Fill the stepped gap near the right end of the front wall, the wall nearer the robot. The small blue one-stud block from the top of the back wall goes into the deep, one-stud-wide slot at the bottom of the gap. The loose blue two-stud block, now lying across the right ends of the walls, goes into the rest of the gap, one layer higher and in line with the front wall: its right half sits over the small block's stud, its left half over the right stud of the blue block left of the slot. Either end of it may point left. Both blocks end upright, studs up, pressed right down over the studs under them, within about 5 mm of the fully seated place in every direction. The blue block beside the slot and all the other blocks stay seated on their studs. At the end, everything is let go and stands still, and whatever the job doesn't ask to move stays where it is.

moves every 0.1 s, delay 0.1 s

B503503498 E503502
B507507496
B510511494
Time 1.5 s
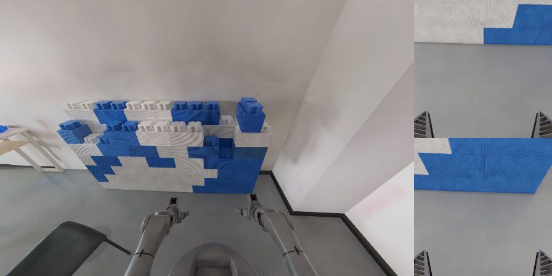C533 R561711350497586551600501503119e552607230 L450712347497587550600505497119e438607229 E500533

B513514493
B515515493
B515516492
B516516492
B516516492
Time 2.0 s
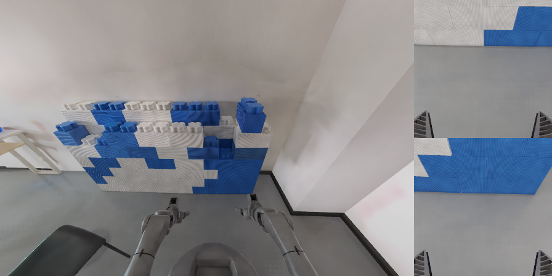C533 R567714349498586551600501502119e557611229 L456715348497587550600505496119e443611230 E500533

B516517492
B516517492
B516517492
B516517492
B516516492
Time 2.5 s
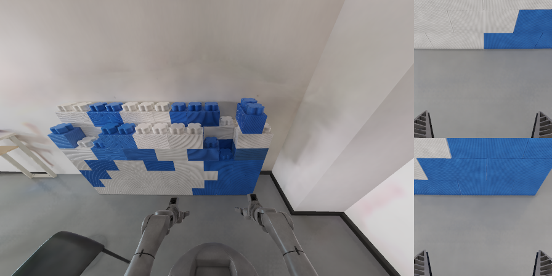C533 R560713355497586551600501503119e551609235 L449714353497587550600505497119e436609235 E500533

B516516492
B515516492
B515517492
B515517492
B516517492
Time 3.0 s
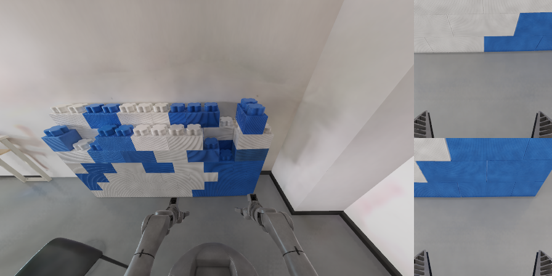C534 R562717352498586551600501502119e552613232 L452718351498587550600505496119e438613233 E500533

B516517492
B516517492
B516517492
B516516492
B516516492
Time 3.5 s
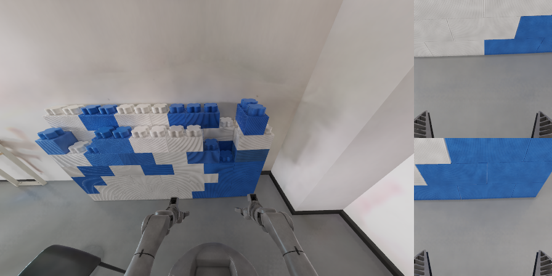C533 R561712350497586551600501503119e551609230 L450713348497587550600505497119e437609230 E500533

B516516492
B515517492
B515517492
B515517492
B516517493
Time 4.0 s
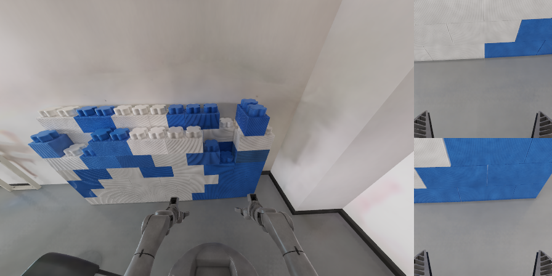C534 R563712349497586551600501504119e556609229 L452713346497587550600505498119e441609228 E500533

B516517492
B516517492
B516517492
B516517492
B516516492
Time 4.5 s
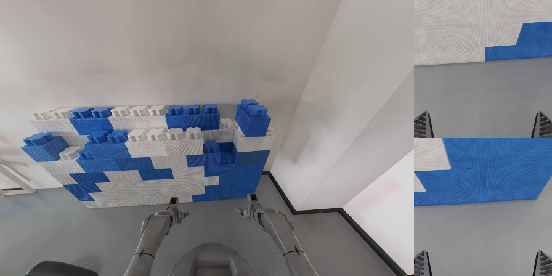C533 R561712353497586551600501503119e551608233 L450713351497587550600505497119e437608233 E500533

B515516492
B515516492
B515517492
B515517492
B516517492
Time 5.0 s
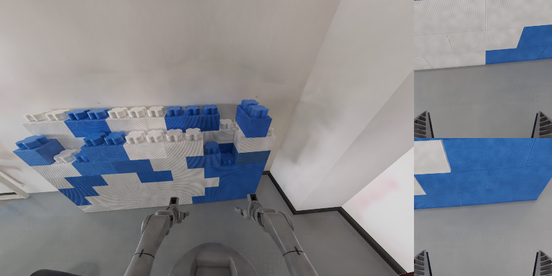C533 R563708348497586551600501504119e555604228 L452709345497587550600505497119e440604227 E500533

B516517492
B516517492
B516517492
B516517493
B515517493
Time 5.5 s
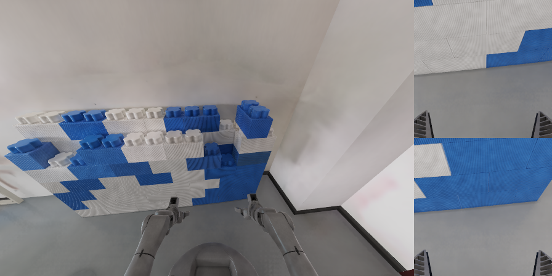C533 R564715353497586551600501503119e555612233 L453716350497587550600505497119e441612232 E500533

B515517492
B515516492
B515516492
B516516492
B516517492
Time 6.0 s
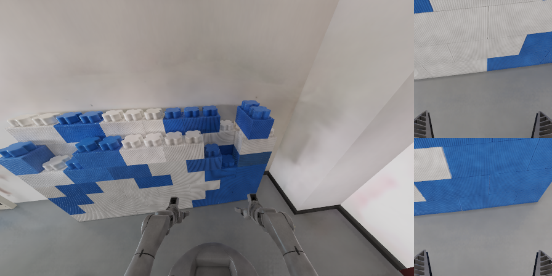C533 R564711349497586551600501503119e555607229 L453712347497587550600505497119e441607229 E500533

B516517492
B516517492
B515517492
B515517492
B515517492
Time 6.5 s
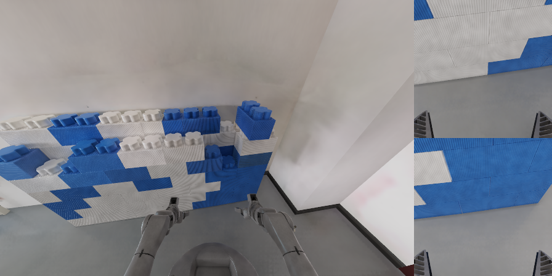C533 R557714353497586551600501503119e548610233 L446715350497587550600505497119e434610232 E500533

B515517492
B516517492
B516517492
B516517492
B516517492
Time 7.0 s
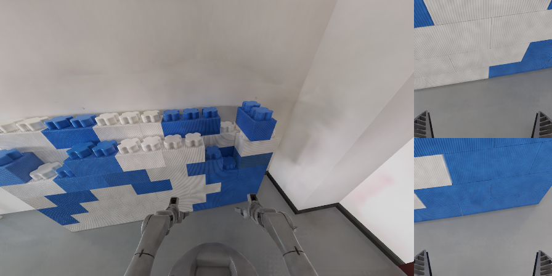C533 R563713353497586551600501504119e555610232 L452714350497587550600505497119e440610232 E500533

B515517492
B515517492
B515517492
B515517492
B515517492
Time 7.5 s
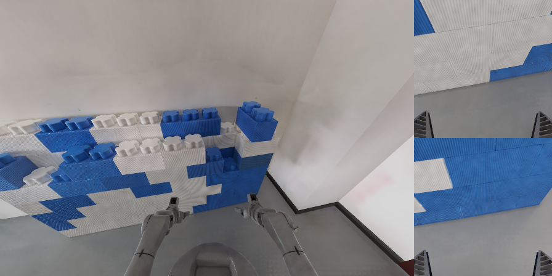C533 R561710353497586551600501503119e553607232 L450711350497587550600505497119e438607232 E500533

B515517492
B516516492
B516516492
B516516492
B515517492
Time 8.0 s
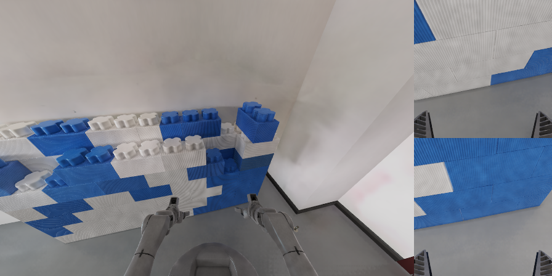C533 R564712353497586551600501503119e554609233 L453713351497587550600505497119e440609233 E500533

B515517492
B515517492
B515517492
B515517492
B515517492
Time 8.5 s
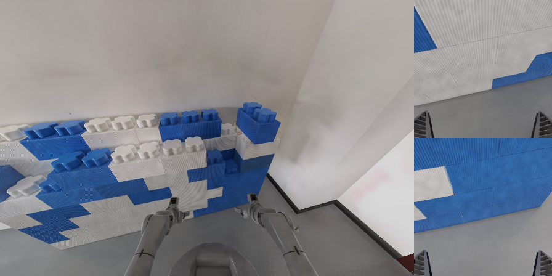C533 R563714355498586551600501502119e552610235 L452715354498587550600505496119e438610236 E500533

B515517492
B515517493
B516517492
B512513495
B509510497
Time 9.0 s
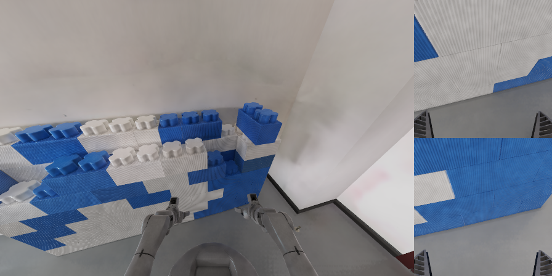C532 R562710353497586551600501503119e553607233 L452711351497587550600505496119e439607233 E500533

B505506498
B503504499
hold
hold
hold
R497479509504501500460 L497478503504501500460
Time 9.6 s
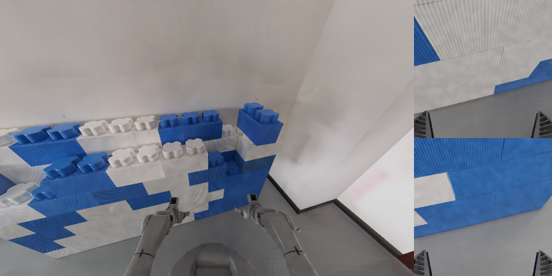C533 R562712351497586551600501503119e552609230 L451713348497587550600505497119e438608229 E500533

R495458517507503500460 L495457506508503500460
R493449519508503500480 L493448504509504500480
R492450518508503500500 L493449502508504499505
R493450518509503500500 L493449502508504499500
R493449518509503500500 L493448503509504499500
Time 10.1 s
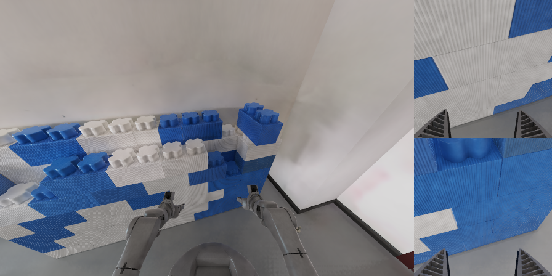C533 R560691360500578562600501499078e549608227 L448691351501579561600505493079e434606220 E500533

R493449518508504499500 L494448503509503499500
R492449519508504499500 L494448503509503499500
R492449520509503500500 L495448504509504499500
R493448521509503500500 L495448504509504499500
R494447520509503499500 L496446505510504499500
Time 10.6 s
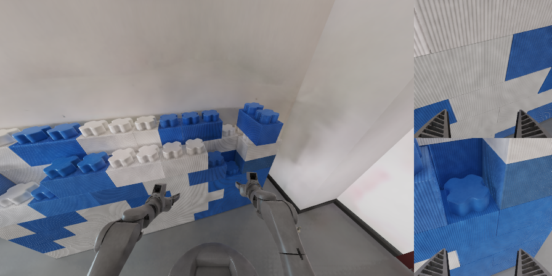C533 R556665369505568573600501493078e543606226 L445664353506568573599505488079e428601210 E500533

R493446522509503499500 L496446505510504498500
R494446523509504499500 L496447505509504498500
R493445523509504499500e497501512 L496446506509504498500
R493445523509503499500e500502514 L496446508509505498500
R494445523510503498500 L495447510508505499500
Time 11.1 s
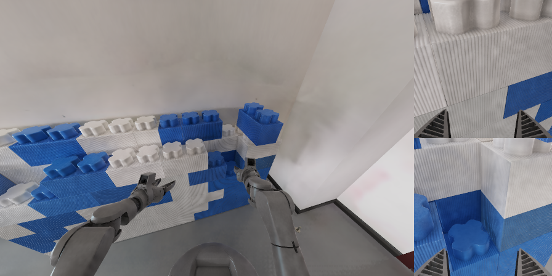C533 R553639379511556582599500487078e538605229 L441636356512555583598504482079e423597205 E500533

R494444523510503498500 L494448515507505499500
R494443524510503499500 L493448519506505499500
R497443526509504499500 L491449524505505499500
R498445526508504499500 L491450528504506499500
R500446528508504499500e498498536 L489452533502506499500
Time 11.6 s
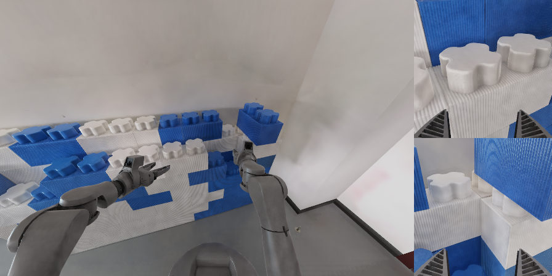C533 R551613390517542589598500481078e535604238 L437612363521546586597504474079e415596214 E500533

R501448530507504498500e501498540 L487455536501506500500
R504449533506503498500 L485457540500506501500
R505449534506503498500 L483459541499506501500
R510451536505505499500 L481460543498506502500
R514453537504505499500 L482461544497506502500e461452554
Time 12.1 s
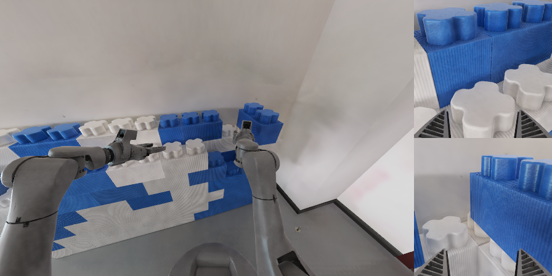C533 R553589405524532591597499474078e533601257 L431593381530548583593504464079e399590241 E500533

R516454538503505499500e501481552 L481460544497505502500e464445549
R518455538503505499500e505478552 L476460544498504503500
R518455540503505499500 L477458544499505503500
R518456540503505499500 L477456544499506503500
R517455540503505499500 L476454544499505502500
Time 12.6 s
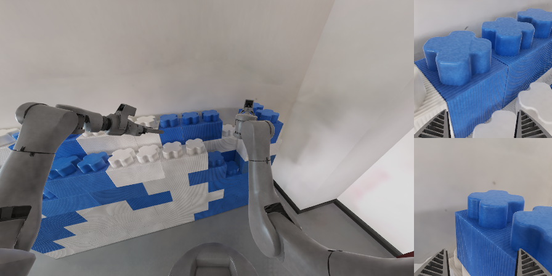C533 R562570423533528590594499466078e533591279 L425580401538555575588503453079e386565265 E500533

R519453539503505499500 L474450545500504502500
R511468524502503499500e508479528 L480460529e499454523
R503483509e507493512 L486468514503499500500e498478506
R502494501 L495489503
R499496501 L498496501
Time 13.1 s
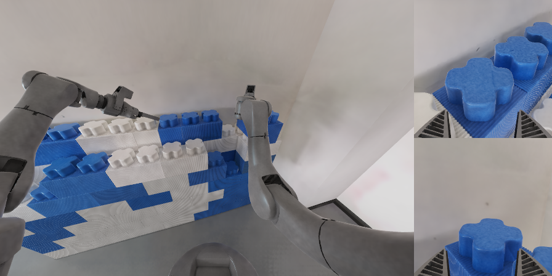C533 R568558434538526589592499461078e534581293 L418567414541557571585504448079e384543277 E500533

R499496501 L498499500
R498496501 L498499500
R499498501 L498499500
hold
hold
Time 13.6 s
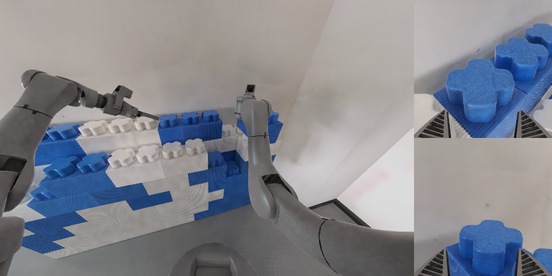C533 R568557434538526589592499461078e535580293 L418566414541557571585504448079e384543278 E500533

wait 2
R503502504498501501500 L501503504
R506505509496501502500 L503506508
R508507511495502503500 L507507510
R506506509496502502500 L506505509
R505506509496501502500 L505505509
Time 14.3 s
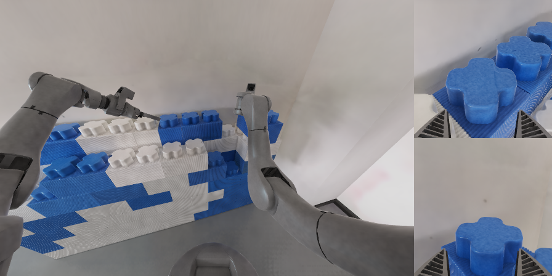C533 R570559438539530587591499459078e534576297 L419568417541557571586504448079e385543279 E500533

R507507510495502503500 L505506511
R507507511495502503500 L506506511
R504505510496501502500e505485513 L506504510501500500500
R506506509496502502500e506485512 L506505510
R511506509496503502500 L506506510
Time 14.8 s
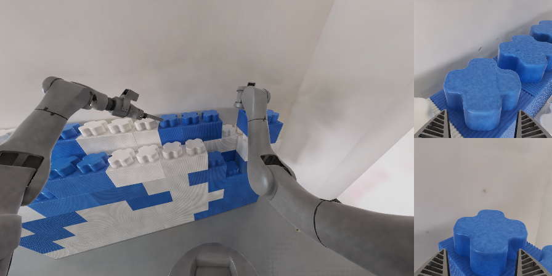C533 R572562443540539583590500457078e534568302 L421572421540557571586504449079e387544282 E500533

R509505510496502502500 L506506510e502498504
R506504510496501502500 L506505510e502498504
R505504509497502502500 L505502508
R506504508498502502500 L506503507
R504504507 L506504507
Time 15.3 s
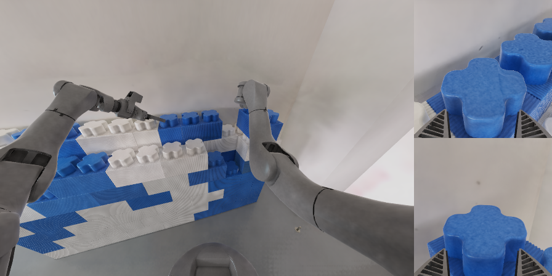C533 R576566448542545579589499454078e536560307 L423575425540557572586504449079e388544285 E500533

R505504506498501501500 L505504507
R505505506498501502500 L504503507
R504503505 L504503506
R504502503499501501500 L503501505
R503503503 L503502504
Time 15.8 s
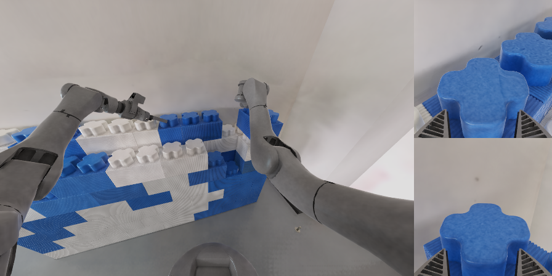C533 R577567450542548577588500453078e537556310 L424577427540557572586504449079e389545287 E500533

R503503504499501501500 L503502504
R504504503 L503502504
R504503502 L503502504
R504503502499501501500 L503501504
R503503503 L503502504
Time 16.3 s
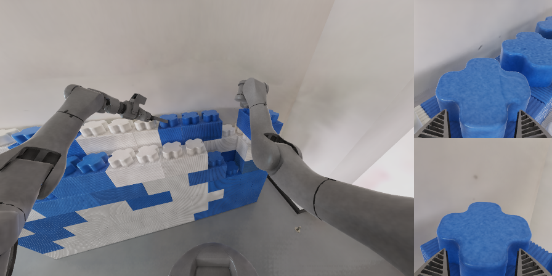C533 R578569452542549576588500452078e537554311 L425578428540557572586504449079e390545288 E500533

R502502502 L503501504
R503502502 L503501503
R502503502 L502501503
R502503502499501501500 L502501503
R502503502 L502501503
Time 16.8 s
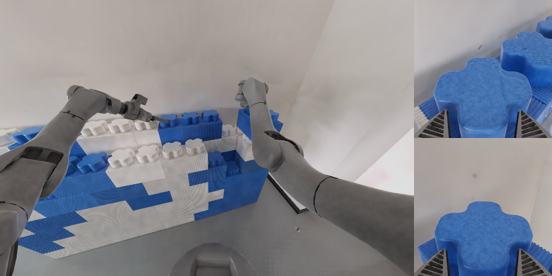C533 R579570453543550576587500451078e538552312 L426579429540557572586504449079e391545289 E500533

R502502501 L503501503
R502502501 L502501503
R502502501 L502501503
R502503502 L502501503
R502503502499501501500 L503501503
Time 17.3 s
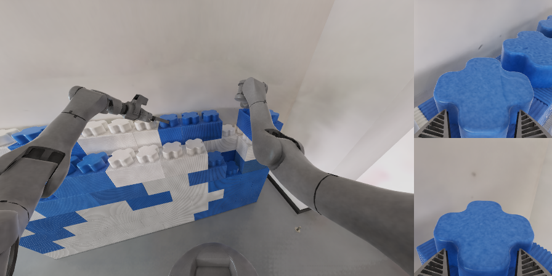C533 R580570454543550575587499451078e538551312 L426579430540557572586504449079e391546289 E500533

R502503502 L503501503
R502502501 L502500503
L502500502
L502499501
L502500501
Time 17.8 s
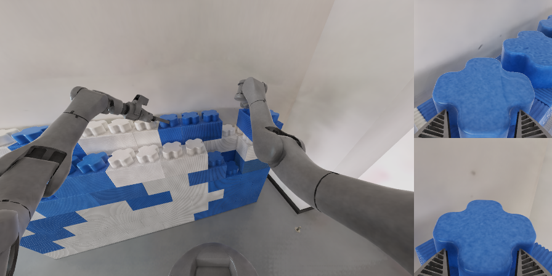C533 R580571454543551574587500450078e538549313 L426580431540557572586504449079e391546290 E500533

L502500501
L502500501
hold
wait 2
R500500500500500500460 L500500500500500501460
R500500500500500500460 L500500500500500501460
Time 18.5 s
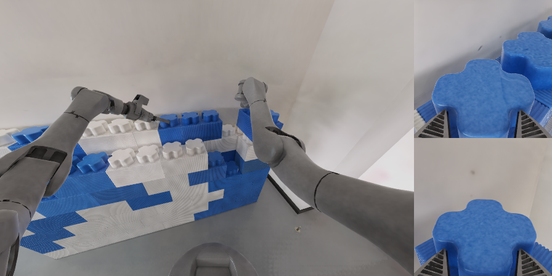C533 R580571454543551574587500450069e539549313 L427580431540557572586504449070e391546290 E500533

R500500500500500500460 L500500500500499500460
R500499500500500500460 L499500500500499500460
R500499500500500500460 L500500499500500500460
R500499500500500500460 L500500499500500500460
hold
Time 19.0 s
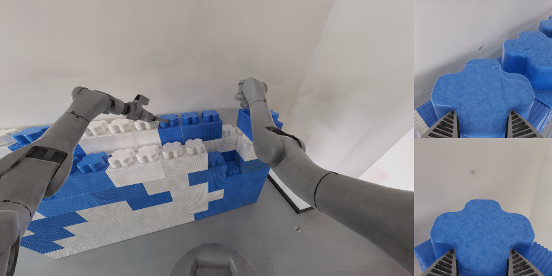C533 R580571454543551574587500450057e539549313 L427580431540557572586505449056e391546290 E500533

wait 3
R500494500 L500488500
R500488500 L500477500
R500484499 L501469501
R499483499 L500467502
R498483500 L499467502
R497483500 L498467502
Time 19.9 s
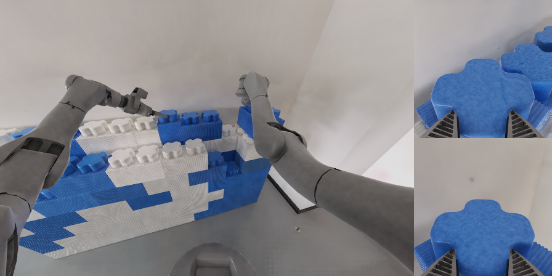C533 R581565454543551574586500450057e539546314 L427570431540557572586504449056e392541291 E500533

R497490500 L497479501
R497496500 L497490501
R498500500 L498498501
L499498501
hold
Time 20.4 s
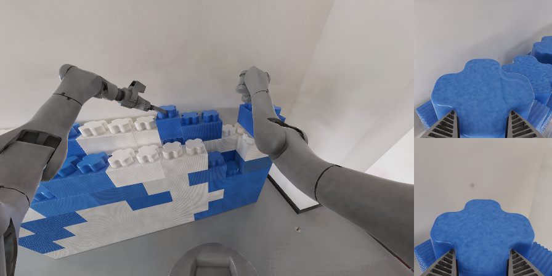C533 R581562454543551574586500450057e539543314 L427563431540557572586505449056e392537292 E500533

hold
hold
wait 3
R501500499500499500490 L502499494
R502500498500498500490 L503499488
R503501498500497500490 L504500485
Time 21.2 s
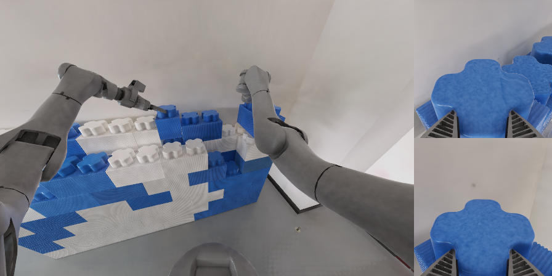C533 R580562454542551575587500451057e539543314 L427562430539557572586505449056e391538292 E500533

R503503498500497500490 L505502484
R504502498500497499490 L504502484
R504503498500497499490 L504502484
R504503498500497500490 L504502484
R504503498500497500490 L504502485
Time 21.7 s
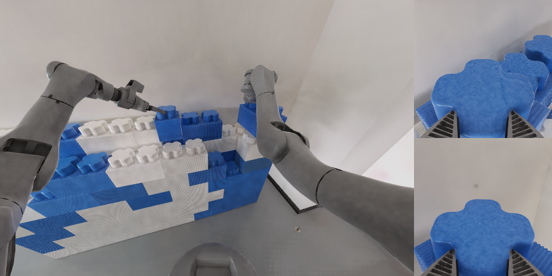C533 R582561453538551577589500455057e541547314 L429561423539556573586505449056e388541287 E500533

R503502498500497499490 L505502485e492501486
R503503498499497499490 L505501485e492499484
R503503498499497499490 L501501485501500500490
R504502498500497499490 L502501484
R504502498500497500490 L505505483
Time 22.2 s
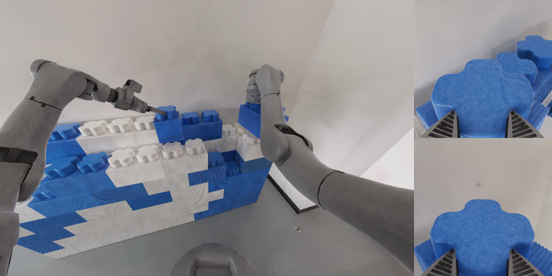C533 R583561453534551579592500460057e544550314 L430560416540555573586505449056e385542281 E500533

R504503498500497500490 L505504483e494499487
R503502498500497500490 L505502484e493496486
R503503498500497499490 L501500487
R503503498500497499490e514509500 L503500486
R504503498500497499490e515508501 L505502484
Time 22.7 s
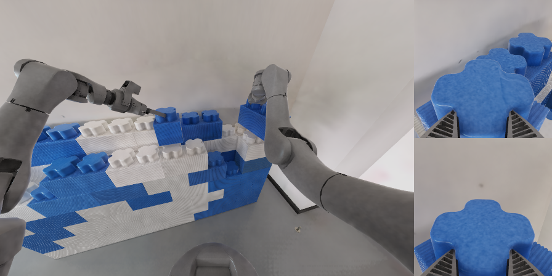C533 R583561452530551581594501465057e547553314 L432560409540555573586505449056e383543275 E500533

R510503497499498499490 L505502483e494496485
R506503497499497499490 L505502483e493493483
R503501498500497499490 L500500486
R504501498500497499490 L503500485
R503503498500497500490 L506503483
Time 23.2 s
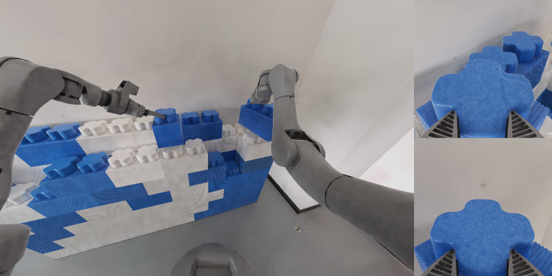C533 R586561451526551582595500470057e553555315 L434559402540555573586505449056e381543269 E500533

R503503498500497500490 L506503485e495492483
R504503497500496499490e519507499 L507504485e494489482
R505503496499495499490e524508499 L501500487
R513503495499496499490 L505501485
R512503495500496499490 L507503484e496495483
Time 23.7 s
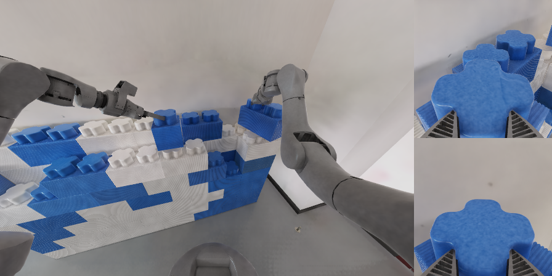C533 R586562450520551583597500477057e560557314 L436559395540555573586505449056e379541264 E500533

R506503497500496499490 L506504488e496488483
R508504495499494499490 L503501493
R511503494499490499490 L506500493
R521503492500490498490 L511500494501501499490e499493491
R521503491500490498490 L513502495e499489492
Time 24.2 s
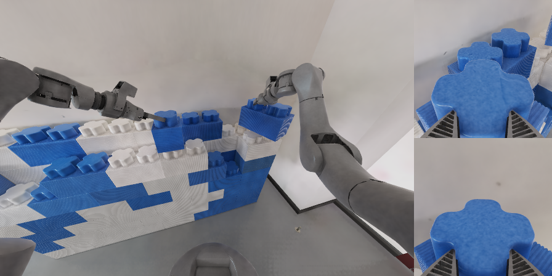C533 R589562448508552585600500491057e574559313 L439559391540555573586505449056e378539260 E500533

R516503493500493498490 L512502499
R514501496500496499490 L514500502
R507502498500496500490e529496490 L516496504
R506502498500496500490e531495489 L517493504
R517496498501498498490 L518493504e501492506
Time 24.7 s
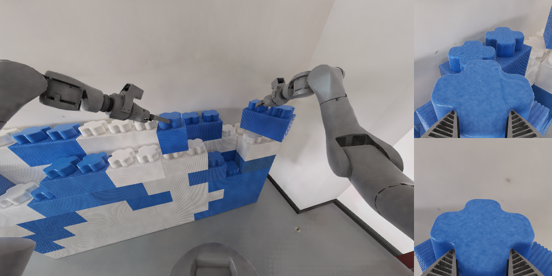C533 R591564445497552585600500504057e589559309 L444561391540556573586505449056e378537260 E500533

R511496499 L513494502e500491502
R505498499501498500490 L510492503
R503498499501497500490e517495493 L514496503
R504499499500497500490e519493491 L517495503
R510497499501498499490 L517495503
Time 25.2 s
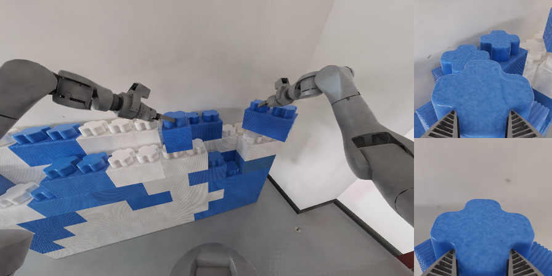C533 R594564444494552585600499508057e598557305 L451560393540555573586505449056e379535264 E500533

R509495500501498500490 L518496503
R505499499501497500490 L518496503e502496508
R506499499501497499490 L518495503e502494507
R506499499e514493493 L514492504
R505499499500498499490e514491493 L514492504
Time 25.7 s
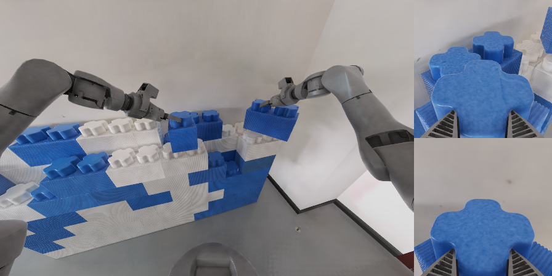C533 R596563443489552585599499514057e603555302 L458561395540556573586505449056e380535269 E500533

R510494500501498500490 L517495503
R509495500501498500490 L518496502
R507498500501498499490 L518497502e502496508
R506499499501497499490 L518497502e502494507
R506499499 L515492504
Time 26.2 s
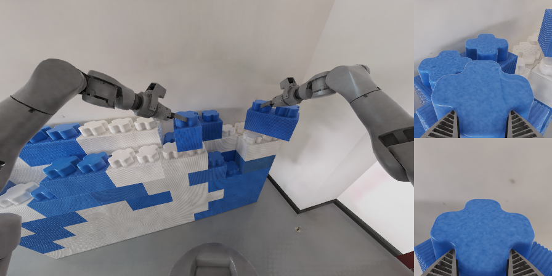C533 R597563442485552584598498519057e608552300 L465561396541556572586505449056e382535275 E500533

R507498499500498500490 L516493504
R505499500500497500490e509492495 L517496503
R506497501e508493495 L517496503
R505494501 L516497503e503495507
R502496501 L517497503e502493506
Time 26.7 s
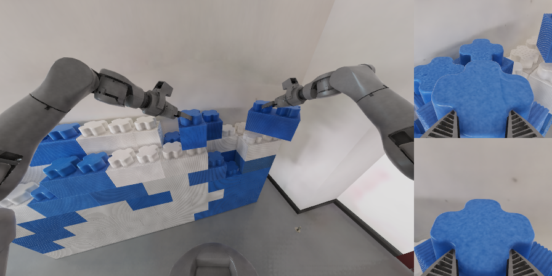C533 R599563442482552583598498522057e611550298 L472560398541555573586505449056e384535280 E500533

L514492505502500499490
L516493504
L518497503
L518497503
L516497503
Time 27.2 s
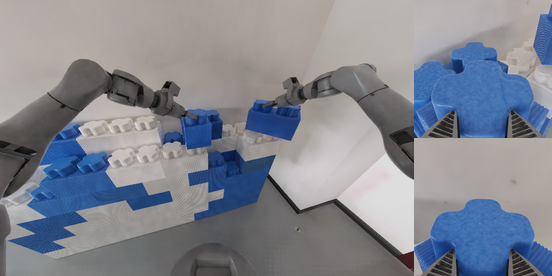C533 R599563442482552584598498522057e611550298 L479560401541555573586506449056e386534285 E500533

L516497503e504495508
L517497503e504494508
L515493504
Re504497497 L516495504
Re505497496 L517497503
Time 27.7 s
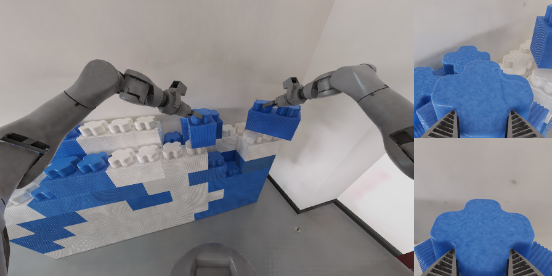C533 R599563442482552583597498522057e611549298 L486560402541554573586506449056e390533290 E500533

R503496500 L517497503
L517497503
L516498503
R499502499 L516499503
R499502499 L516500503501500498490
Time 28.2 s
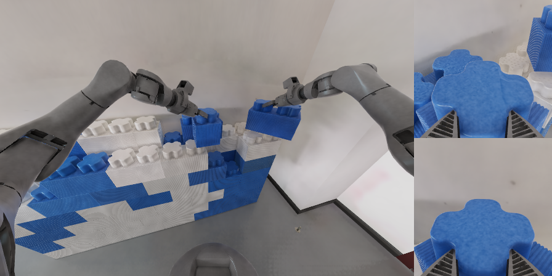C533 R600562442482552584598498522057e612549297 L493560404541554573585506448056e394534295 E500533

L516500503e506497507
L515503503e507496508
L514497505
L514498506
L514500505
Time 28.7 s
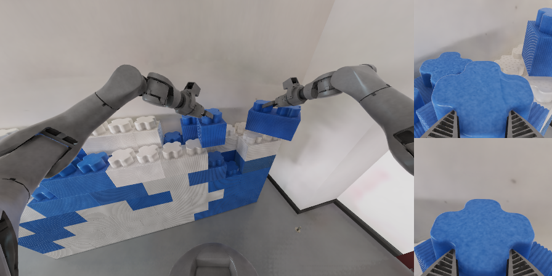C533 R599563442482552583598498522057e612549297 L500561406542553573585505448056e397534299 E500533

L513500505
L512502505
L512504505
L512506505
L512507504
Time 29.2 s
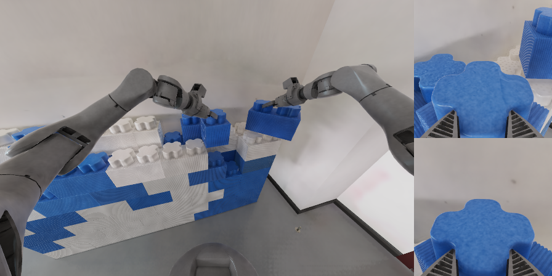C533 R599563442482552584598498522057e612549297 L507563408542553574585505448056e401535303 E500533

L512507504e507499506
L513508504e507498506
L512503506
L512503505
L511506504
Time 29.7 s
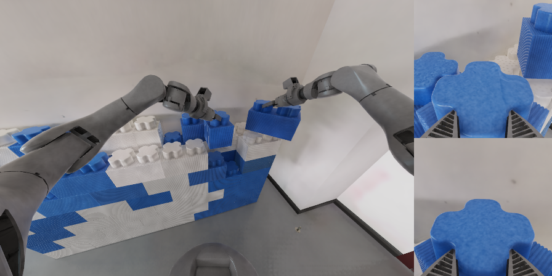C533 R599563442482552584598498522057e612549297 L512567410541553574586505448056e405536306 E500533

Re504497497 L511508503
Re504497497 L511510503
R503496501 L511512503
L511512503
L511512503
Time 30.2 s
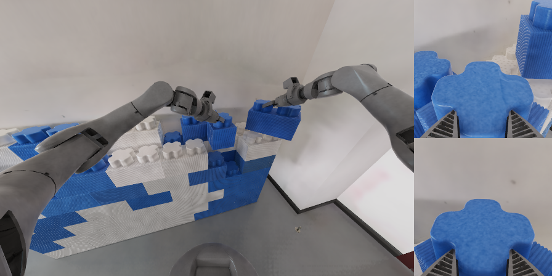C533 R599563442482552584598498522057e613548297 L517571412541553574586505448056e409538309 E500533

L511512503
L510511502
L510511502
L510512503
L511512503
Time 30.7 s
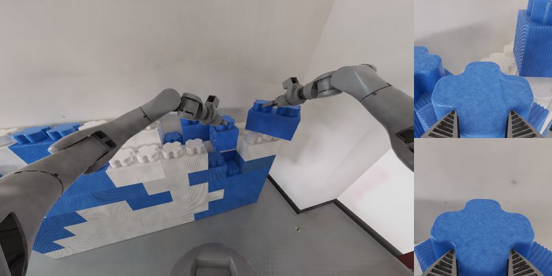C533 R599563442482552584597498522057e613548297 L522576414541553574586505448056e413540310 E500533

L511512502
L511512502501500499490
L511512503
L511513502
L510511502
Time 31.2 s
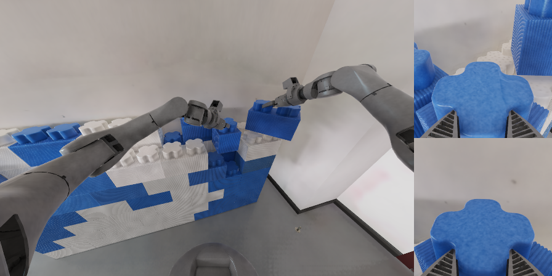C533 R599563442482552584597498522057e613548297 L527582415542552575586506448056e416543312 E500533

L510511502
L511511503
L511512503
L511512502
L511512502
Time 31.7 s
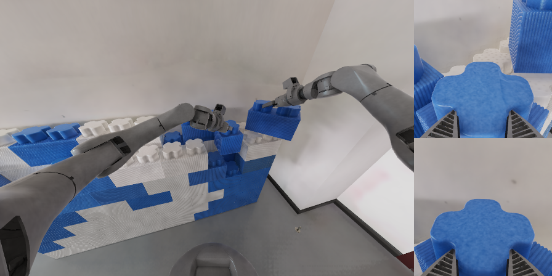C533 R599563442482552584597498522057e613548297 L531587417542552575586506448056e421545314 E500533

L511512503
L511512503
L510511502
L509510502
L508509502
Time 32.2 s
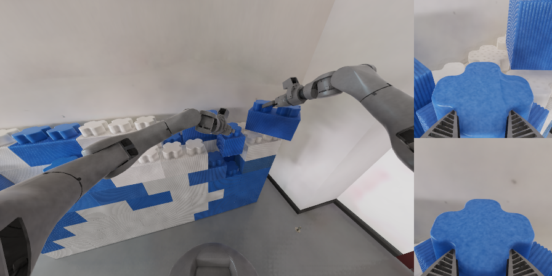C533 R599563442482552584597498522056e613548297 L536592418542552575585505448056e425547315 E500533

L508508502
L508508501
L507507501
L506507501
L505506501
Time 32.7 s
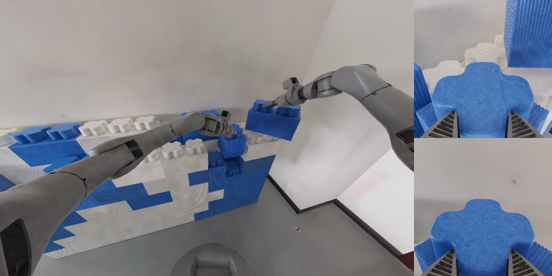C533 R599563442482552584597498522056e613548297 L539596420542552575585505448056e428548316 E500533

L505505500
L504505500
L504505500
L504505501
L504504501
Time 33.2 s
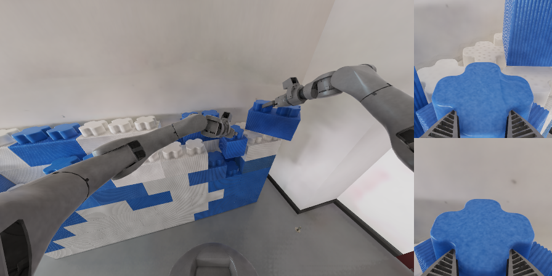C533 R599563442482552584597498522056e613548297 L541598420542552575585505448056e430549316 E500533

L503503500
L503503500
L502503500
L502503500
L502503500
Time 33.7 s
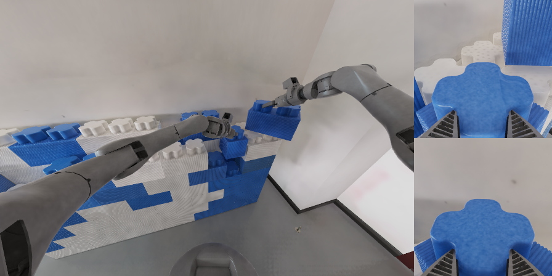C533 R599563442482552584597498522056e613548297 L542599421542552575585505448056e431549316 E500533

L503504500
L503504500
L502503500
L502503500
L502503500
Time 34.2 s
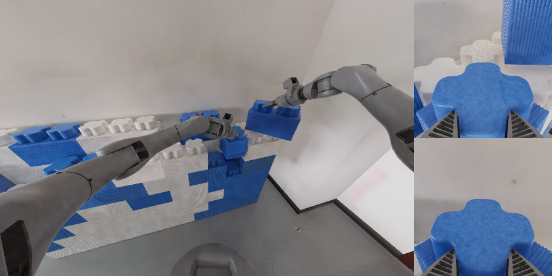C533 R599563442482552584597498522056e613548297 L543600421542552575585505448056e432549316 E500533

L503503500
L503503500
L502503500
L501502499
hold
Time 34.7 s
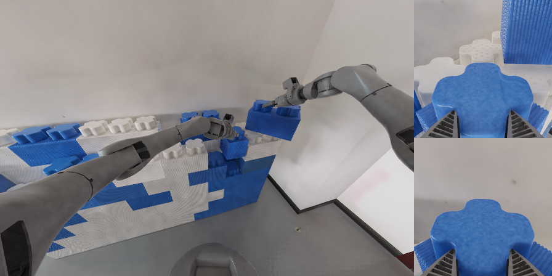C533 R599563442482552584597498522056e613548297 L544601421542552574585505448056e433550316 E500533

hold
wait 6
L501503502501500499490
L502507503
L503511502
L503508502
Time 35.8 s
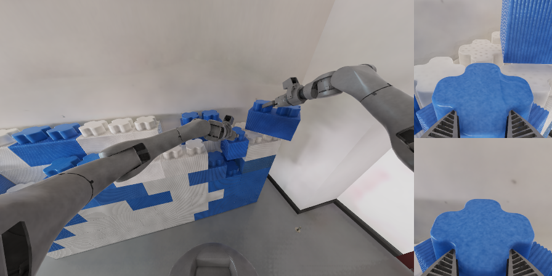C533 R599563442482552584597498522056e613548297 L544603422542551575586505449056e433551316 E500533

L504508502
L504509503500500499490
L504510503
L503508502
L502508501
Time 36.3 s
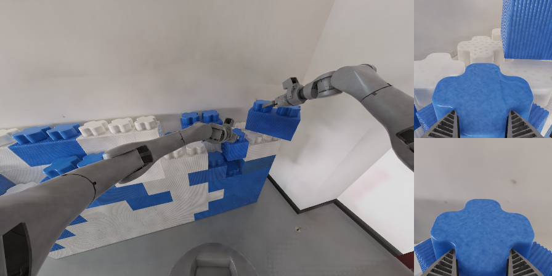C533 R599563442482552584597498522056e613548297 L546607423542550575586504449056e435553316 E500533

L501510500
L501512499
L501511499501500500490
L501508499
L501509499
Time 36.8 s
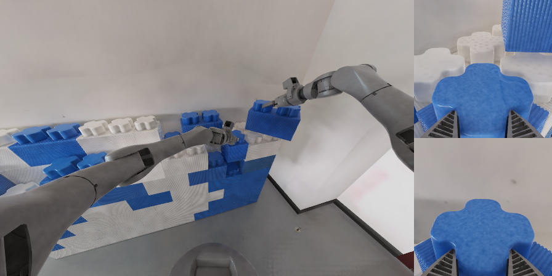C533 R599563442482552584597498522056e613548297 L546611423542550576586505449056e436555316 E500533

L501510500
L501511500
L501511499
L501508499
L501509499
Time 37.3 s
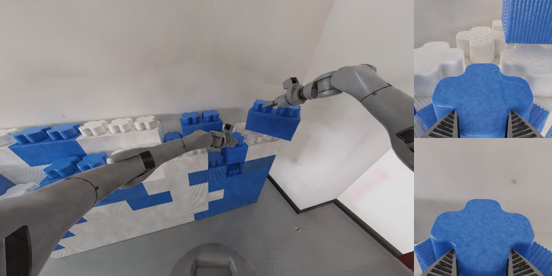C533 R599563442482552584597498522056e613548297 L546615423542550576586505449056e437556315 E500533

L501510500
L501511500
L501511500
L501508499e502508497
L501509499e502509497
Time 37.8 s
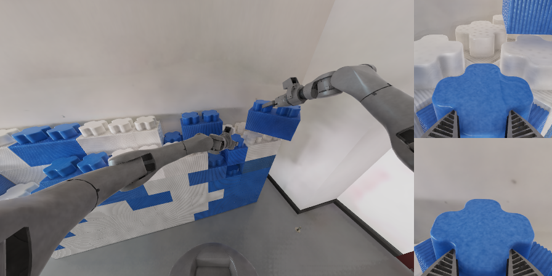C533 R599563442482552584597498522056e613548297 L546619423542549576586505449056e438558315 E500533

L501512498
L500512498
L500510499
L500511499
L501509499
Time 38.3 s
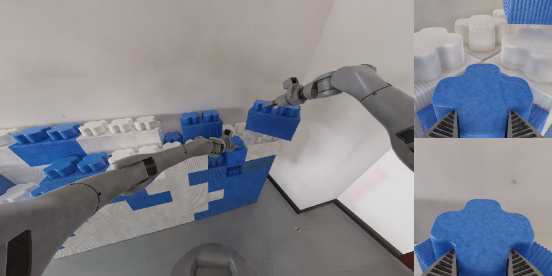C533 R599563442482552584598498522056e613548297 L546624423542550576586505449056e439561313 E500533

L501509500
L501510499
L500511499
L500511499
L500511500
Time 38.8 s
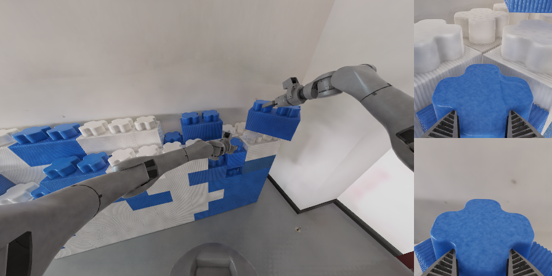C533 R599563442482552584598498522056e613548297 L546629423542550576586505449056e440563313 E500533

L501509499
L501509499
L501510499
L500511499
L500511499500500499490
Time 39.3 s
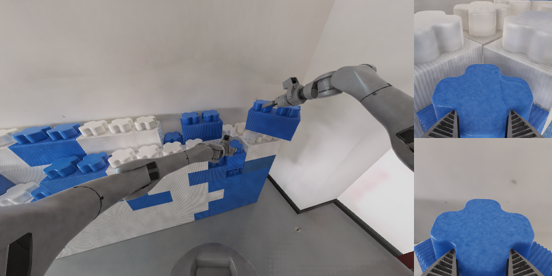C533 R599563442482552584598498522056e613548297 L545633423542550576586505449056e441564312 E500533

L500511499
L501509499
L501509499
L501510500
L501511499
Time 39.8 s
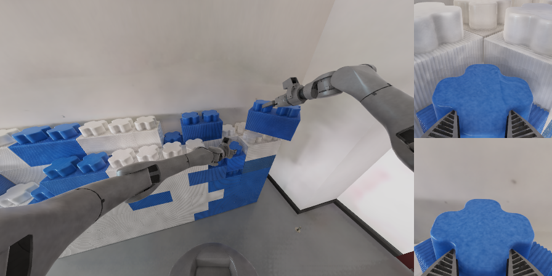C533 R599563442482552584598498522056e613548297 L545637423543549576586504449056e442566312 E500533

L501511499
L501509499
L501509499
L501510499
L501511499e506508496
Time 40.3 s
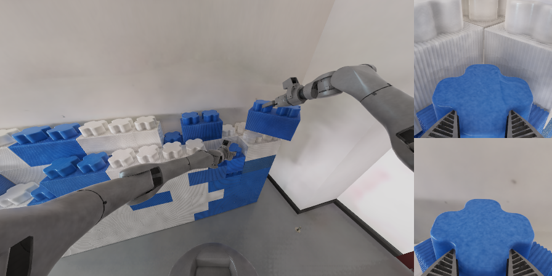C533 R599563442482552584598498522056e613548297 L545642423543549576586504449056e444568311 E500533

L501511499e506508496
L502512497500500500490
L501511499
L501510499
L501509499
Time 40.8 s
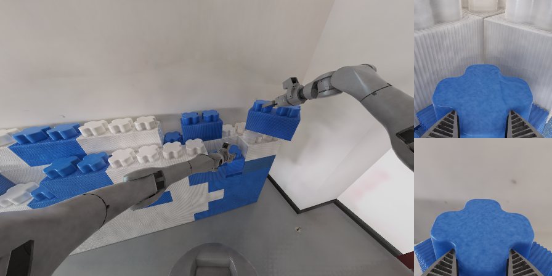C533 R599563442482552584598498522056e613548297 L545647423542548577586504449056e447570309 E500533

L501508499
L501507499
L501507499
L501506499
L501505499
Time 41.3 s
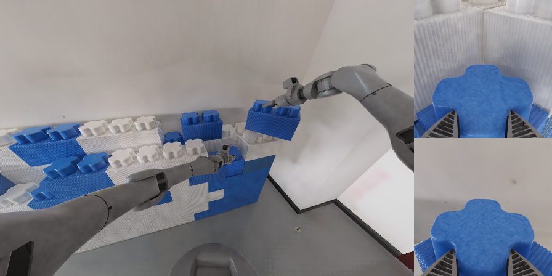C533 R599563442482552584598498522056e613548297 L545650423542548577586504450056e449571309 E500533

L501505499
L501505499
L501505499
L501504499
L501504499
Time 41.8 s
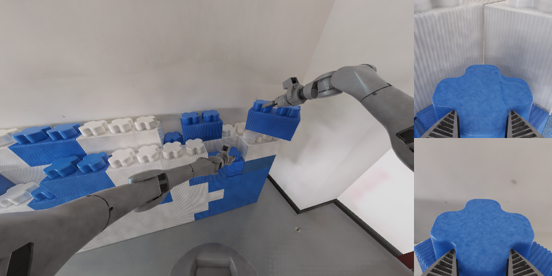C533 R599563442482552584598498522056e613548297 L545652423542548577586504450056e450572309 E500533

L501504499
L501504499
L501503499
L501503499
L501503499
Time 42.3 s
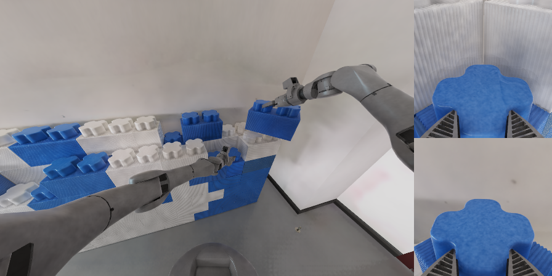C533 R599563442482552584598498522056e613548297 L545653423542548577586504450056e451572308 E500533

L501504499
L501504499
L501504499
L501504499
L501504499
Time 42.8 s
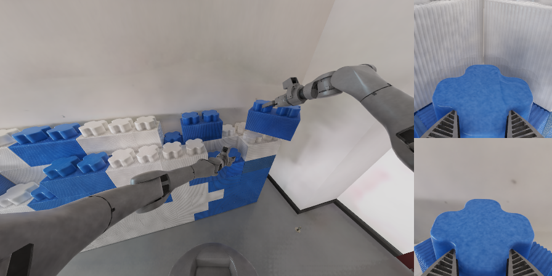C533 R599563442482552584598498522056e613548297 L545654423542548577586504450056e452572308 E500533

L500503499
L500503498
L500503498
L500503498
L500503498
L500502499
L500502499
L500502499
L500502499500500500514
L500502499500500500513
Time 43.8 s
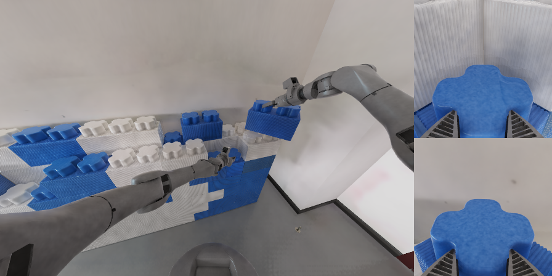C533 R599563442482552584598498522056e613548297 L545654423543548577586504449056e452572308 E500533

L500502499500500500512
hold
hold
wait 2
R495500496500498500490 L498496497
R490500493500496499490 L497491494
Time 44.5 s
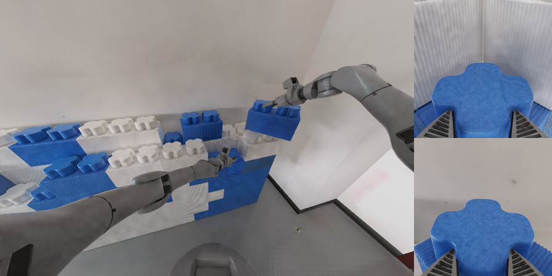C533 R599563442482552584597498522056e613548296 L546654423543548577586504449067e452572308 E500533

R486501491500494500490 L493491493
R486504490500494500490 L492491494
R488504490500495499490 L492491494
R487504490500495499490 L493490494
R488504491500495500490 L493491494
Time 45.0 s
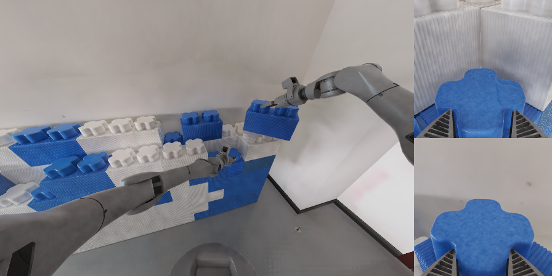C533 R593562438475551582595497531056e616548294 L544649419543547577586505449067e444573308 E500533

R488504491500495500490 L492492494
R487504491499494500490 L491493493
R486504491499494500490 L491493492
R488501492500495499490 L491493492
R487499491501495499490 L490492492
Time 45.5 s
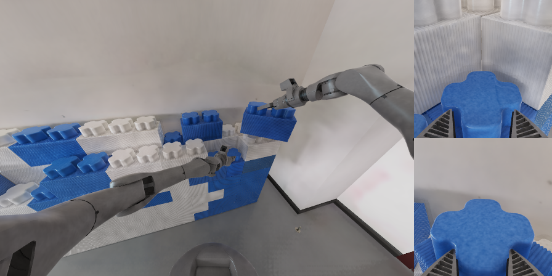C533 R587563433467552579592498539056e618548291 L542645416543547577586505449067e437573307 E500533

R487502491500494500490 L490492492
R488504491500495500490 L491493493
R489503492500495499490 L491495492
R487502492500495500490 L490495492
R487502492500495500490 L490496491
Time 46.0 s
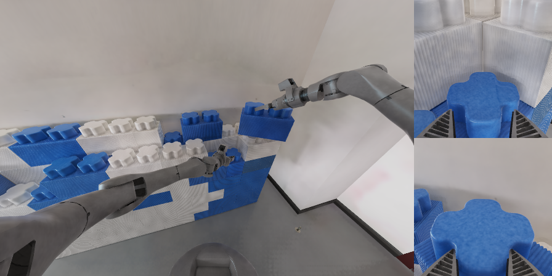C533 R581563430461551576588497547056e619548289 L538641412543547577586505449067e431573305 E500533

R486502492500494500490 L490495491
R486504491500494499490 L490495491
R486502492500495499490 L489495491498499500500
R487502492500495500490 L489496491
R486503492500495500490 L490495492e488503492
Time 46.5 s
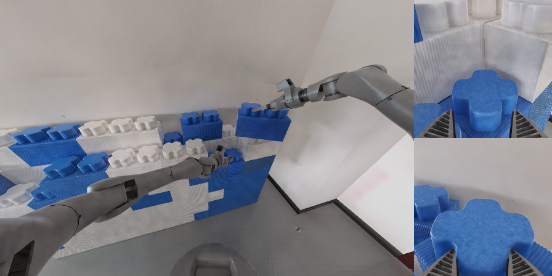C533 R574563426454551572583497555056e620548288 L535638407543548577586504449067e425573303 E500533

R487502493500495499490 L490496491e488503492
R485504492500494499490 L490498490
R485501493500494500490 L490496491
R485499493500494500490e497504503 L490496491
R485499494500495500490 L490495491
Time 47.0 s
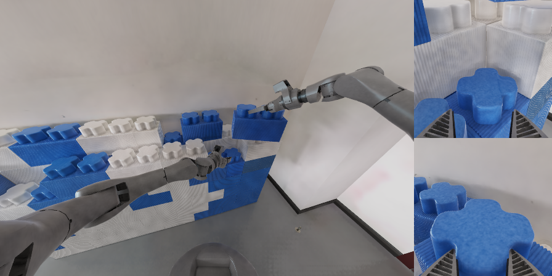C533 R568563422447551568578497563056e620548288 L531636403543548577586504449067e419573300 E500533

R485503493499495500490 L490495491
R490506494499497500490 L493497494
R490503495500497500490 L493498494499500501500
R486501495500496500490 L492496492
R484502494500495500490 L490495492
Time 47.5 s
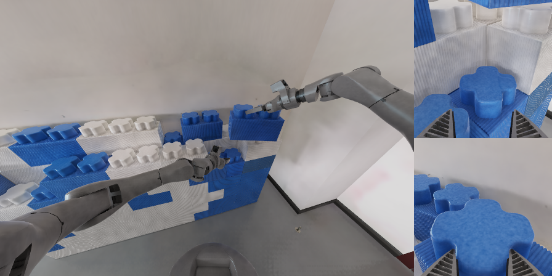C533 R562563420443551564574497567056e619549289 L528634399543549576586505449067e415572298 E500533

R483501494500494500490 L490495491
R483499494500494500490 L490496491
R484499495500495500490 L491496491
R485499495501496500490 L490496491
R489499496501497500490 L492497493
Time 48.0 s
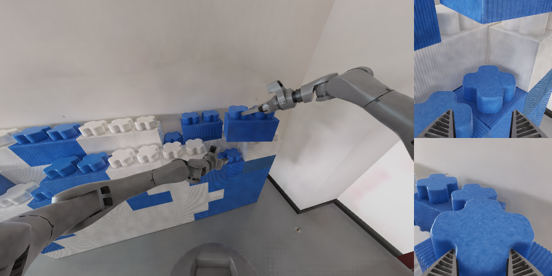C533 R555564417438552559568497574056e618549291 L524631395543549576586505449067e410571296 E500533

R487501496500496500490 L492497493
R484503496499496500490 L492496492
R483500497500496500490 L491495491498500500500
R484499497500496500490 L490495491
R484500496500496500490 L490495492e492501491
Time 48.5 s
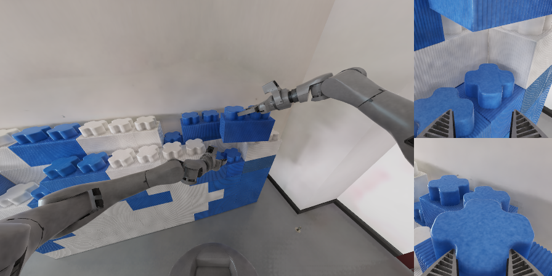C533 R549564416434552555563497577056e617549292 L521629391543549576586504449067e406570293 E500533

R484500497500496500490 L490496491e492502491
R484500497500496500490 L492499488
R487499498 L492497493
R487499498501498500490 L493496493
R485500498501497500490 L492496492
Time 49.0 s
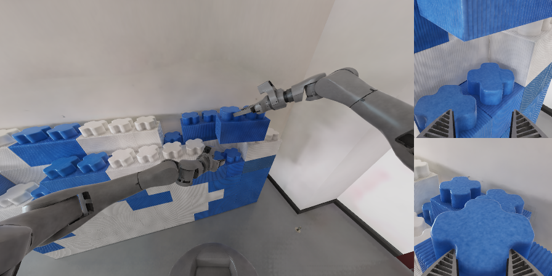C533 R542564414432551552559497581056e615549294 L518626388543550576586504449067e402569290 E500533

R483501497500497500490 L491496491499499501500
R483502497500497500490 L490496491
R484501498500497499490 L491495491
R483501498500497499490 L491495490
R483499498500497500490 L491495490
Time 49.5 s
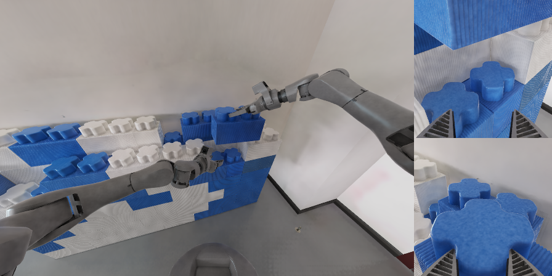C533 R535564414429551549555496583056e612550297 L514624384542550576586504449067e399567287 E500533

R488501498e492504506 L493497493
R490502498499498500490e493504505 L492496493
R489504497 L491494491
R489506497499498500490 L490493489
R490503498 L489494489
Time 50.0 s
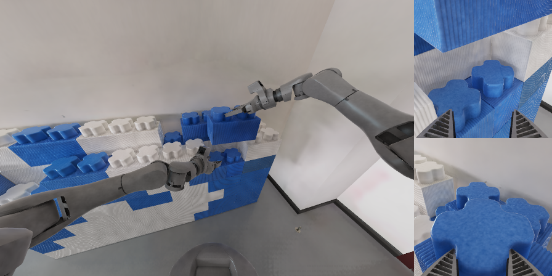C533 R529564413428551546552497585056e609551299 L511622379542550575586505449067e395564284 E500533

R489502499500498500490 L489494489499500500500
R488502498 L489493489
R492501499 L493495494
R496501499500499499490 L493496494e495499493
R496502499 L492494491e494497491
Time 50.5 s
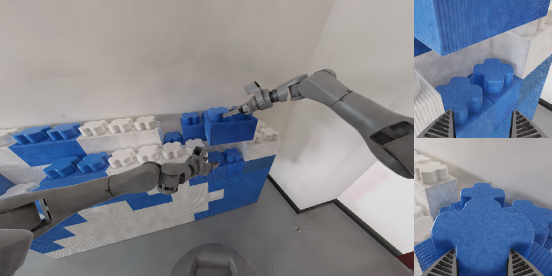C533 R525564413427551545551497586056e608551300 L507619376542550575586504449067e391560281 E500533

R496502500 L491498485498500501500
R497503500 L490496487
R498503500500499500490 L490494489
R498503500 L490495489
R497503500 L493496493
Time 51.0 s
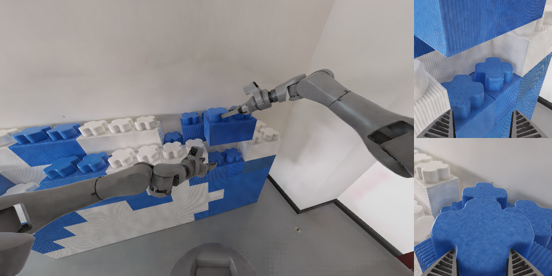C533 R524565413426551544550497587056e607551301 L503616370542551575586505449067e387557277 E500533

R497506500 L496499497
R497510500 L499499499
R497513501
R498514501
R498512501
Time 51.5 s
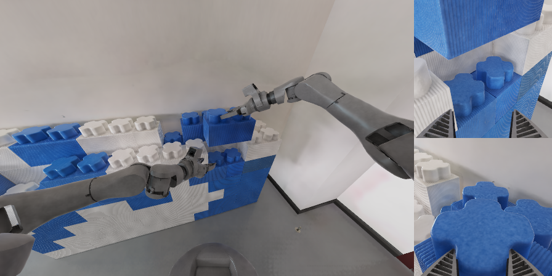C533 R523567413426551544549496587056e607552301 L502616369542552575586505449067e386556275 E500533

R499512501
R499511500 Le500505497
R500511500 Le500505497
R500510501 L501505496
R500510501
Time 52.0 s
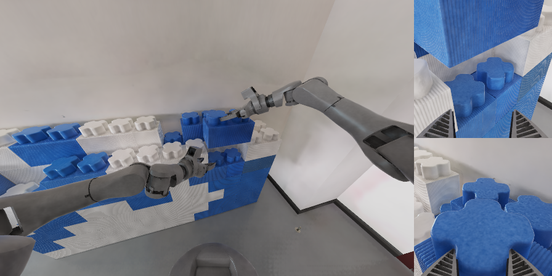C533 R523571413426551544549496587056e607554300 L501615369541552575586504449067e386556275 E500533

R499509500
R499508500
R499508500
R499507500
R499507500
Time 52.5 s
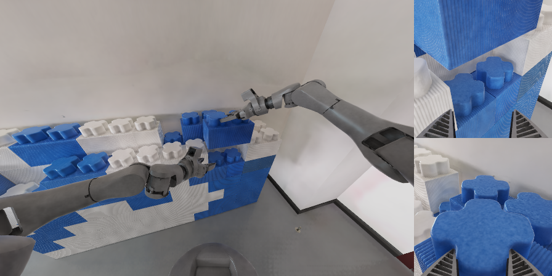C533 R523573414426551544549496587056e607555300 L501615369542552575586504449067e386556275 E500533

R499507500
R499507500
R500507500
R500507500
R499507500 Le501505498
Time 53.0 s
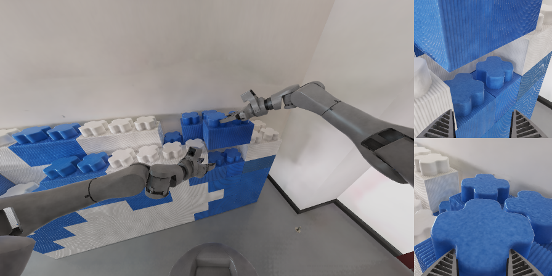C533 R523574414426551544549496587056e607555300 L501615369542552575586504449067e386557274 E500533

R499507500 Le501506497
R499507500 L500503498
R500507500
R500507500
R499507500
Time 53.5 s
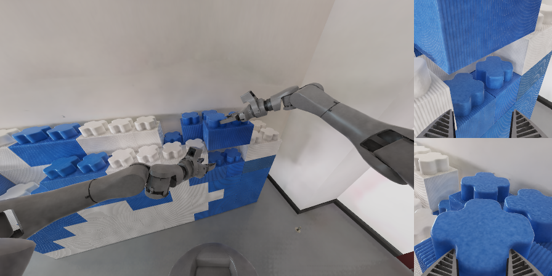C533 R523575414426551544549496587056e607556299 L502615369542552575586504449067e386558274 E500533

R499506500
R499504500
R500504500
R500504500
R499504499
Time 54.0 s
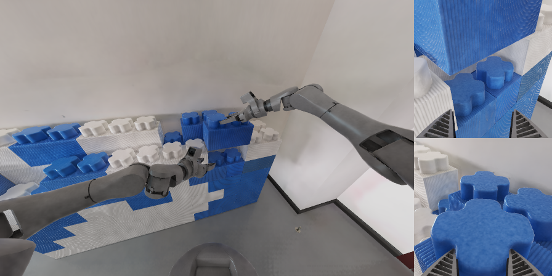C533 R523576414426551544549496587056e606556299 L501615369542552575586504449067e386558274 E500533

R499503499
hold
hold
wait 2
R500503501
R500507503500499500490
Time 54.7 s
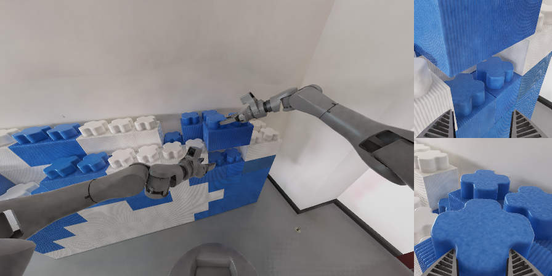C533 R522577414426551544549497587056e606557299 L501615369542552575586504449067e386558274 E500533

R500509504
R499505503
R499506501
R500509500
R501511500
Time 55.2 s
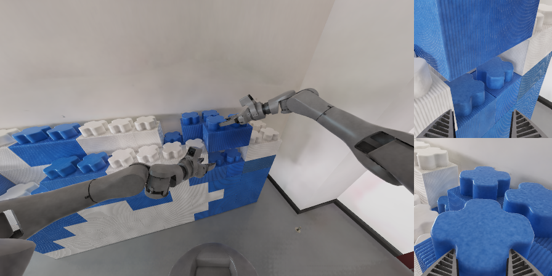C533 R522580415426551543548496587056e605558300 L501615369542552575586504449067e386558274 E500533

R501510500
R501507500
R501507501
R501508501
R502511501
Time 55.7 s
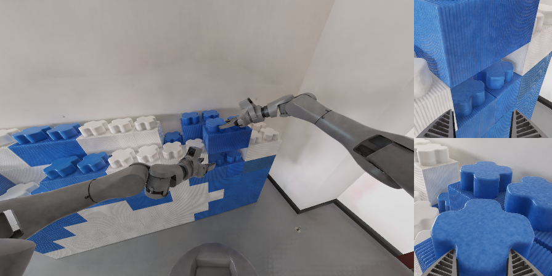C533 R522584415425551543548497588056e605559299 L501615369542552575586504449067e386558274 E500533

R502513500
R503512500
R500500500500500500490
R500500500
hold
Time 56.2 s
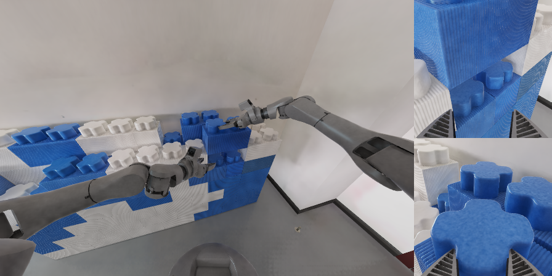C533 R521585416425550543548496588056e605560298 L501615369542552575586504449067e386558274 E500533

hold
R501494500
R501486500
R500480500
R500475501
R499481500
R499489500
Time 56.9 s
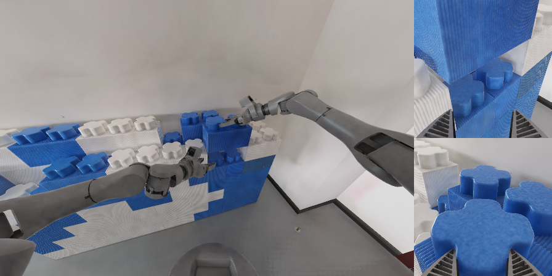C533 R522580416426551543548496588056e605558300 L501615369542552575586504449067e386558274 E500533

R499494500
R500494501
R500494501
R500494500
R500496500
R500498500
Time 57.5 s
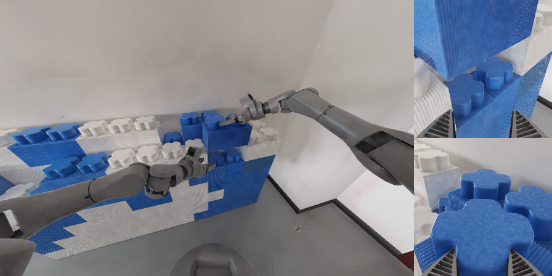C533 R521578416425550543548496588056e605557300 L501615369542552575586504449067e386558274 E500533

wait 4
R501504500
R502508499500501499490
R502511499500501498490
R502513499
R502515500
R501517500
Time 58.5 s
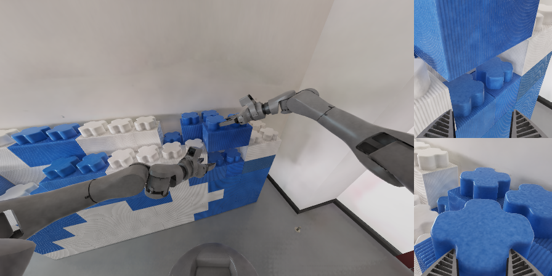C533 R522580415426551544549495587056e606558299 L501615369542552575586504449067e386558274 E500533

R501516501
R501516501
R502517501
R501518500
R501516500
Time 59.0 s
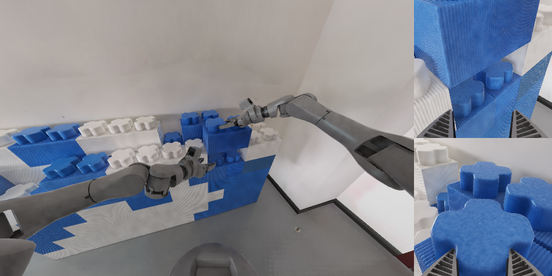C533 R522584415426551544549495587056e606560298 L501615369542552575586504449067e386558274 E500533

R501516501
R501517501
R501518501
R500518501
R500517501
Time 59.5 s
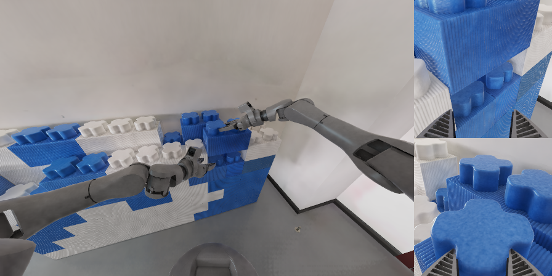C533 R522589415426551544549495587056e605562297 L501615369542552575586504449067e386558274 E500533

R500516501
R500516501
R500517500
R500517500
R500518501
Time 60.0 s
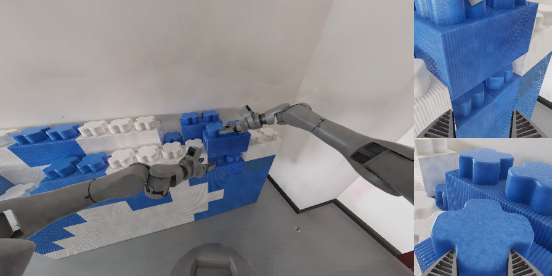C533 R522593416426551544549495587056e605564297 L501615369542552575586504449067e386558274 E500533

R500518501
R500516500
R500515500
R500516500
R500518500
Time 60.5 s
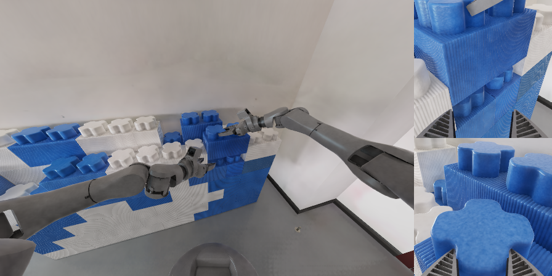C533 R522598416426551544549495587056e604566296 L501615369542552575586504449067e386558274 E500533

R500518500
R500518500
R500516500
R500516500
R500516500
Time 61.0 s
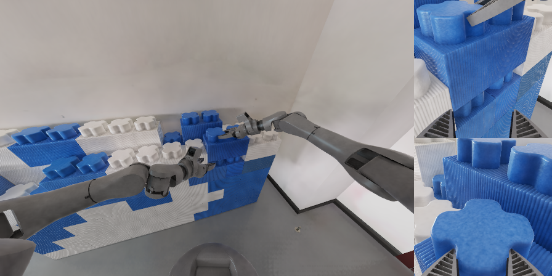C533 R521603416426551544549495587056e603567295 L501615369542552575586504449067e386558274 E500533

R500517499
R500518499
R501518499e495510497
R501516500
R499516498
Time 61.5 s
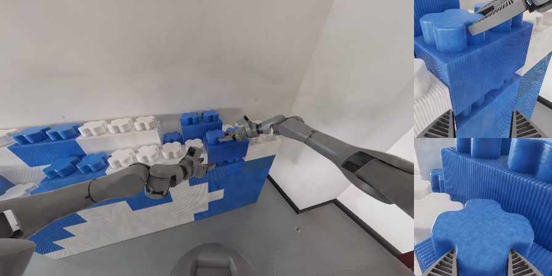C533 R522608416426551544549495587056e602570295 L501615369542552575586504449067e386558274 E500533

R499516498
R500516499
R500516499
R499516498
R499515498
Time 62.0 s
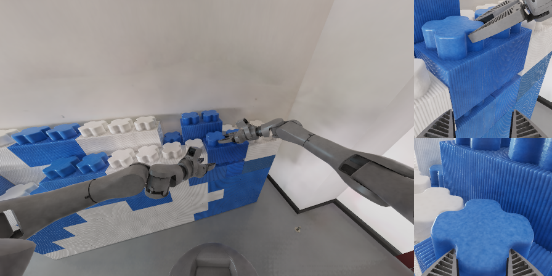C533 R522612417426551544549495587056e601572294 L501615369542552575586504449067e386558274 E500533

R500514498
R500513498
R500513498
R500513499
R500513499
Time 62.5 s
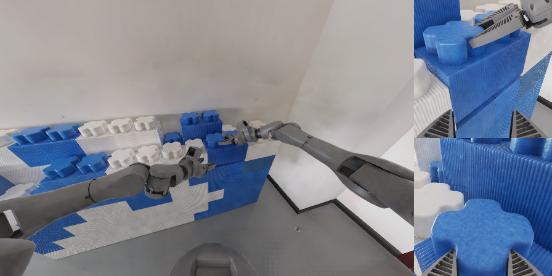C533 R522615417426551544549495587056e600573294 L501615369542552575586504449067e386558274 E500533

R499512498
R499511498
R500511498
R500510498
R500510498
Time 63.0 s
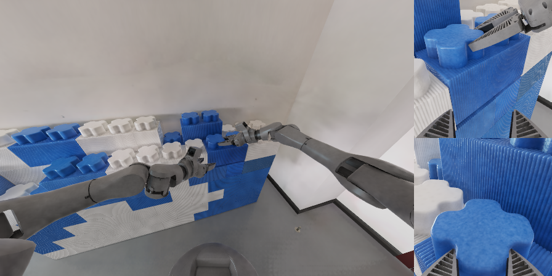C533 R522617417426551544549495587056e600574294 L501615369542552575586504449067e386558274 E500533

R499511498
R499511497
R499510497
R500510498
R500511498
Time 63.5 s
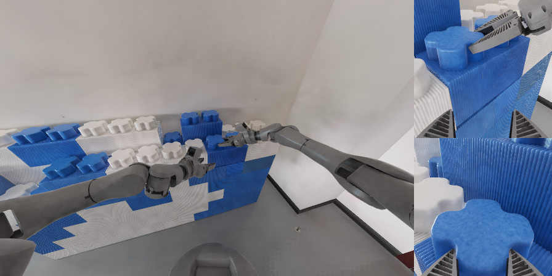C533 R522618417426551544549495587056e599574294 L501615369542552575586504449067e386558274 E500533

R500511498
R500510498
R500510498
R499509497
R499508497
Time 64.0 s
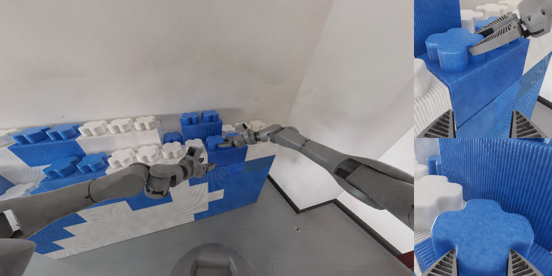C533 R522620417426551544549495587056e599574294 L501615369542552575586504449067e386558274 E500533

R499507497
R499507498
R499507498
R500505498
R501503499
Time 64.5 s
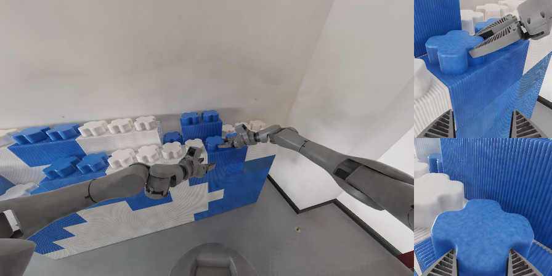C533 R521621416426551544549495587056e599575294 L501615369542552575586504449067e386558274 E500533

R501503500
R501502500
R500502500
R500502499
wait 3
R501501500500500500514
R501501500500500500514
R500501500500500500513
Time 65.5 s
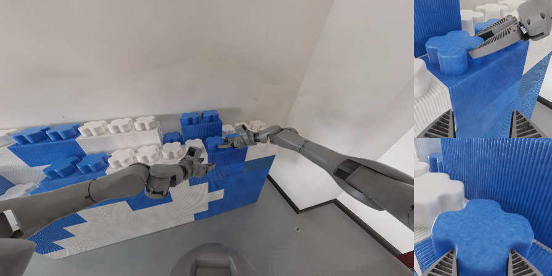C533 R521621416426551544549495587061e599575293 L501615369542552575586504449067e386558274 E500533

hold
hold
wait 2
R511484496
R521469491
R528461488
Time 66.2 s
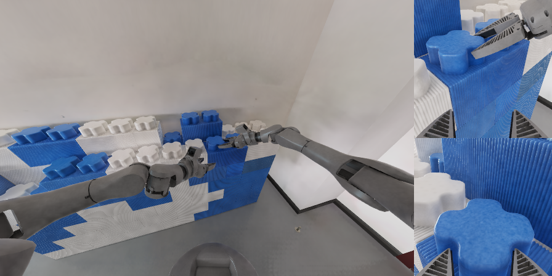C533 R524618415426551544549495587068e601574292 L501615369542552575586504449067e386558274 E500533

R530463486
R532465486
R533466485
R533467485
R533467485
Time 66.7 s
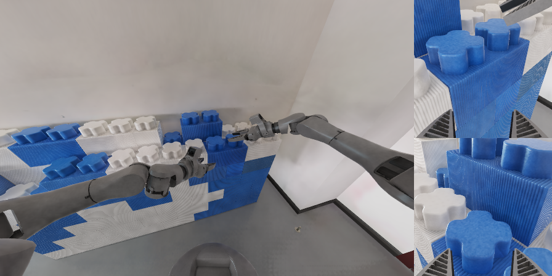C533 R539601408426551544549495587068e613566286 L501615369542552575586504449067e386558274 E500533

R520480491
R507492497
R499496499
R498496499
R498496499
R498496500
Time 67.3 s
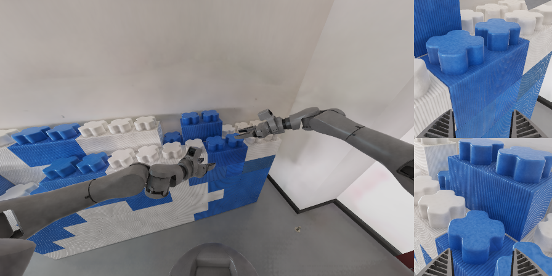C533 R546595405427552544549495587068e618563283 L501615369542552575586504449067e386558274 E500533

R499497500
R499497500
R499498501
R500499501
hold
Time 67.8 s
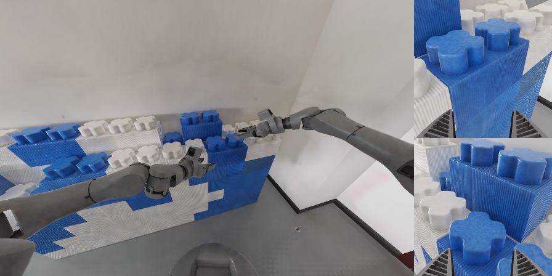C533 R545594405426551544549495587068e618563283 L501615369542552575586504449067e386558274 E500533

hold
hold
hold
hold
hold
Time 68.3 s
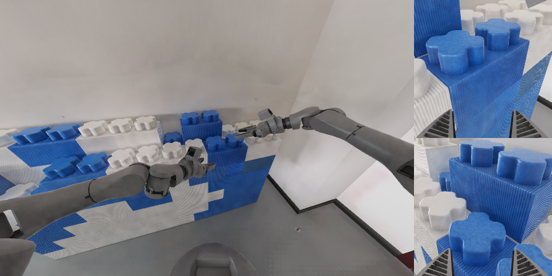C533 R545594405426551544549495587068e618562283 L501615369542552575586504449067e386558274 E500533

hold
hold
hold
hold
hold
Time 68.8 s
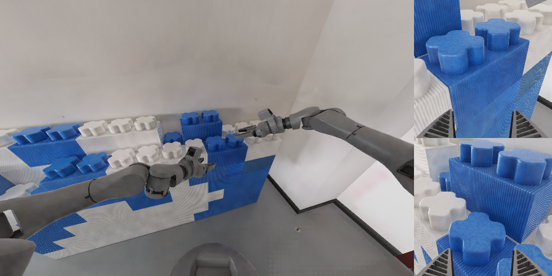C533 R545594405426551544549495587068e618562283 L501615369542552575586504449067e386558274 E500533

hold
hold
hold
hold
hold
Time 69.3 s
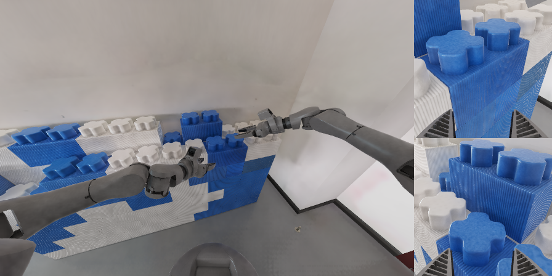C533 R545594405426551544549495587068e618562283 L501615369542552575586504449067e386558274 E500533

done
